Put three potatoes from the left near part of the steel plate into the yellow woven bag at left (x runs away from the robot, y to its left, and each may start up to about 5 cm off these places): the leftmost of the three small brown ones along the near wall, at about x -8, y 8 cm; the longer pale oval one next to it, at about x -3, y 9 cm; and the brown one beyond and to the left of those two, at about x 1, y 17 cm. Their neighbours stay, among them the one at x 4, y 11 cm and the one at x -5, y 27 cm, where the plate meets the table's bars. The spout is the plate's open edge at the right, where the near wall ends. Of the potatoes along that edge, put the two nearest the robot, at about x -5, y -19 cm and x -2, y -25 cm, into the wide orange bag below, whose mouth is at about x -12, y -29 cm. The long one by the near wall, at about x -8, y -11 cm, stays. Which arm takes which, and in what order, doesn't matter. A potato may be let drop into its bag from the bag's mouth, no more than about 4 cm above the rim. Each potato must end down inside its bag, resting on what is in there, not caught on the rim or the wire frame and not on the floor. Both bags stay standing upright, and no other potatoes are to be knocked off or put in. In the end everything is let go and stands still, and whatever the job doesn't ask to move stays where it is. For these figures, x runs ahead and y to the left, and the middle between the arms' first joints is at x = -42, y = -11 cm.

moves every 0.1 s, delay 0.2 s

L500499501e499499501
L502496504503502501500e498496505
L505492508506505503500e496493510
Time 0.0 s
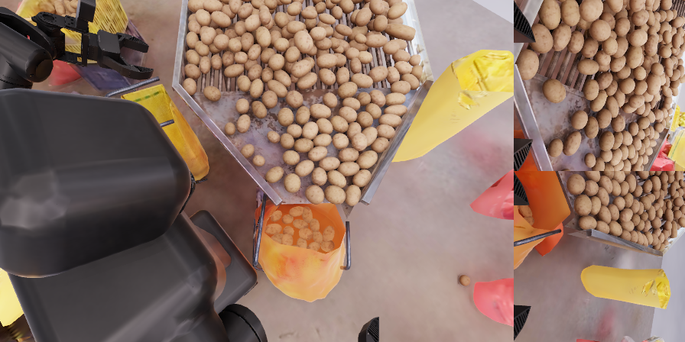C569 R568634223535558573590501456095e482638159 L428636387578559524532496405095e345626306

L507490511508507504500e495488515
L511487514511509505500e494485519
L515485514513512506500e494481524
L520485513514516508500e495478529
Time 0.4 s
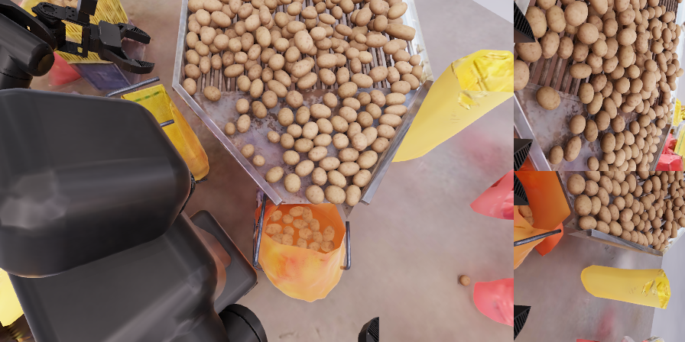C569 R568634223535558573590501456095e482638159 L431632392577559524525507403095e344623311

L524486511515518509500e496476533
L530487508516520509500e499474535
L534490503517523511500e502473538
L538495498517526512500e507472541
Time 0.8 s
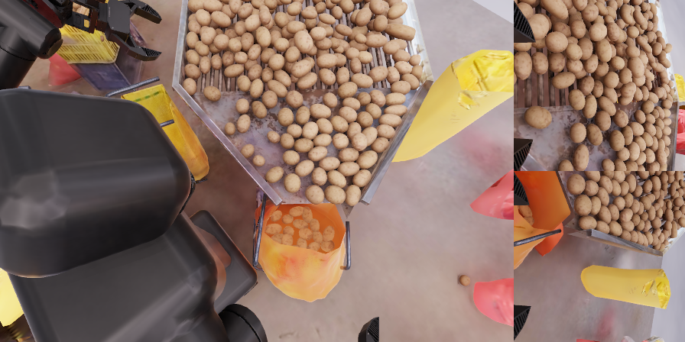C569 R568634223535558573590501456095e482638159 L438625397576562521504528404095e342615321

L541501492517529512500e511473542
L541508486516531513500e516474543
L540515480515532514500e521475543
L538521475515533515500e526477543
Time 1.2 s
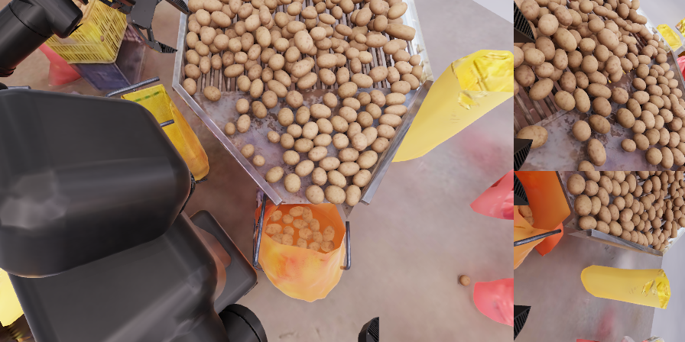C569 R568634223535558573590501456095e482638159 L456622395571570509458552426095e346603340

L533527471515535516500e530480541
L528533469514536515500e534484539
L522537468512536515500e537487536
L516540467511536516500e540491533
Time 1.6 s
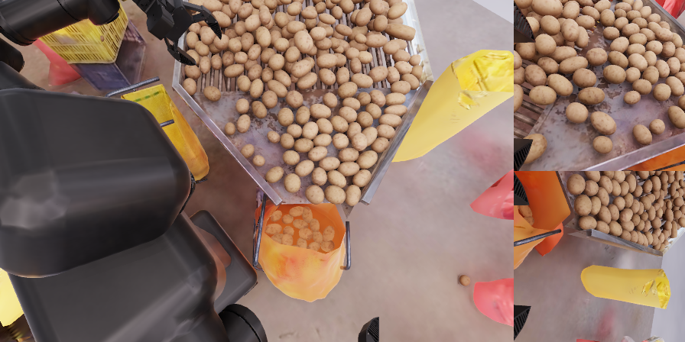C569 R568634223535558573590501456095e482638159 L472631384555583496419552472095e358594358

L511539469511535515500e542494530
L506539472511534513500e541498525
L502539475510533513500e541501521
L499537478508531512500e540503518
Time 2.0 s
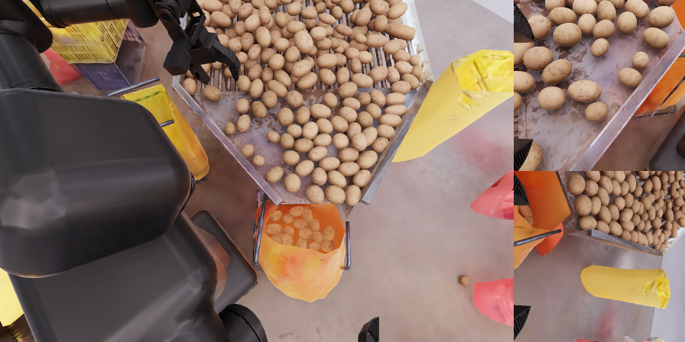C569 R568634223535558573590501456095e482638159 L478646371532594490410533527095e375590371

L498532482507528511500e538505514
L496529486507525510500e534506511
L497526488506523508500e530506508
L497521491505519507500e526506505
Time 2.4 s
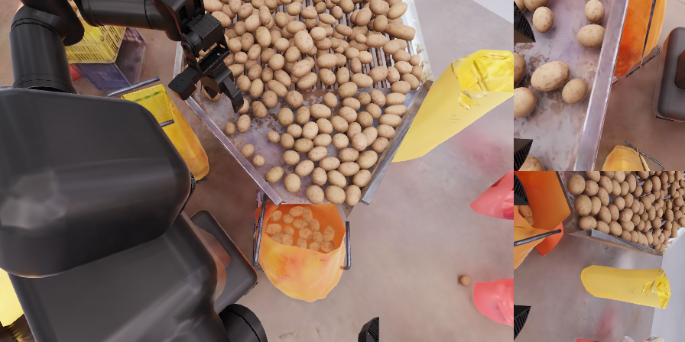C569 R568634223535558573590501456095e482638159 L477661362511599493428513568095e391591377

L497517493504515506500e520506504
L497512495503511504500e514504502
L498507497501506502500e507502501
L499503499e503501500
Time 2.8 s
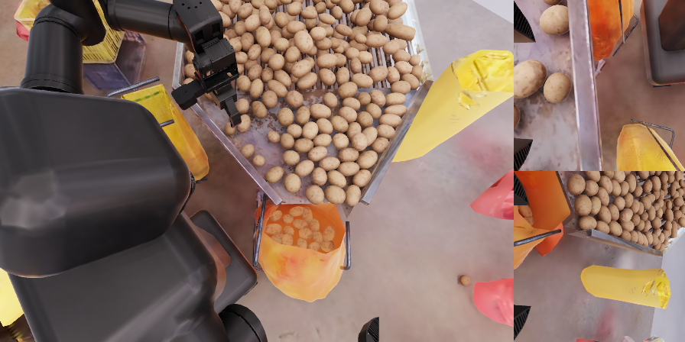C569 R568634223535558573590501456095e482638159 L476668359502600499447502585095e401593379

L499502500
hold
hold
hold
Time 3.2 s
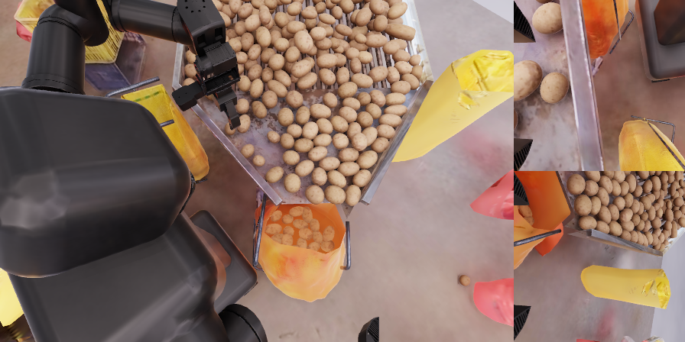C569 R568634223535558573590501456095e482638159 L476669359501600500450500587095e403594380

L500507499500500500470
L501512498501500500470
L500515497500500501475
L500510497500500501489
L500510499
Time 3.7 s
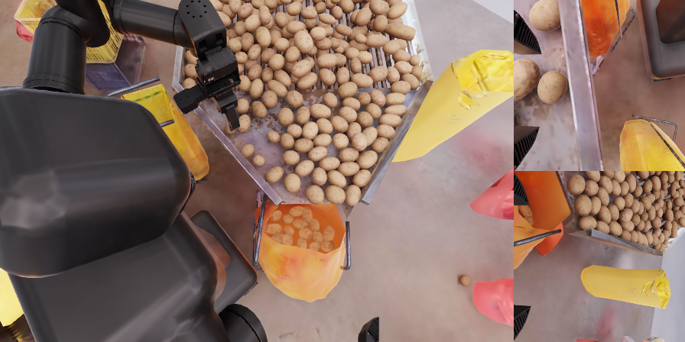C569 R568634223535558573590501456095e482638159 L476673359501600501450500587072e403595380

L500513499
L499515498
L499515499
L500515500
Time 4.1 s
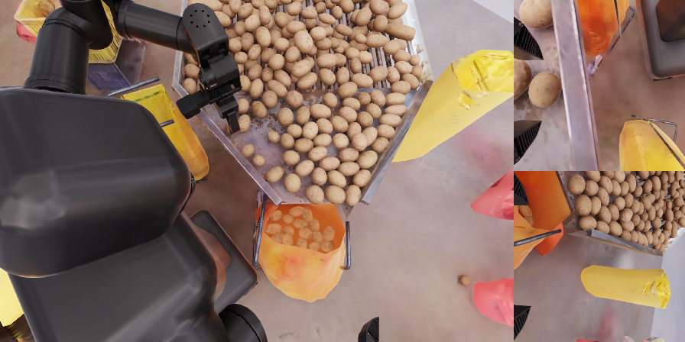C569 R568634223535558573590501456095e482638159 L476677358500600501450499587066e404596380

L499515500
L499515499
L499515499
L500511499
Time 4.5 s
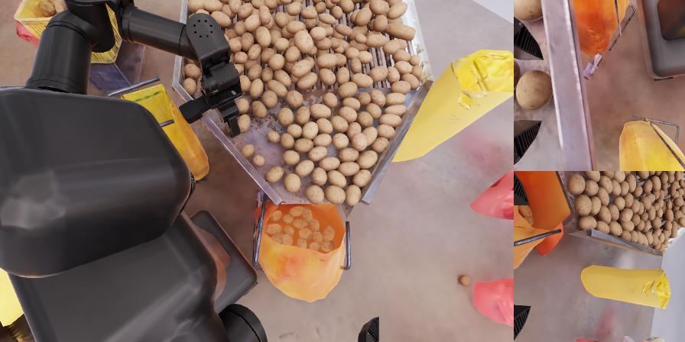C569 R568634223535558573590501456095e482638159 L476683358500600501450499587066e405598379

L500505499499500500465
L500501499499500500465
L500500500500500500474
L500500500500500500486
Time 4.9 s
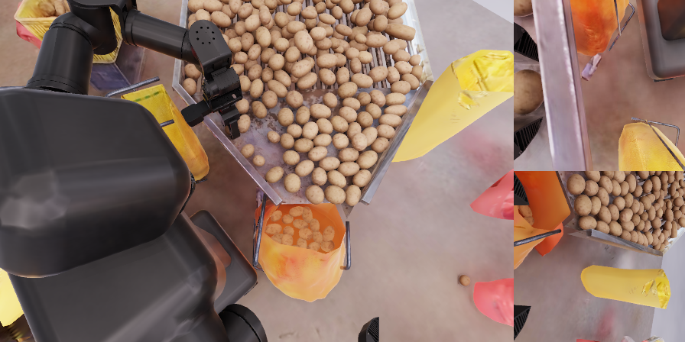C569 R568634223535558573590501456095e482638159 L476687358500600500450500587058e406600379

L500500500500500500486
L500500500500500500486
L499486500
L499473501
L490464508501495499490
L479461513501490499490
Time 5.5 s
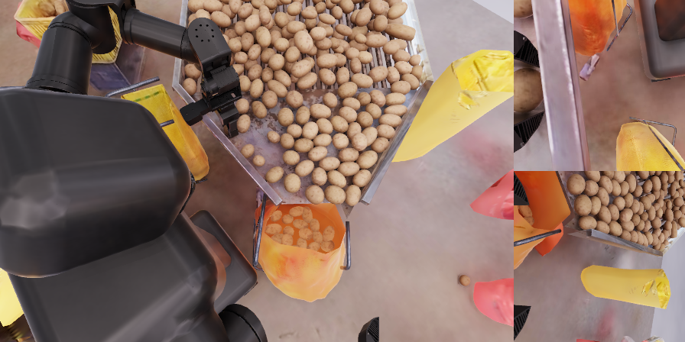C569 R568634223535558573590501456095e482638159 L475684358499600500450500587045e404598379

L470465517501488499490
L467469518501488499490
L464472519500488499490
L464472519500489499490
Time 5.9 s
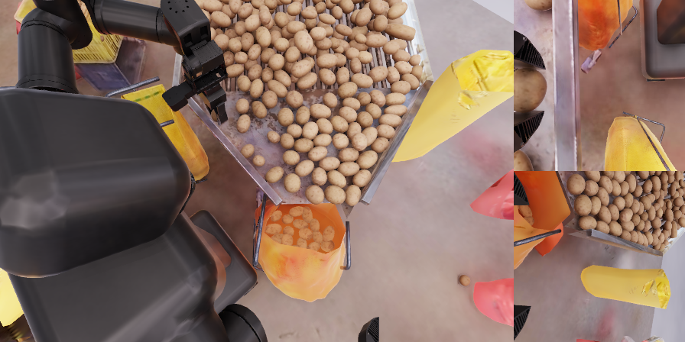C569 R568634223535558573590501456095e482638159 L467671362499600500440499580045e393594378

L464472519501489499490
L464471519501488499490
L480482511501493499490
L496494504
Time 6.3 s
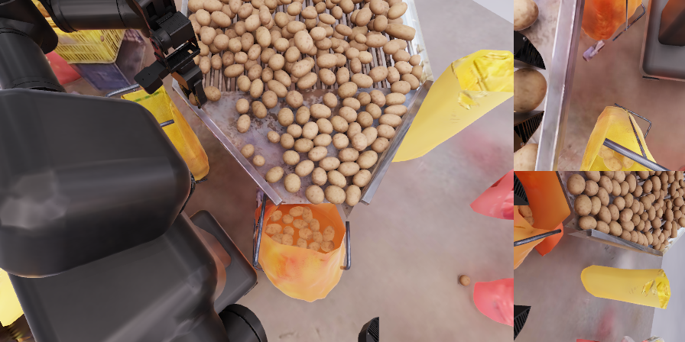C569 R568634223535558573590501456095e482638159 L449659371499600500426500567045e375591371

hold
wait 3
L494501509502498500490e496500497
L476505530506492501490e483502488
L449512551510483502490e469508475
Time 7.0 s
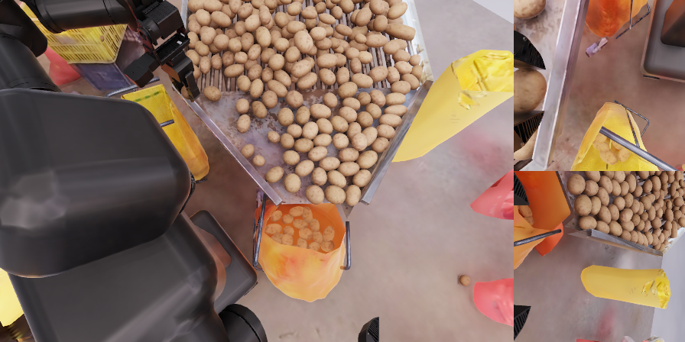C569 R568634223535558573590501456095e482638159 L446656373500600501423499564045e368591367

L424522559512477502490e459518462
L409535549510475502490e459531453
L407550528505475503490e468544449
L420563503499478502490e480552451
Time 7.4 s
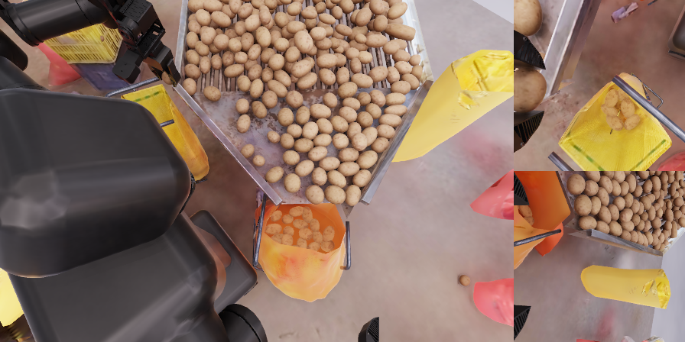C569 R568634223535558573590501456095e482638159 L421663395495598516410488542045e357597356

L443568484496483500490e492553457
L467561477495488499490e500545466
L487540481495494499490e504529481
L498515492497498499490e503512494
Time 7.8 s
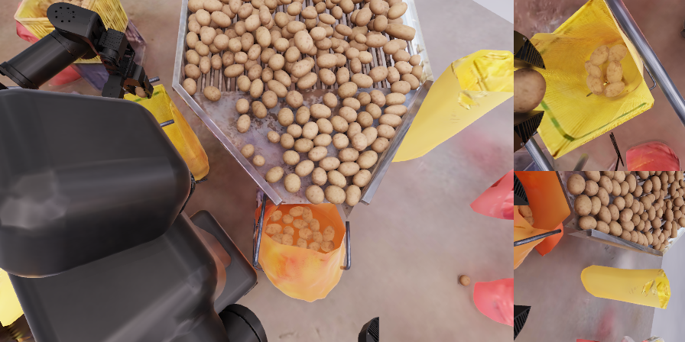C569 R568634223535558573590501456095e482638159 L390688397486598514402484515045e348615337

L501503499
hold
hold
hold
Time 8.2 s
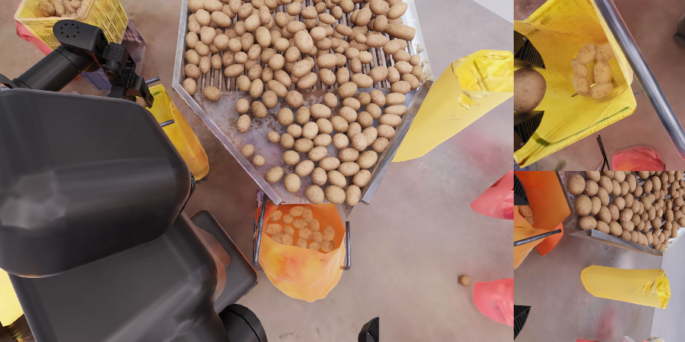C569 R568634223535558573590501456095e482638159 L389695393487599511402486512045e349621333

L499500499500500500521
L499499500500500500521
L499498500500500500518
L500497500500500500507
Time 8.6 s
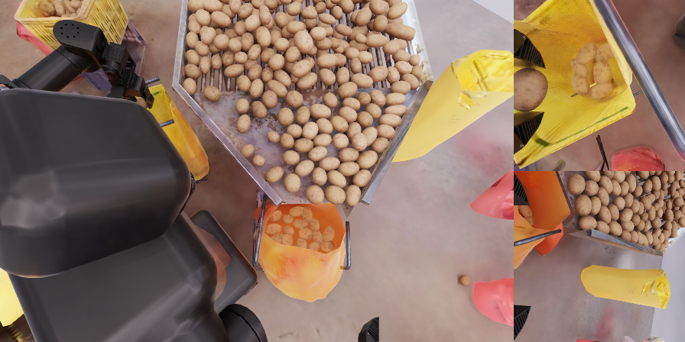C569 R568634223535558573590501456095e482638159 L389695393487599510402486512053e349621333

L505483498
L511470497
L526466494500503498500e494475511
L539468489498505497500e497471517
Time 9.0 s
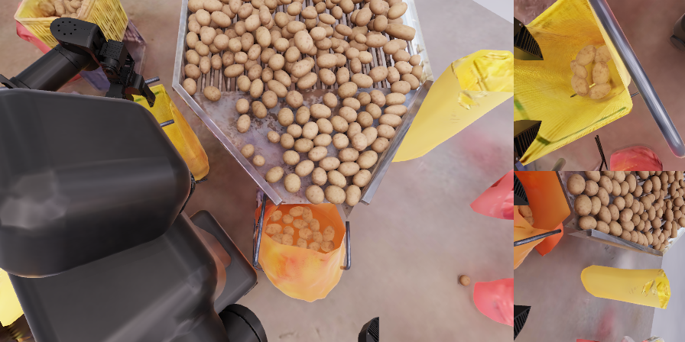C569 R568634223535558573590501456095e482638159 L390690392487599510402486512065e349619334

L543469487496506497500
L543471487496505496500
L545471487497505496500
L546470487497506496500e509477525
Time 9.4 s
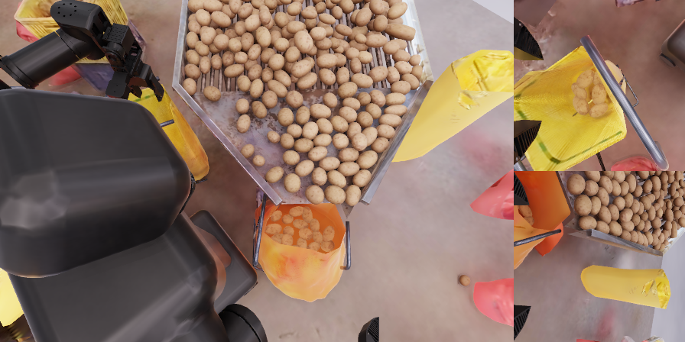C569 R568634223535558573590501456095e482638159 L404678388492599507402491517065e348611340

L527482494499504497500e505481516
L505496498
L498501499
hold
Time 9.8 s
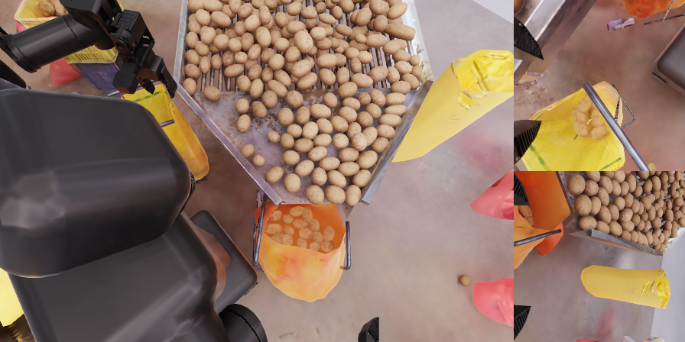C569 R568634223535558573590501456095e482638159 L420668383498600503403497524065e351604348

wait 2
L504499501e502498504
L515497502e507493512
L529495502499500499500e514488522
L541493501e522483530
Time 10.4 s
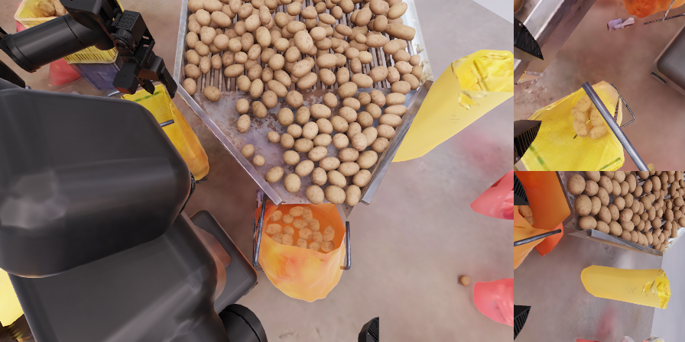C569 R568634223535558573590501456095e482638159 L421668384498600503403497523065e352603349

L551494499498501499500e530480536
L560495494e539478539
L563497489498502500500e546477538
L565500483e552478536
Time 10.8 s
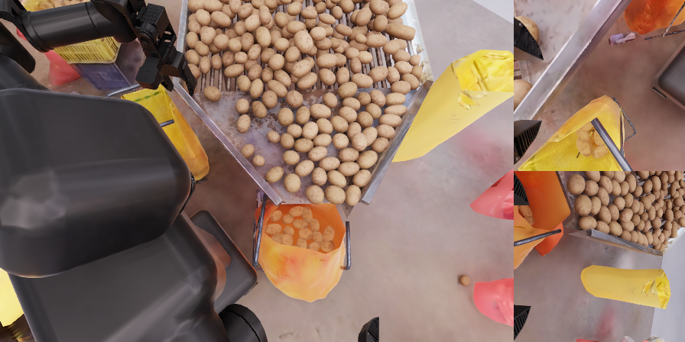C569 R568634223535558573590501456095e482638159 L440665384500600501403500523065e362596361

L565504479e556480531
L560505476e557481525
L554507473e555485518
L545510472e551488513
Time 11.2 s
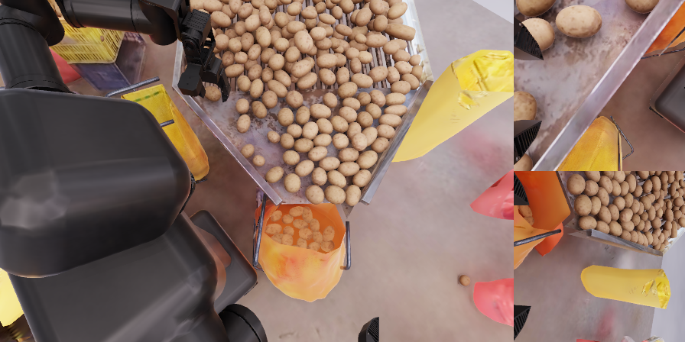C569 R568634223535558573590501456095e482638159 L465665377500600499403501524065e381588374

L536511474500502501500e544491508
L525509480e533495504
L513506488e519497502
L505503496e507499500
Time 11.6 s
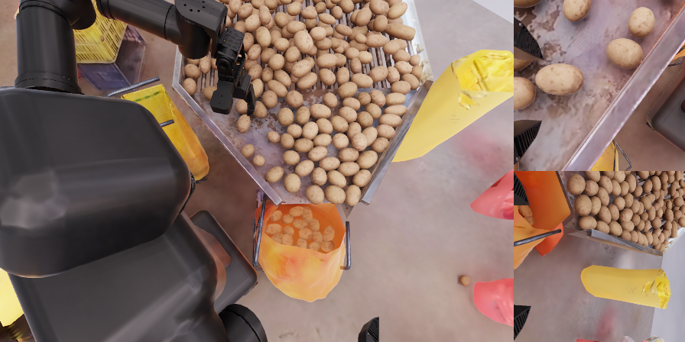C569 R568634223535558573590501456095e482638159 L485668366501600500403501526065e403583379

hold
hold
hold
hold
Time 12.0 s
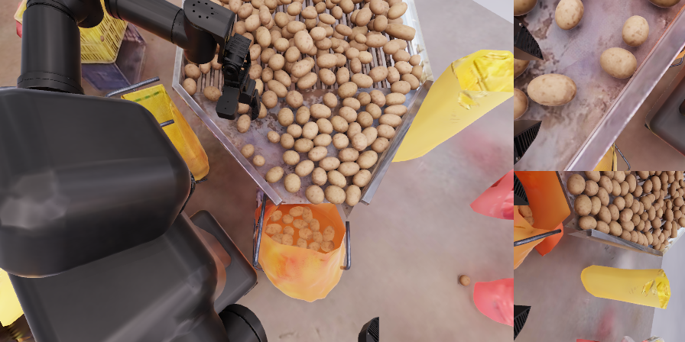C569 R568634223535558573590501456095e482638159 L488669363500600500404500526065e407582380

L499506500
L499512500501499500500
L499515501
L498510499
L499510500
L500513500
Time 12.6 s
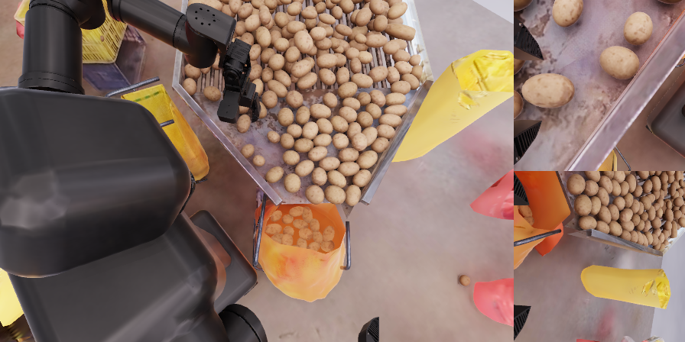C569 R568634223535558573590501456095e482638159 L488673363500600500403500525065e408583380

L499516500
L498515500
L499515500
L499516500
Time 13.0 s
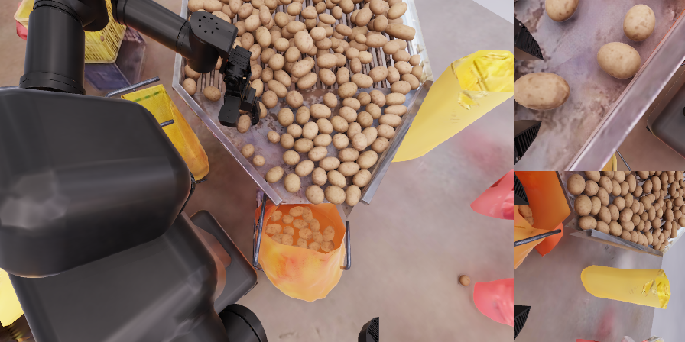C569 R568634223535558573590501456095e482638159 L488677363501600500403500526065e409585380

L499516500
L499515501
L499511501
L499505500500500500467
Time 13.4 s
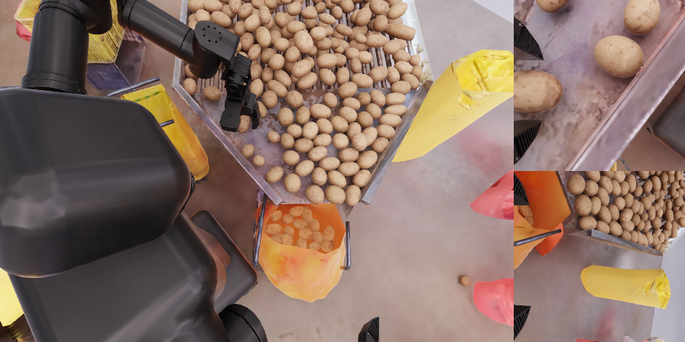C569 R568634223535558573590501456095e482638159 L488683363500600500403500525065e411587380

L499501500500500500467
L499500500500500500475
L500500500500500500489
L500500500500500500489
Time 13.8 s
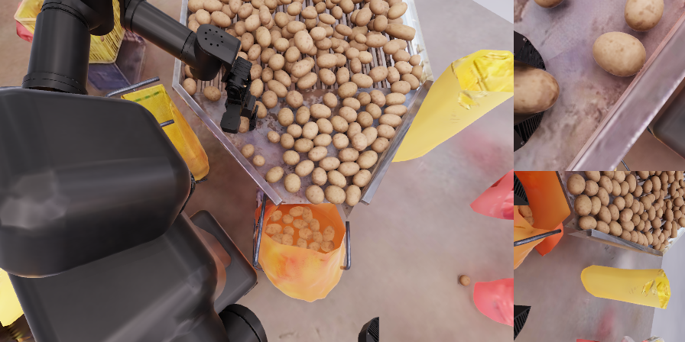C569 R568634223535558573590501456095e482638159 L488686363500600500403500525044e411587380

L500500500500500500489
L498487501
L497474501
L487465504501501496490
L475463507501501493490
L465467508500500493490
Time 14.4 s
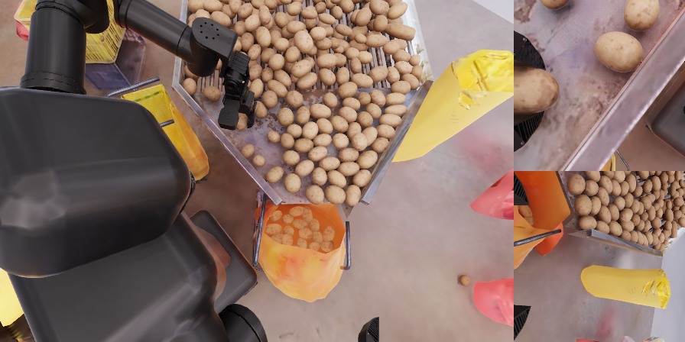C569 R568634223535558573590501456095e482638159 L486680363501600500403500525044e406586379

L463470508501500493490
L461472509501500493490
L462472509500500493490
L463471510501500493490
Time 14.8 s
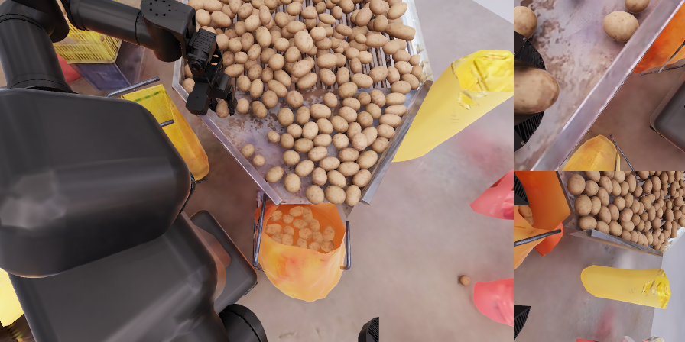C569 R568634223535558573590501456095e482638159 L471667367510600501404509526044e382588374

L463471511502500492490
L462471511501499492490
L462471511501499493490
L479482509501499495490
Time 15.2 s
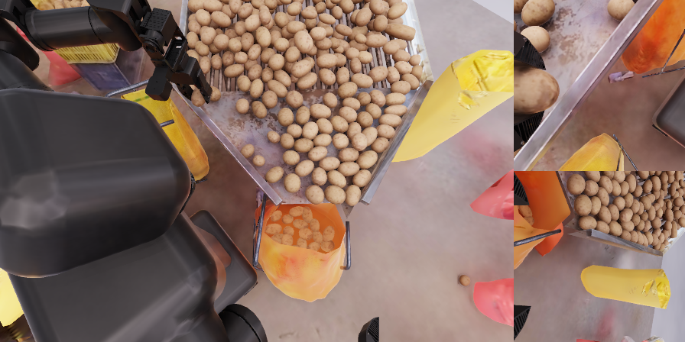C569 R568634223535558573590501456095e482638159 L456658370518598501405517526044e362597361

L495494505
hold
L501498500
L501498500
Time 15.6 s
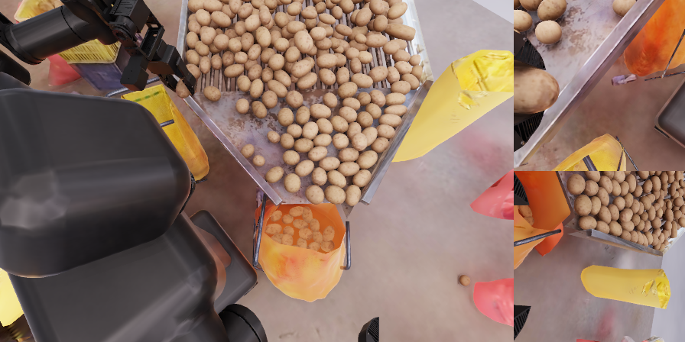C569 R568634223535558573590501456094e482638159 L446651373524597501406523525044e354602352

L501498501
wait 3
L495502509502498500490e498503497
L477509533504493499490e493512486
L451522556506485500490e488525473
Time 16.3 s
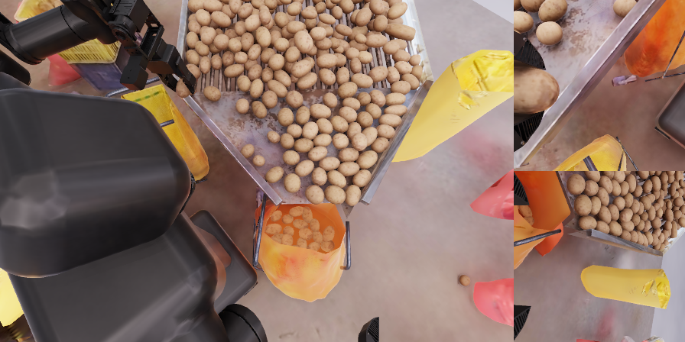C569 R568634223535558573590501456094e482638159 L446650374525597502406523525044e353604351

L424540563505479502490e487536462
L406559548502479504490e492543456
L402575522496480505490e499547455
L414581494491483505490e506544459
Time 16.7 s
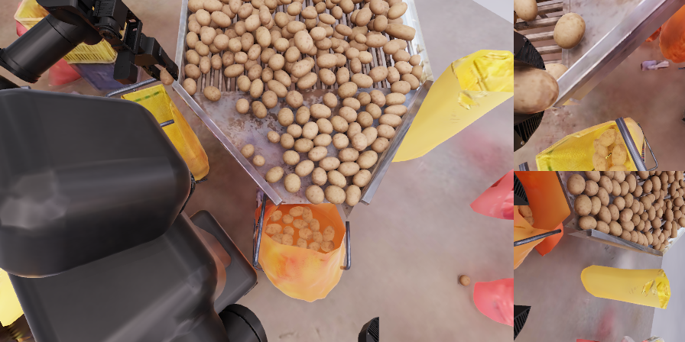C569 R568634223535558573590501456094e482638159 L428659393522596514403521510044e349612342

L437573477490488504490e509536468
L466548478492494502490e507522480
L490519490497498500490e504509493
L499503498
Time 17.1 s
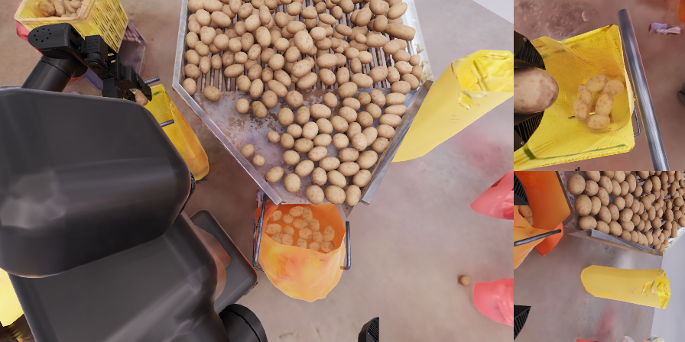C569 R568634223535558573590501456094e482638159 L390692395510599509402512485044e350629325

hold
hold
hold
hold
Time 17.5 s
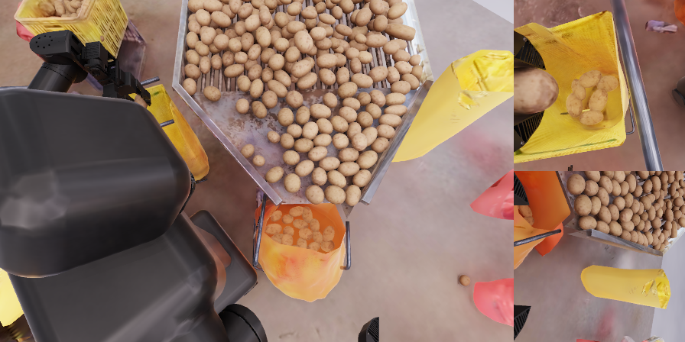C569 R568634223535558573590501456094e482638159 L389695393511599508402512484044e351631323

L500500500500500500528
L500500500500500500528
L500499500500500500522
L500498500499500500509
L504483499
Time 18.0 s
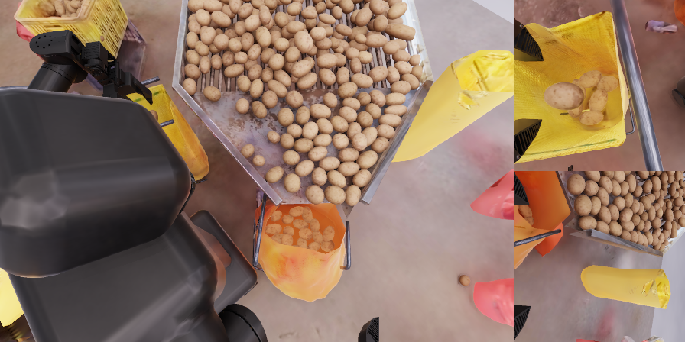C569 R568634223535558573590501456094e482638159 L389695393511599508402512484063e351631323

L507469499
L524464498501509502500e487471514
L538466496501517503500e490465526
L545468494500520503500
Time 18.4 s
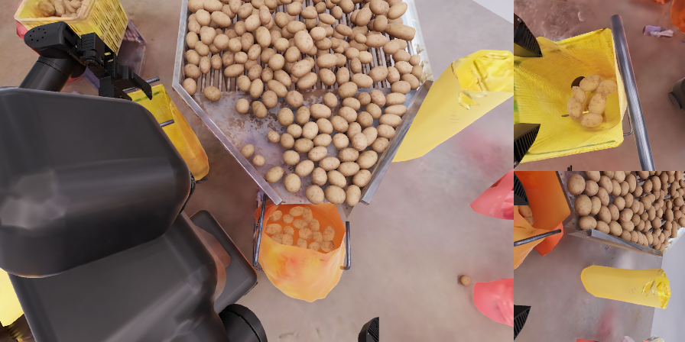C569 R568634223535558573590501456094e482638159 L393686393511599507402512486071e349627326

L545471494500520503500
L547472493500520503500
L547472493500520503500e513465543
L547472494500520503500e518462545
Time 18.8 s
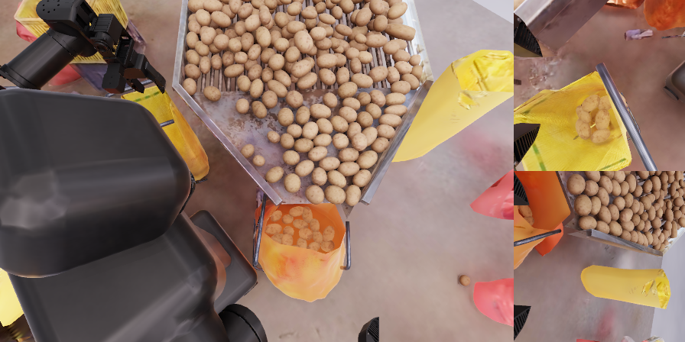C569 R568634223535558573590501456094e482638159 L412672391510599505401509513071e349614339

L547471494500520503500
L547471495500519503500
L546471496500519503505
L526483499500511502505
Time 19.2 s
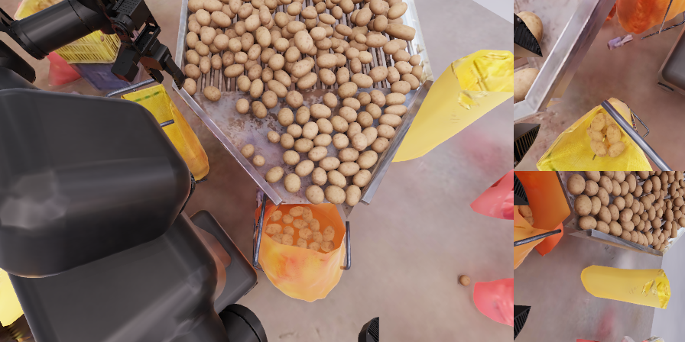C569 R568634223535558573590501456094e482638159 L432660387507600502409506542071e357601356

L507496501
hold
hold
hold
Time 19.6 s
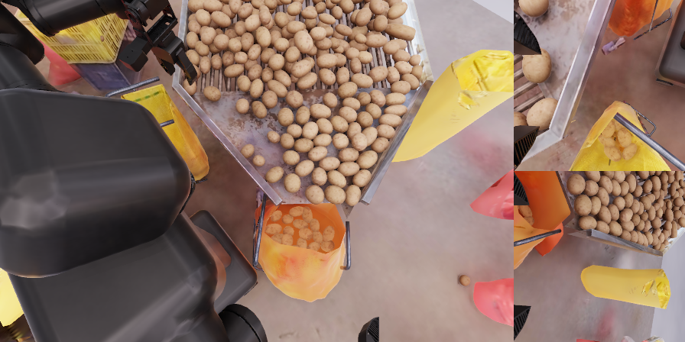C569 R568634223535558573590501456094e482638159 L441654386506600502415504553076e366594365

L502501501500501500500e502498502
L510502505501504500500e510493508
L520503510503507501500e521485515
L530505512503510502500e533480521
L539508510502513502500e543478524
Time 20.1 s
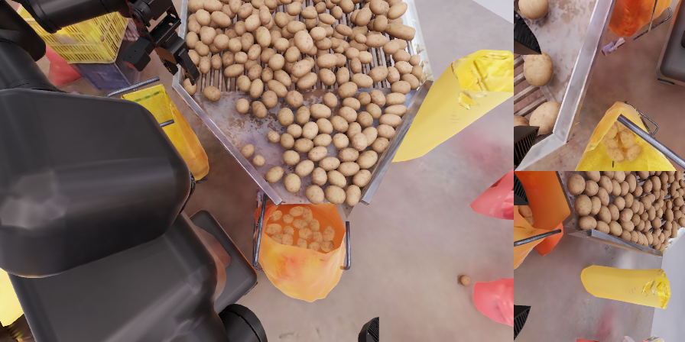C569 R568634223535558573590501456094e482638159 L444654388506600502418503557076e370592367

L544511507502515502500e552478523
L548514500501517503500e558481520
L549517493500518503500e563485516
L549519488499518503500e563490510
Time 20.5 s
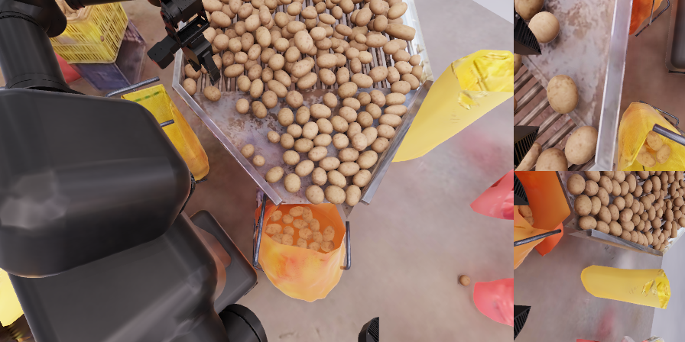C569 R568634223535558573590501456094e482638159 L462658390505600505431500572076e388583376

L544519484498516503500e559494505
L536517481497513503500e550498501
L526513484498510502500e538500499
L516508490499506501500e522501498
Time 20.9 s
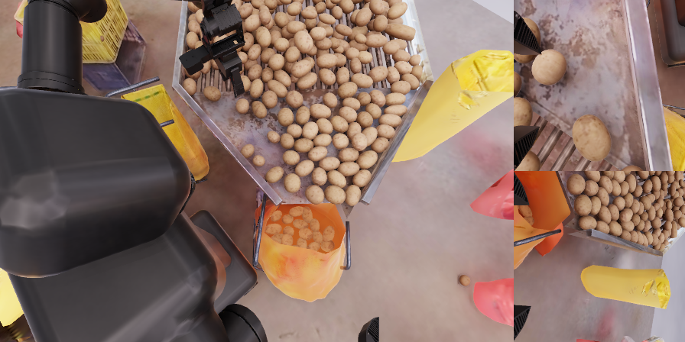C569 R568634223535558573590501456094e482638159 L481665384502600502451500587076e412579379

L506503496e509501499
hold
hold
hold
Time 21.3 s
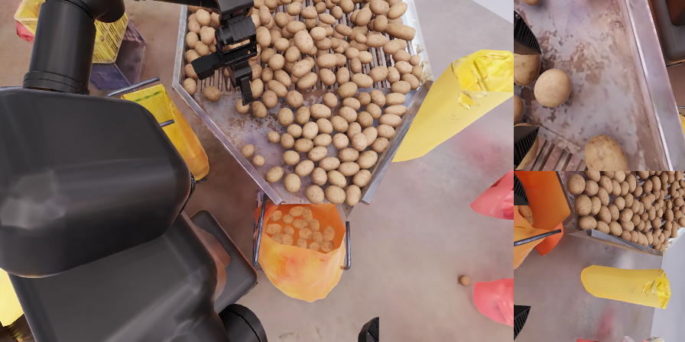C569 R568634223535558573590501456094e482638159 L487668380500600500458500591076e421579379

hold
L500506499
L500512499
L500515498
L500511498
L500510498
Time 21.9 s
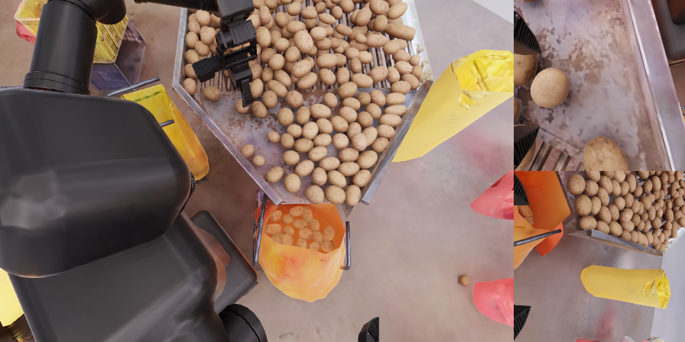C569 R568634223535558573590501456094e482638159 L487671380500600500458500591076e421580379

L501512499
L500515499
L500515499
L500515499
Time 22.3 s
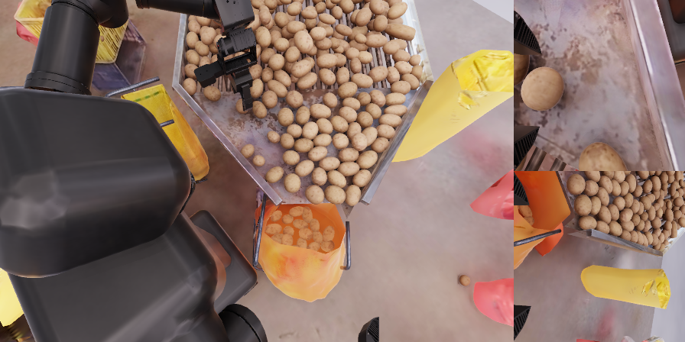C569 R568634223535558573590501456094e482638159 L487676380500600500458500591076e422583379

L501514499
L501514499
L501515500
L500511500
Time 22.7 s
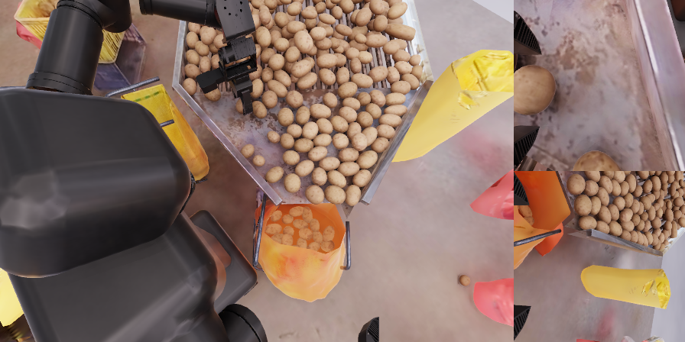C569 R568634223535558573590501456094e482638159 L487682380500600500458500591076e423585379

L500504499500500501465
L501500500500500500465
L500500500500500500472
L499500500500500500488
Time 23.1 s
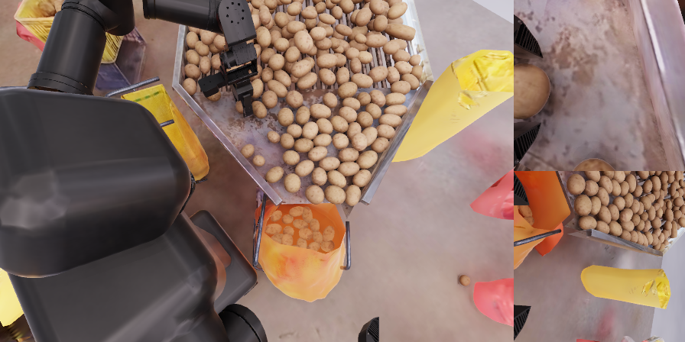C569 R568634223535558573590501456094e482638159 L487685380500600500458500591069e424587379

L500500500500500500488
L500500500500500500488
L493487500
L486475499
L474469499500492497490
L462469497499484494490
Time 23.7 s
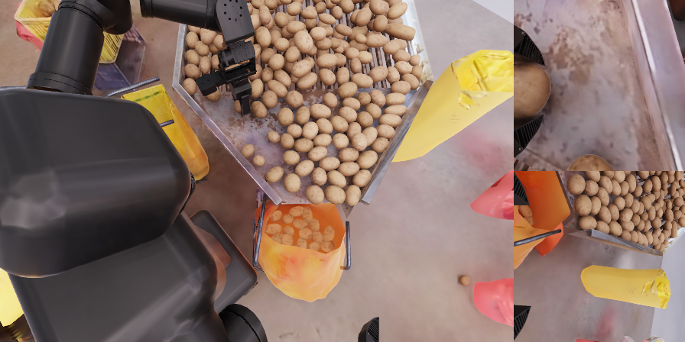C569 R568634223535558573590501456094e482638159 L486684380500600500458500591053e422586379

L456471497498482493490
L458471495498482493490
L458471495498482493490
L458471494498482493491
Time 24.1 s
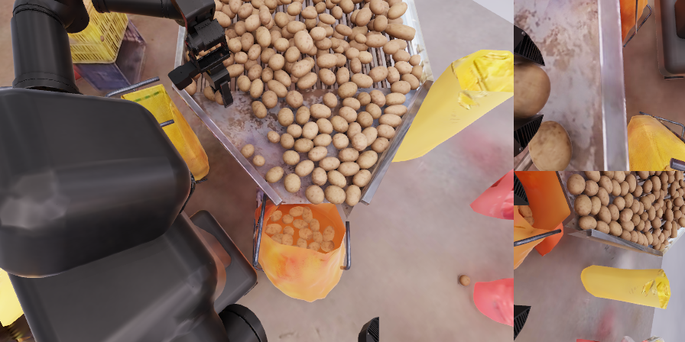C569 R568634223535558573590501456094e482638159 L469670379507600499439505579052e394585377

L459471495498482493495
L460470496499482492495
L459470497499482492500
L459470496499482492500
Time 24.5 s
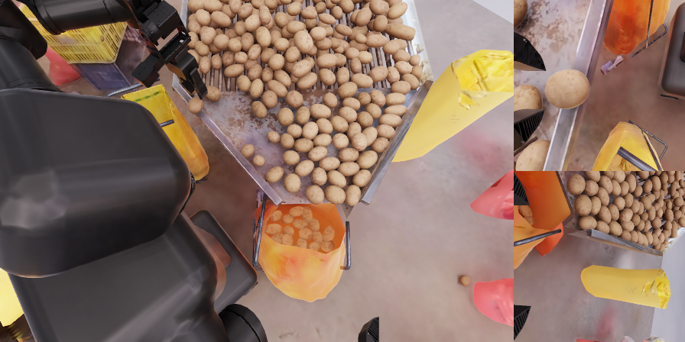C569 R568634223535558573590501456094e482638159 L450659378516599499421514559042e367593366

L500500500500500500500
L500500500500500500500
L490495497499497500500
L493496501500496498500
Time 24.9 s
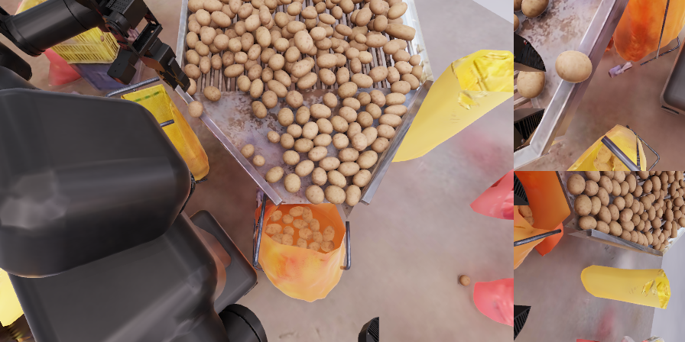C569 R568634223535558573590501456094e482638159 L441652377522598500414519548041e355600354

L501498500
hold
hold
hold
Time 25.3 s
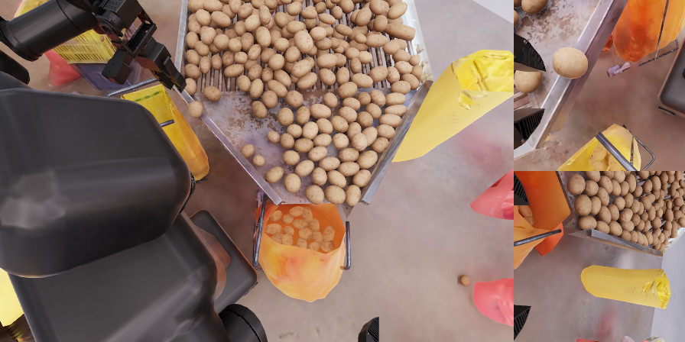C569 R568634223535558573590501456094e482638159 L438651377522598500413520545041e354602352

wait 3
L505502496500502503536
L509503493500504505536
L508505491500505506526
L506506492500504505510
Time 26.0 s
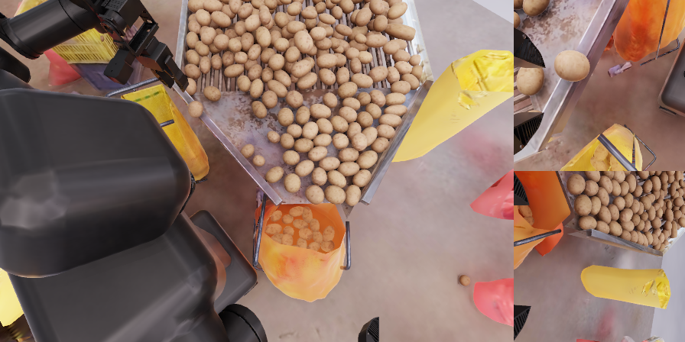C569 R568634223535558573590501456094e482638159 L440651376521598501413518546058e355601354

L506505492500503505500
L505505493500503505500
L503504494500503504500
L503504495500502503500
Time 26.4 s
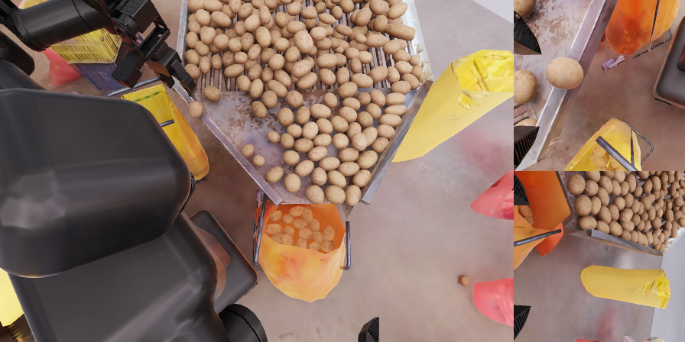C569 R568634223535558573590501456094e482638159 L444652373514599500415512551076e359598358

L503504495500502503500
L503504495500502503500
L503504496500502503500
L502504496500502503500
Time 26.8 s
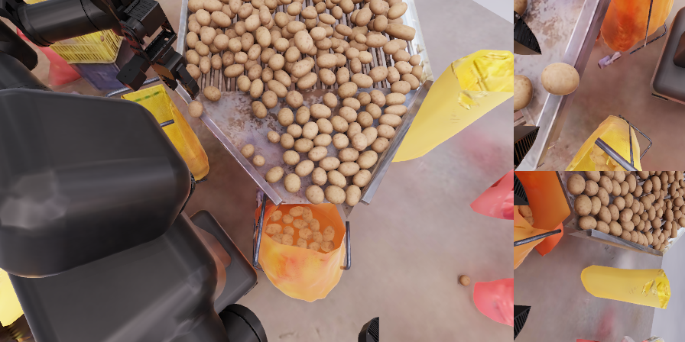C569 R568634223535558573590501456094e482638159 L445653371511599500416509553076e362596361

L501503497500501503500
L501503497500501503500
L501503497499502503500
L501503497
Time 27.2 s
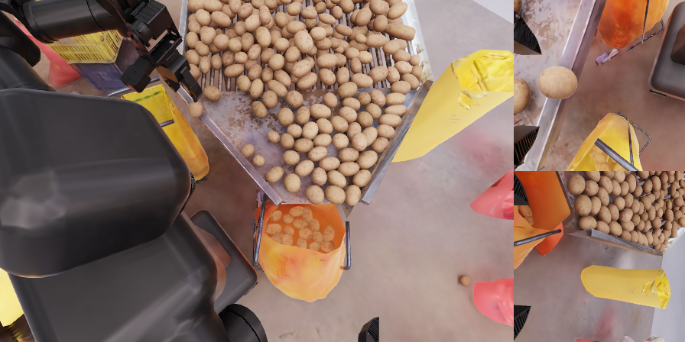C569 R568634223535558573590501456094e482638159 L447654370508600501417506555076e364595363

L500503498
L500503497500501502500
L501503497
L501503497500501503500
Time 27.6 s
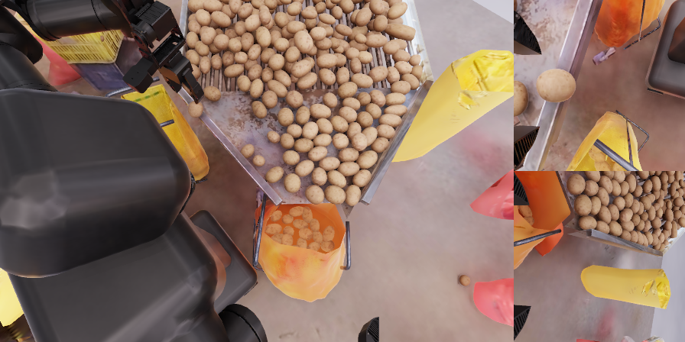C569 R568634223535558573590501456094e482638159 L448654369506600500417505556076e365594365

L501503497
L501503497500502502500
L501502497
L501502497500501502500
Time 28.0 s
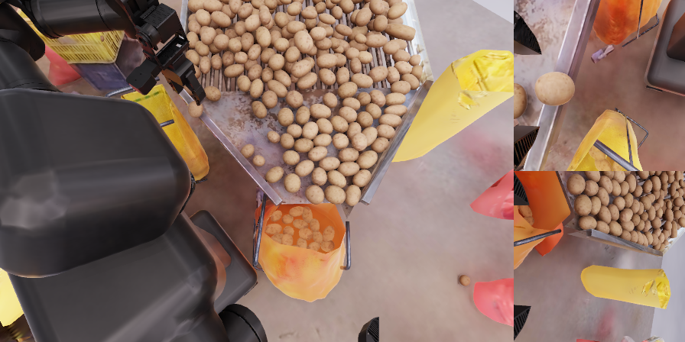C569 R568634223535558573590501456094e482638159 L449655368504600501418502557076e368592366

L500503497
L499503498
L498502499
L499501499
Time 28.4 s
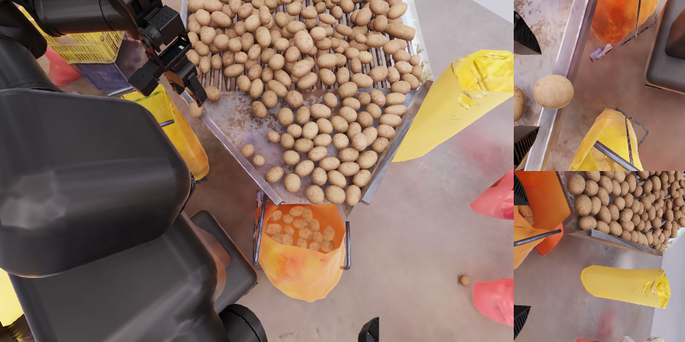C569 R568634223535558573590501456094e482638159 L450655368502600501419501559076e369592367

L499501499
L498502500
L498502500
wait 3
L499506500499501501500
L497512500499501502500
L498509500
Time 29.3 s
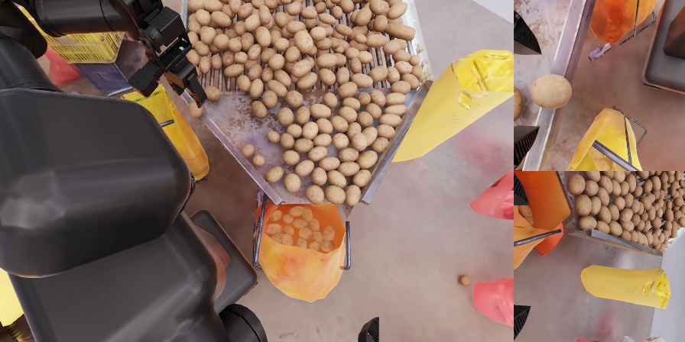C569 R568634223535558573590501456094e482638159 L449656367501600501419501559076e369592367

L500509499
L501512500
L500515499
L500515499
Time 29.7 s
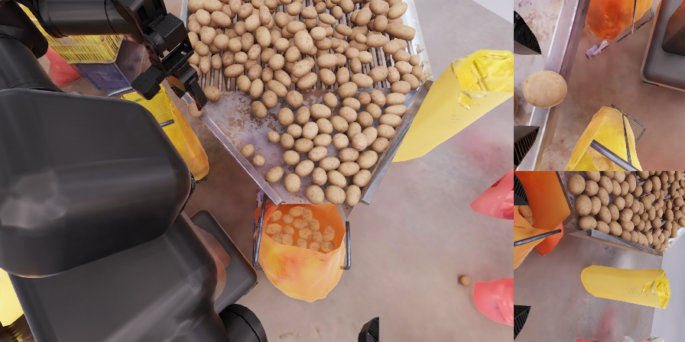C569 R568634223535558573590501456094e482638159 L448659368500600500420500559076e370592368

L500514499
L500514500
L501514500
L501515500
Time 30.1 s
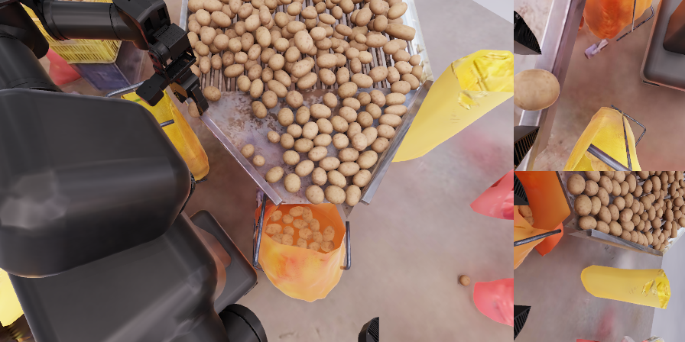C569 R568634223535558573590501456094e482638159 L448666367500600500420500560076e370592368

L500510499
L500504499499499500460
L501501500500500500460
L501500500500500500466
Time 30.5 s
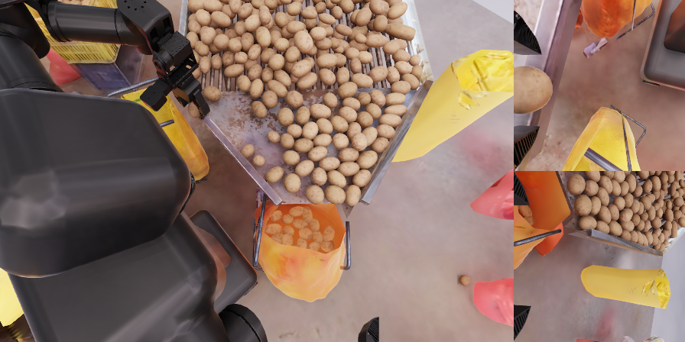C569 R568634223535558573590501456094e482638159 L448671367500600500420500560076e371593368

L501500500500500500484
L501500500500500500486
L501500500500500500486
L500500500500500500486
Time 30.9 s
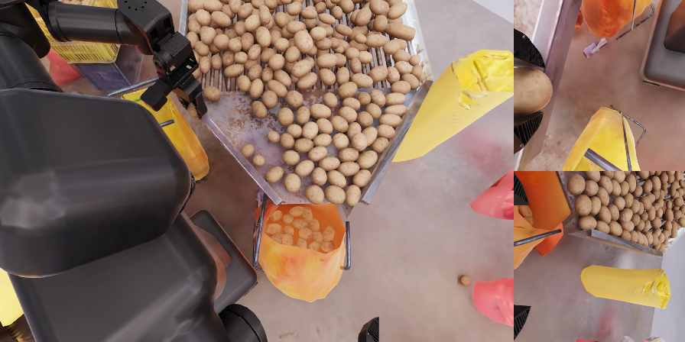C569 R568634223535558573590501456094e482638159 L448671367499600500420500559048e371593368

L496490502
L492480503
L483473510501495495490
L474472514501490491490
L469473515500488490490
L469474515500488489490
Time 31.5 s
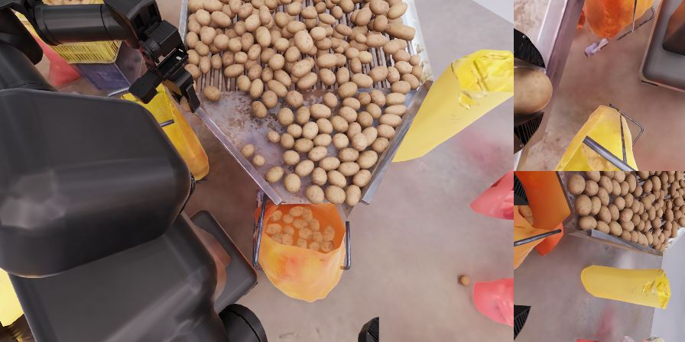C569 R568634223535558573590501456094e482638159 L444665369501600499418501557048e366594365

L482484511501493494490
L495494505501498498490
L501498501
L501498501
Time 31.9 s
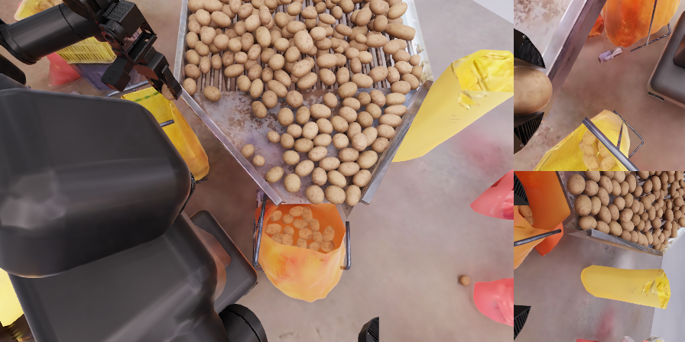C569 R568634223535558573590501456094e482638159 L432656374513599500411512544048e352601351

L501498501
hold
hold
hold
hold
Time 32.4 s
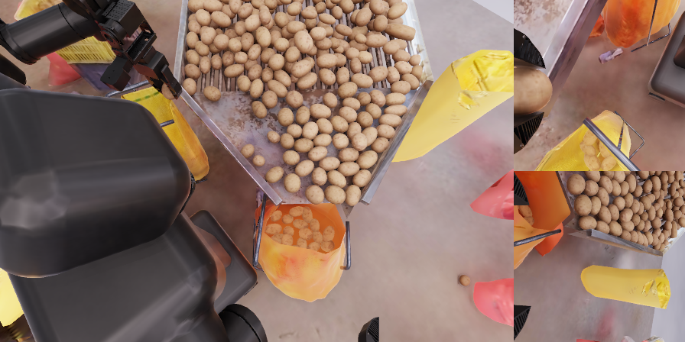C569 R568634223535558573590501456094e482638159 L433656374513599500411512544048e352602350

L496503505502498500490e498502497
L485511519504495501490e495508491
L469523533507491503490e493516484
L453536540508487504490e491524477
L441546536506485506490e492530473
L435554527504485508490e496533472
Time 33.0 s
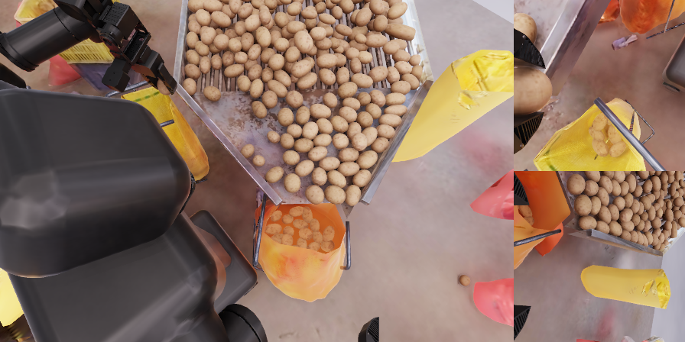C569 R568634223535558573590501456094e482638159 L423662385510599510407506537048e350606346

L438558513501488508490e500534474
L446557499498490508490e503531477
L460547492497493507490e505525483
L478529492497496504490e504516490
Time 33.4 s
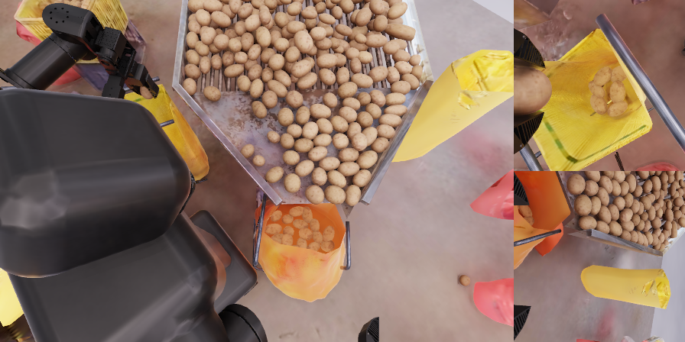C569 R568634223535558573590501456094e482638159 L400682395497599517402494520048e348618336

L493512496e502506497
L499503499
hold
hold
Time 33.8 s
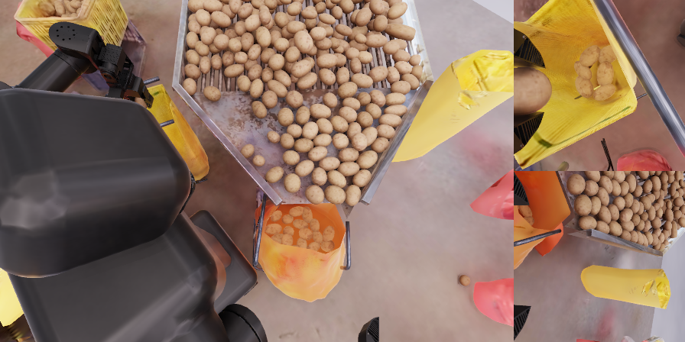C569 R568634223535558573590501456094e482638159 L389695393490599513402488513048e350625331

hold
L500500499500500500516
L500500500500500500516
L499499500500500500513
L499498500500500500505
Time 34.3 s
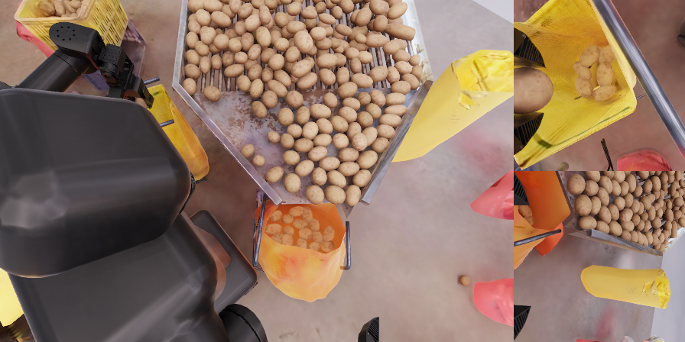C569 R568634223535558573590501456094e482638159 L389695393490599513402488514054e349625331

L500483500
L500468500e490476505
L499458502e488468506
L497454501
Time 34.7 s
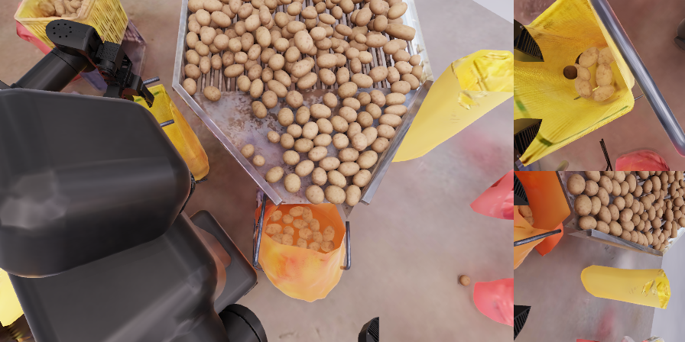C569 R568634223535558573590501456094e482638159 L389692393490599512402489514062e349623331

L497462501
L498472502
L499486501e495480502
L499495501e496485502
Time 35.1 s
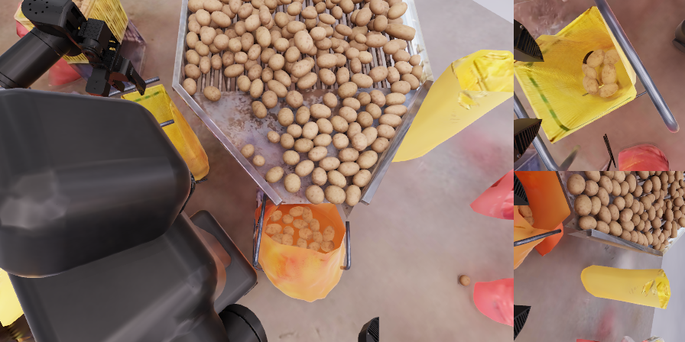C569 R568634223535558573590501456094e482638159 L389674393490599513402489514062e345612333

L497499499
hold
hold
hold
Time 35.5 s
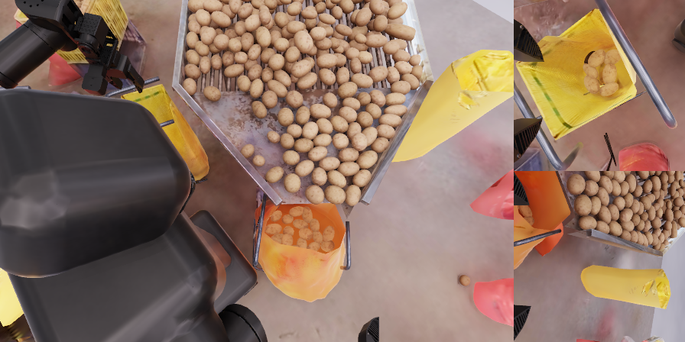C569 R568634223535558573590501456094e482637159 L389672393490599513402488514062e344608333

R501500500e501499499
R503498501498498499500e505495496
R506497501495496497500e510490492
R509496503493494496500e515485489
R510495505491493496500e521480487
R512493507489491494500e526475485
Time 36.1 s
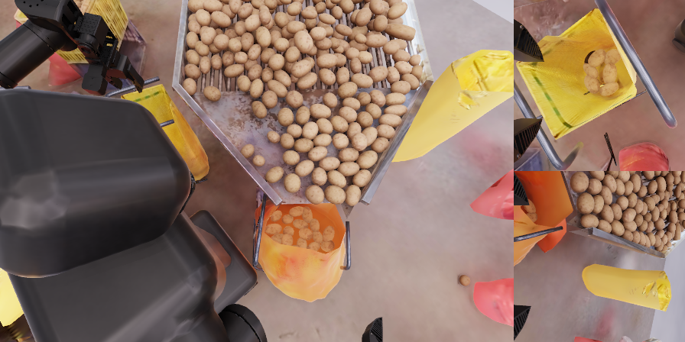C569 R570633224535560572591497459094e484636158 L389672393490599513402488514062e344608333

R514493511488488493500e530471486
R515494515486487493500e535466488
R514495520485485493500e539462491
R513496526484483493500e542460495
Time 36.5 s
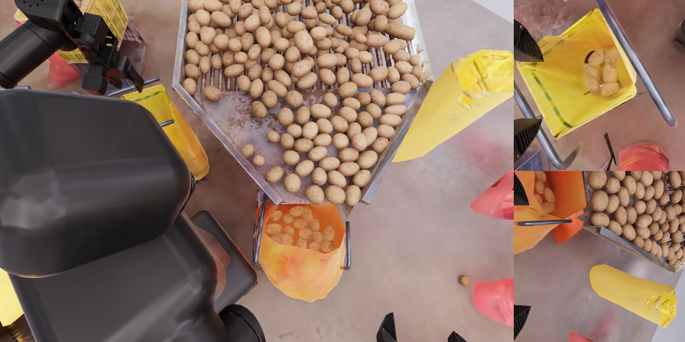C569 R576630228530569566595482475094e496624152 L389672393490599513402488514062e344608333

R511498531484482493500e545458501
R508501537484479493500e546457508
R505505541483478493500e548458515
R500510545483477493500e548459523
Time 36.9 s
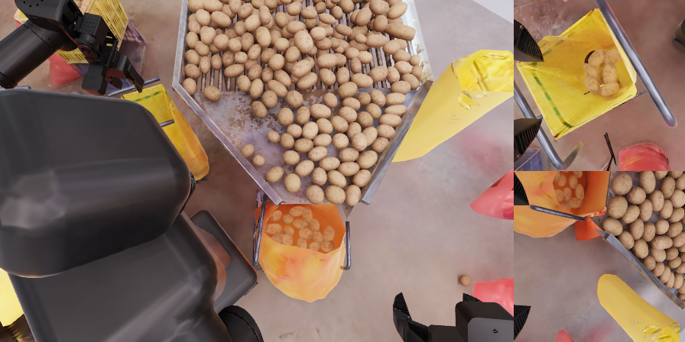C569 R581627239523580555595469506094e514607151 L389672393490599513402488514062e344608333

R494515549484475494500e547461531
R489520551484475495500e546465538
R483523553485474495500e544470546
R476527553486473496500e540475551
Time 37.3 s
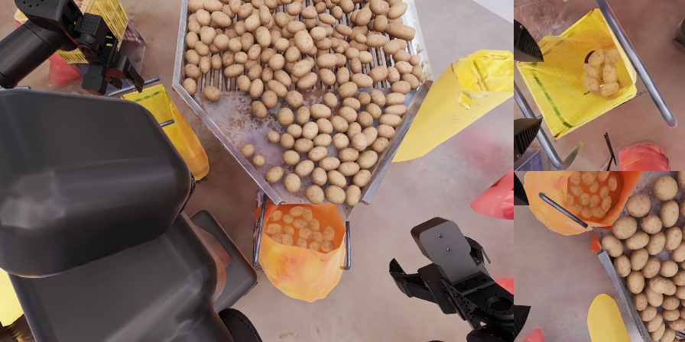C569 R581632259514590541582466546094e534590161 L389672393490599513402488514062e344608333

R471531550486473497500e535479555
R466533548487473498500e530485559
R460536544488474499500e524491560
R456537539489475499500e519496560
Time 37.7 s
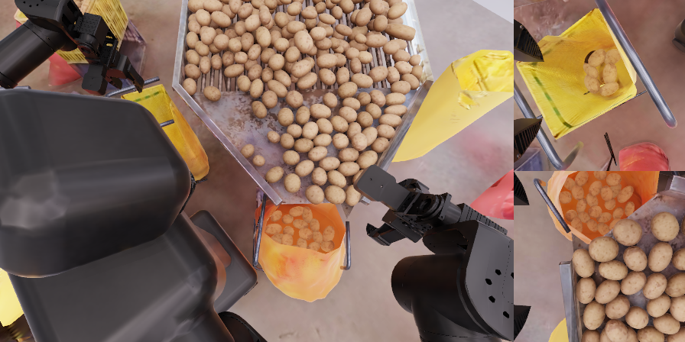C569 R571642282506596526554475580094e550580182 L389672393490599513402488514062e344608333

R454536534490475500500e513499558
R452535529491477500500e508503555
R454532524493479500500e504505551
R455529519494480501500e501507546
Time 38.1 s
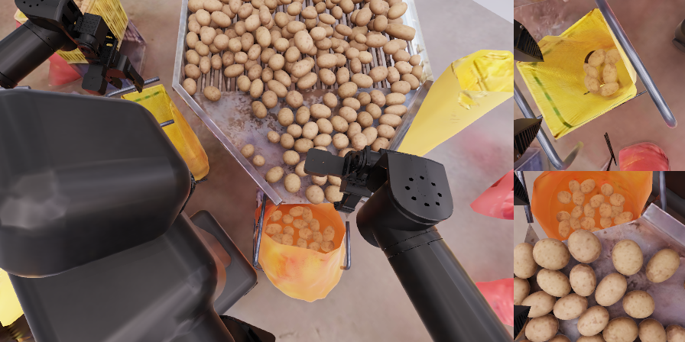C569 R552657298501599512520488597094e558578206 L389672393490599513402488514062e344608333

R460526515494483501500e499508540
R464522511495486501500e497508535
R471517507496489501500e497506527
R479512505497492501500e497505518
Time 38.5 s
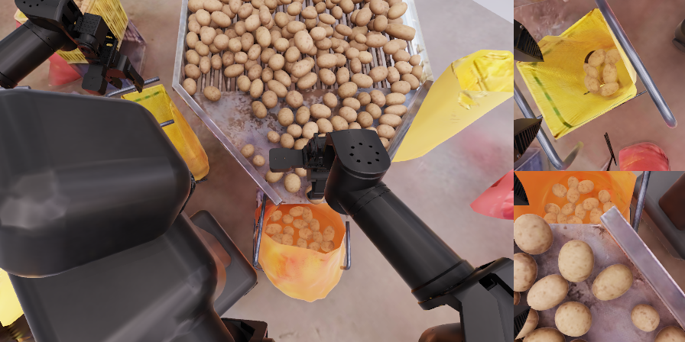C569 R535668306498600503493497600094e559581224 L389672393490599513402488514062e344608333

R488508503499495501500e498503510
R495504501e499501503
hold
hold
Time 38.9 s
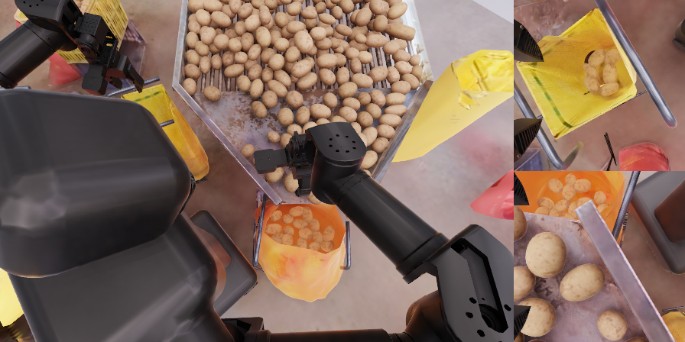C569 R527672308496600500483500599094e558582232 L389672393490599513402488514062e344608333

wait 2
R501506500500500500489
R502512500499500500489
R501515499499500500491
R500510500500500500495
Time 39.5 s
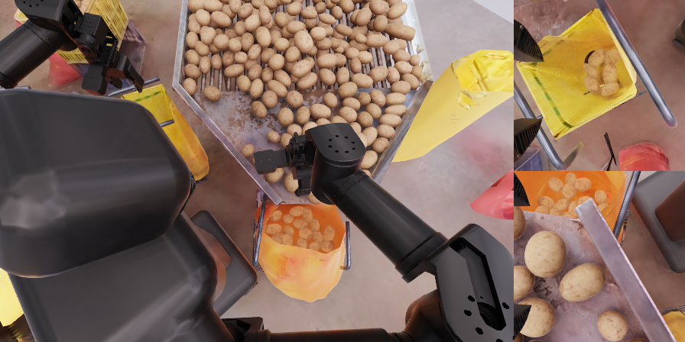C569 R527673308496600500483499598093e558583232 L389672393490599513402488514062e344608333

R500511499
R500513500
R500515499
R500515499
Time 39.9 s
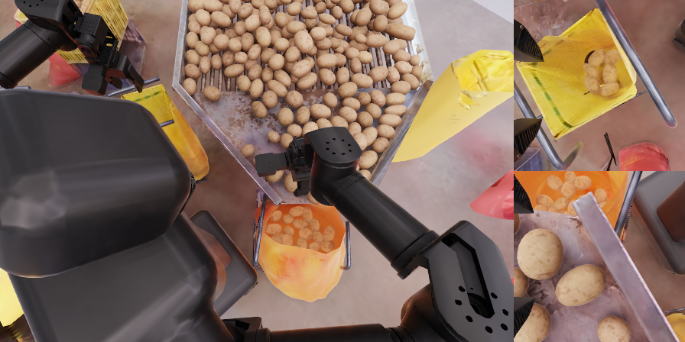C569 R528679308497600500483500598083e558585233 L389672393490599513402488514062e344608333

R500516499
R499516499
R499515499
R499515499
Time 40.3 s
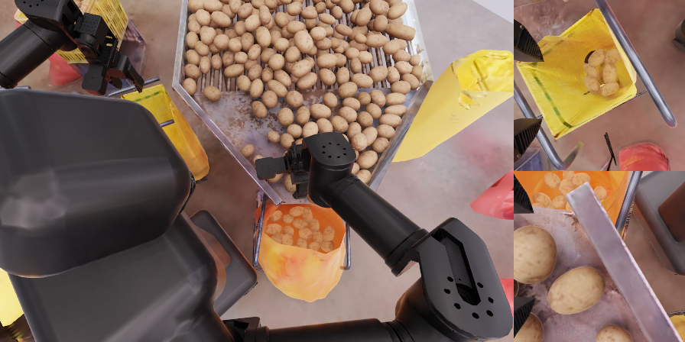C569 R528685308497600500483500598083e558588235 L389672393490599513402488514062e344608333

R500510499
R500505499499501500466
R500501500500500500466
R500500500500500500472
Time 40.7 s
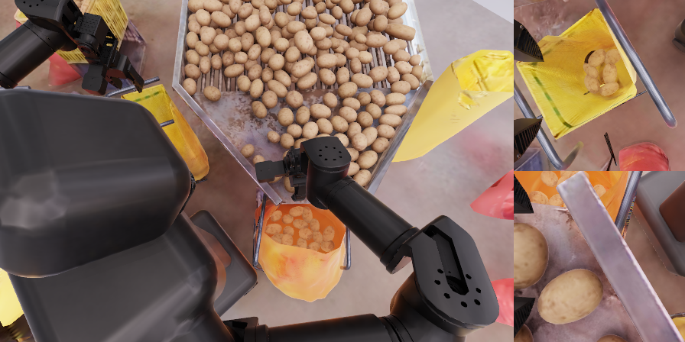C569 R528689308497600499483500599080e558590236 L389672393490599513402488514062e344608333

R500500500500500500488
R500500500500500500487
R500500500500500500487
R501488494
R502476488
R507469476
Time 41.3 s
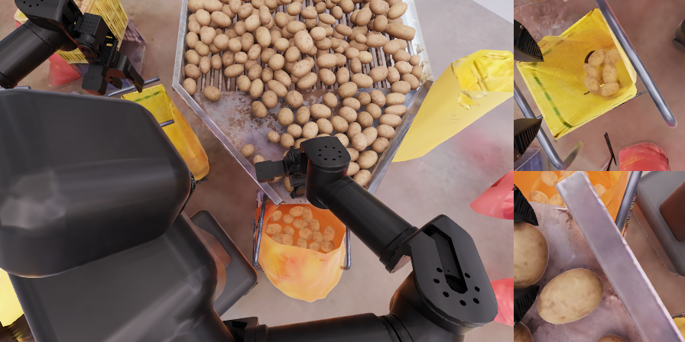C569 R527689307496600499483501598063e558590234 L389672393490599513402488514062e344608333

R509469465
R509471459
R507471458
R504483476
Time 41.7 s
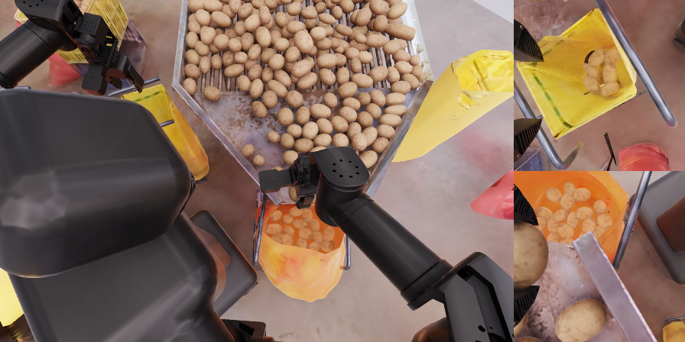C569 R530678296496600499483501599063e560584222 L389672393490599513402488514062e344608333

R501495494
hold
hold
hold
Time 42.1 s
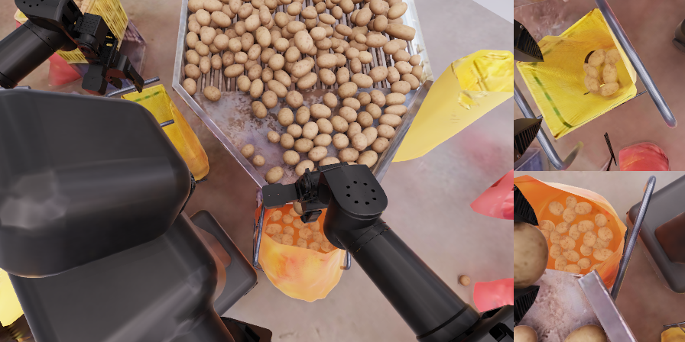C569 R532672287496600499483501599063e559581210 L389672393490599513402488514062e344608333

R504514494e500506496
R510549477500501500490e500521485
R509576457e499532477
R501565454497501502490e497527479
R497530474e498512490
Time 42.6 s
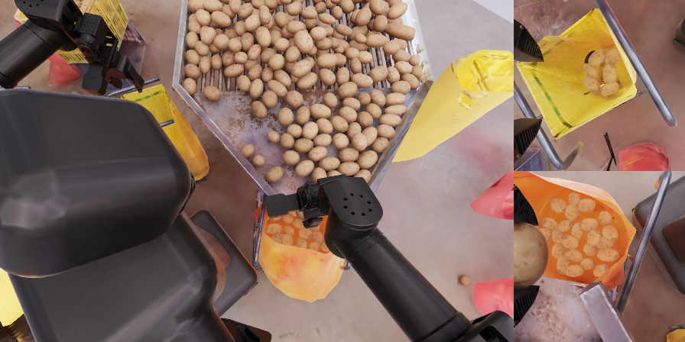C569 R535684282498600501483498598063e559585207 L389672393490599513402488514062e344608333

R499507494
hold
hold
hold
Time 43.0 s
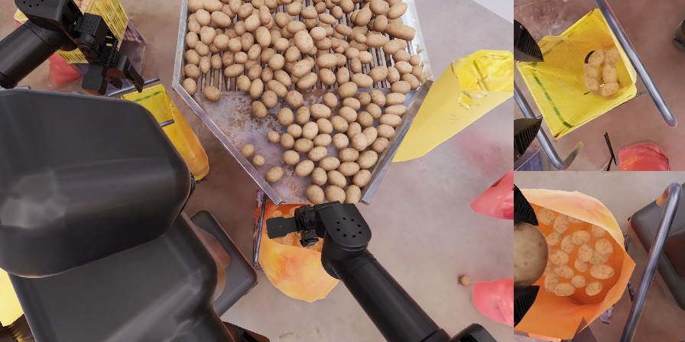C569 R534696273496600499483501599063e559591203 L389672393490599513402488514062e344608333

R501500501500500500521
R500499501500500500521
R500498500500500500517
R499497500500500500507
R500482501
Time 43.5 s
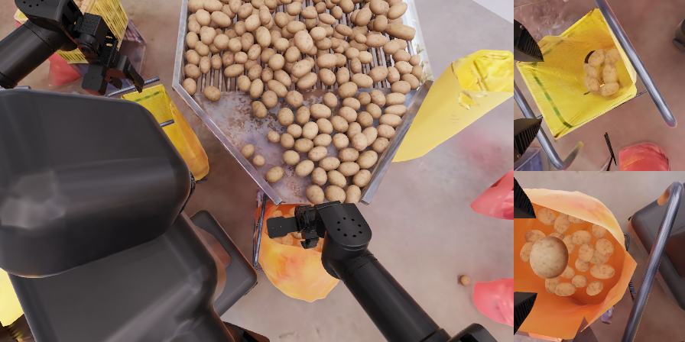C569 R534696273496600499483501599078e559591203 L389672393490599513402488514062e344608333

R501468502
R507461518501496499500
R512461531502493498500
R518464541502492497500
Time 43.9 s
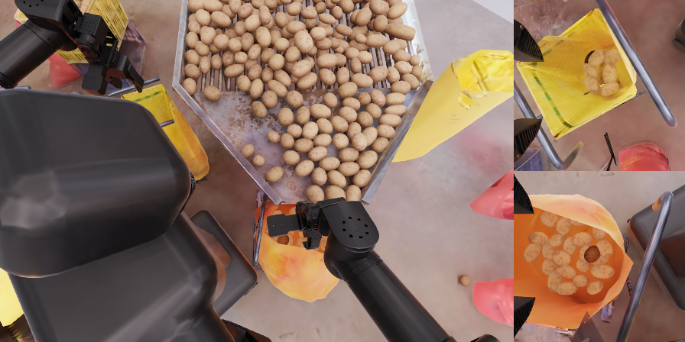C569 R534688274496600498482501598082e558588202 L389672393490599513402488514062e344608333

R519468543501492498500
R520470545502492498500
R521470545502493497500
R513482527501496498500
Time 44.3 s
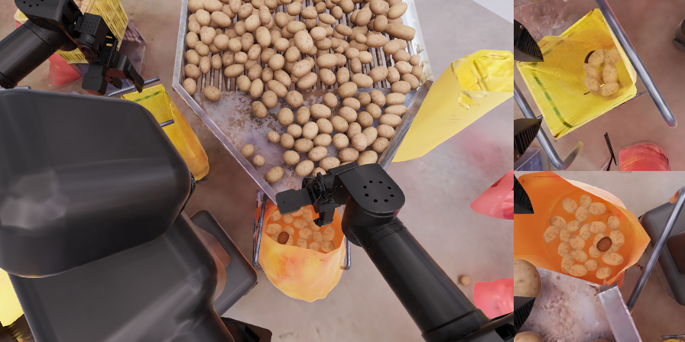C569 R540674290498600499470500595082e560581211 L389672393490599513402488514062e344608333

R505493509
hold
hold
hold
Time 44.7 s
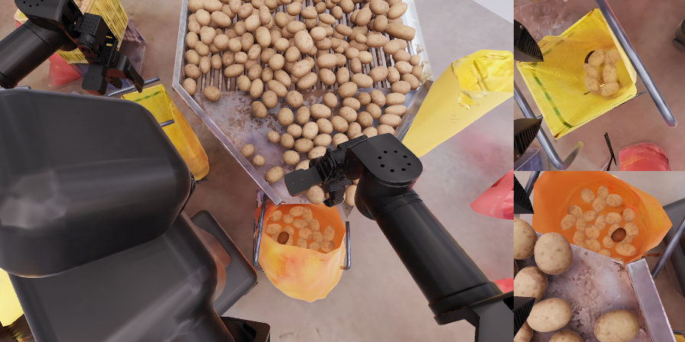C569 R545668299500600501465500594082e559579219 L389672393490599513402488514062e344608333

R500506498
R501512498
R501516498499501500500
R500516499
R500515500
R500515499
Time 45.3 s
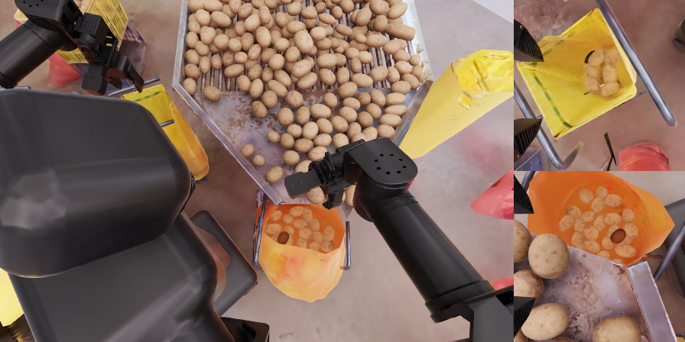C569 R545672298500600500466500594082e560580219 L389672393490599513402488514062e344608333

R500515499
R500515499
R500515500
R500515500
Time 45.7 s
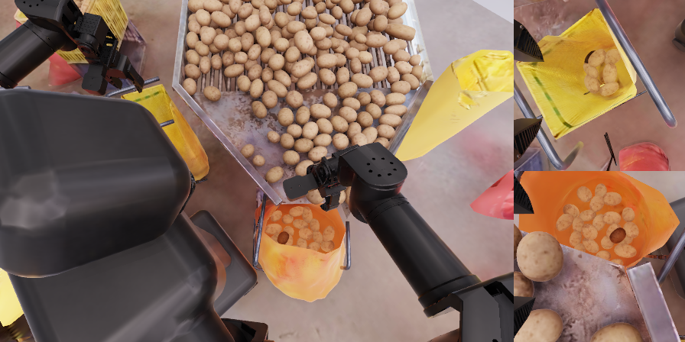C569 R545678298500600500466500594082e560582221 L389672393490599513402488514062e344608333

R500516500
R501516500
R500515500
R500515500
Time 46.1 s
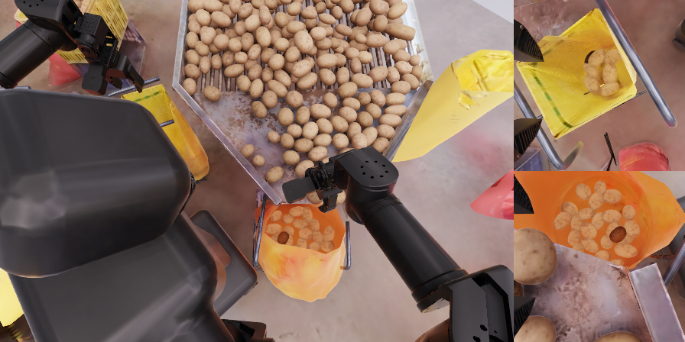C569 R545684298500600500466500594082e560585222 L389672393490599513402488514062e344608333

R500511500
R500505499500501501466
R500501500500501500466
R501500500500500500472
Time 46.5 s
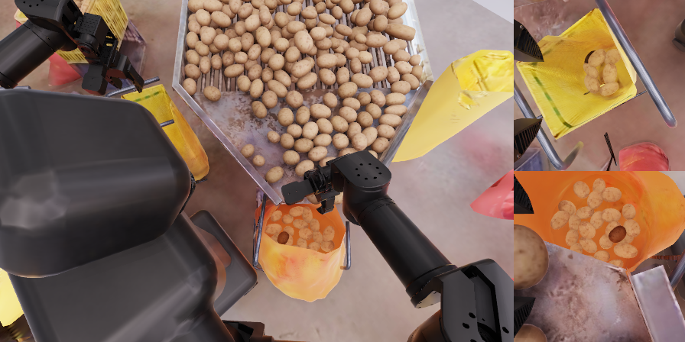C569 R545689298500600500466500594080e560587224 L389672393490599513402488514062e344608333

R500501500500500500487
R500501500500500500487
R501500500500500500486
R500492497
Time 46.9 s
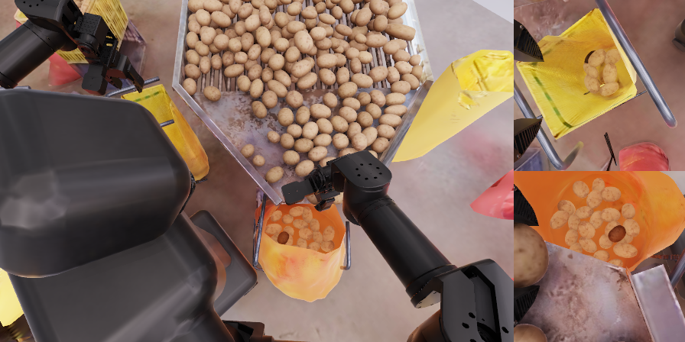C569 R545689298500600500466500594062e560587223 L389672393490599513402488514062e344608333

R499483494
R497476484
R496473476
R494474470
R493476468
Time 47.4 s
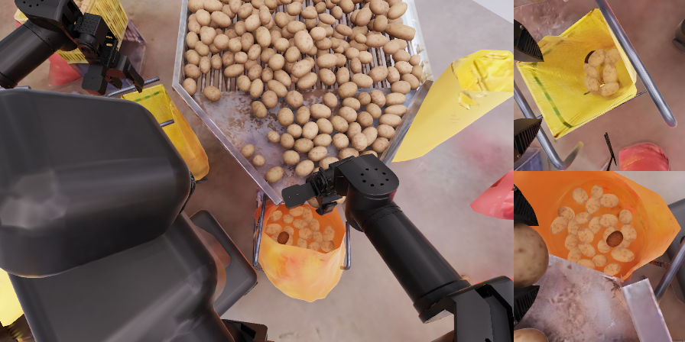C569 R544684294500600499466501594062e560585219 L389672393490599513402488514062e344608333

R496486481
R499495496
hold
hold
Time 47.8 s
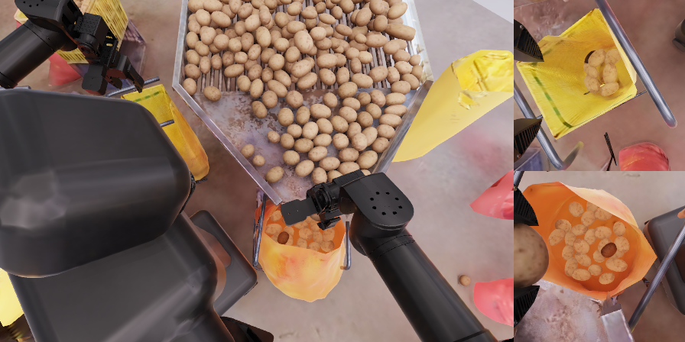C569 R542676283500600499467500594062e559582205 L389672393490599513402488514062e344608333

R499512495e500505499
R498542483500500500490e500516495
R493565468e500525492
R490555467e499521492
R492524483e499510496
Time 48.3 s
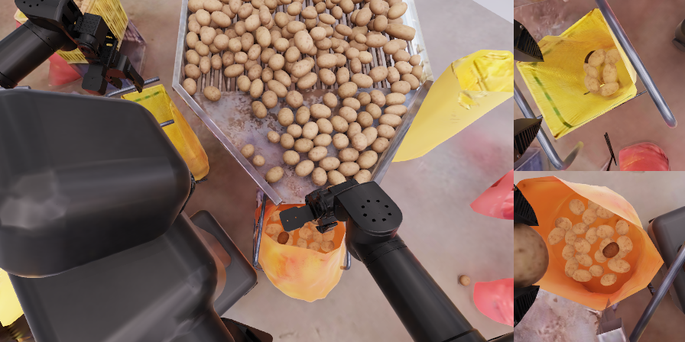C569 R543686280501600501466499594062e559585205 L389672393490599513402488514062e344608333

R497504497
hold
hold
hold
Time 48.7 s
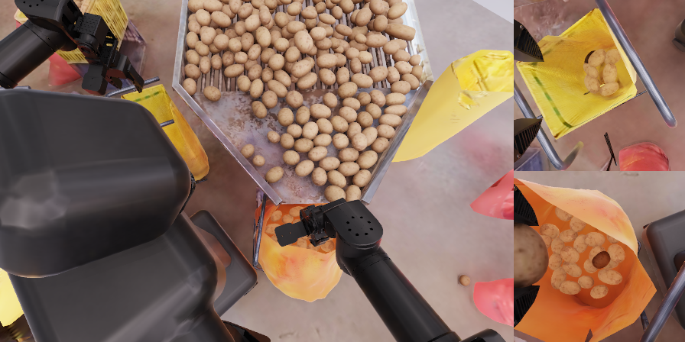C569 R540697274500600499467501594062e559590203 L389672393490599513402488514062e344608333

R500499500500500500516
R500499500500500500516
R500498500500500500514
R500498500500500500506
R500483500
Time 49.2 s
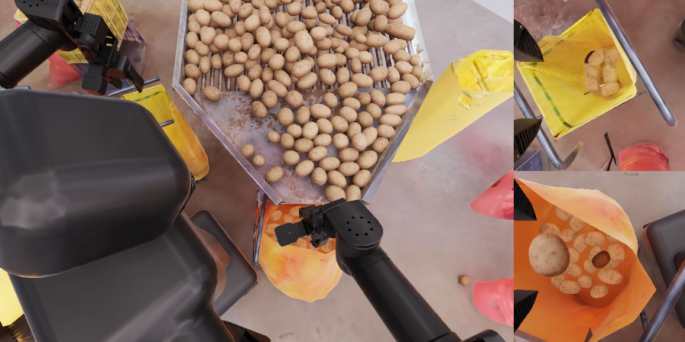C569 R540696274500600499467500594072e559590203 L389672393490599513402488514062e344608333

R500469500
R501457503
R501453502
R501461503
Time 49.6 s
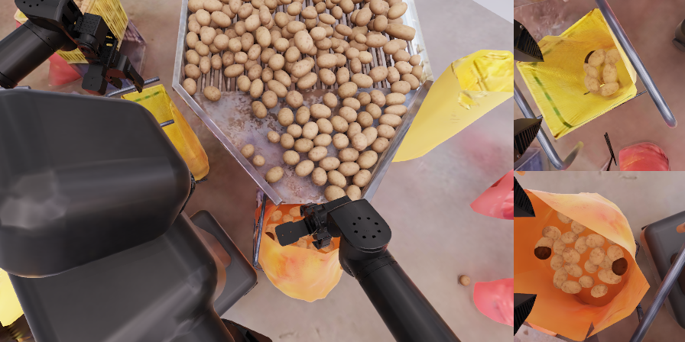C569 R540690273500600499467501594078e558587200 L389672393490599513402488514062e344608333

R501471502
R500485501
R501495502
hold
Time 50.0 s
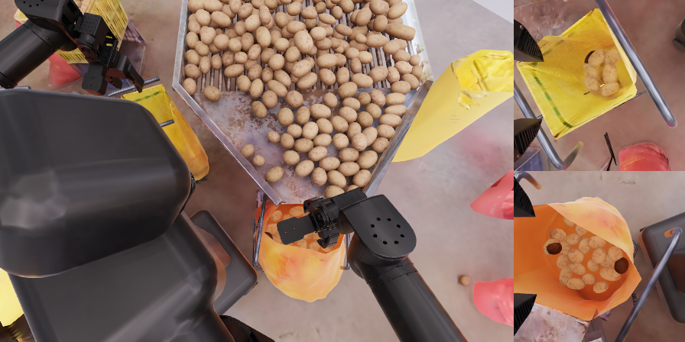C569 R540675273499600499467501594078e557582195 L389672393490599513402488514062e344608333

hold
hold
hold
hold
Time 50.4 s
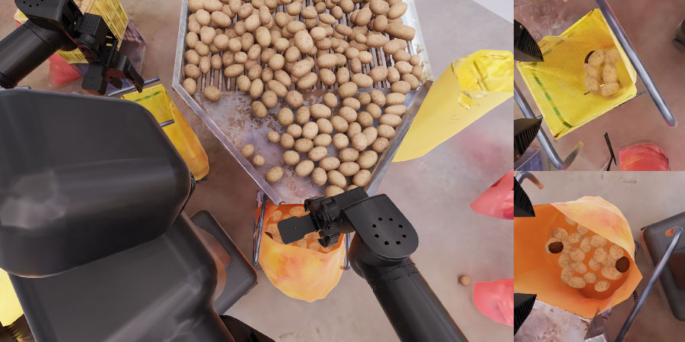C569 R540673274500600500467500594078e556582195 L389672393490599513402488514062e344608333

hold
hold
hold
hold
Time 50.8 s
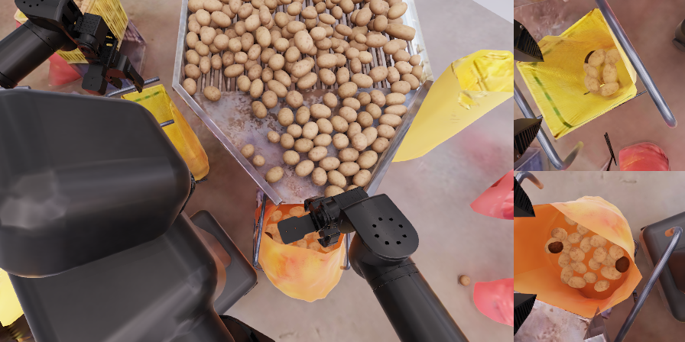C569 R540673274500600500467500594078e556582195 L389672393490599513402488514062e344608333

hold
hold
hold
hold
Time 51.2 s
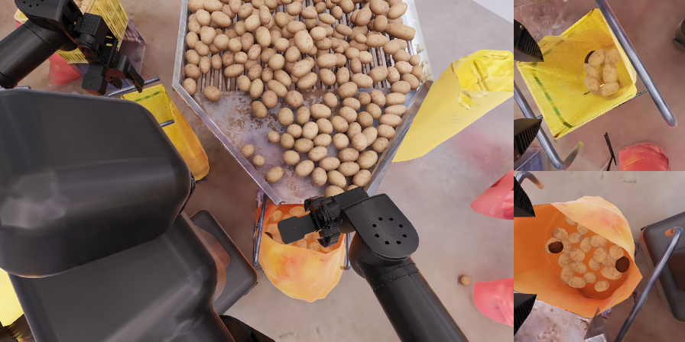C569 R540673274500600500467500594078e556582195 L389672393490599513402488514062e344608333

done
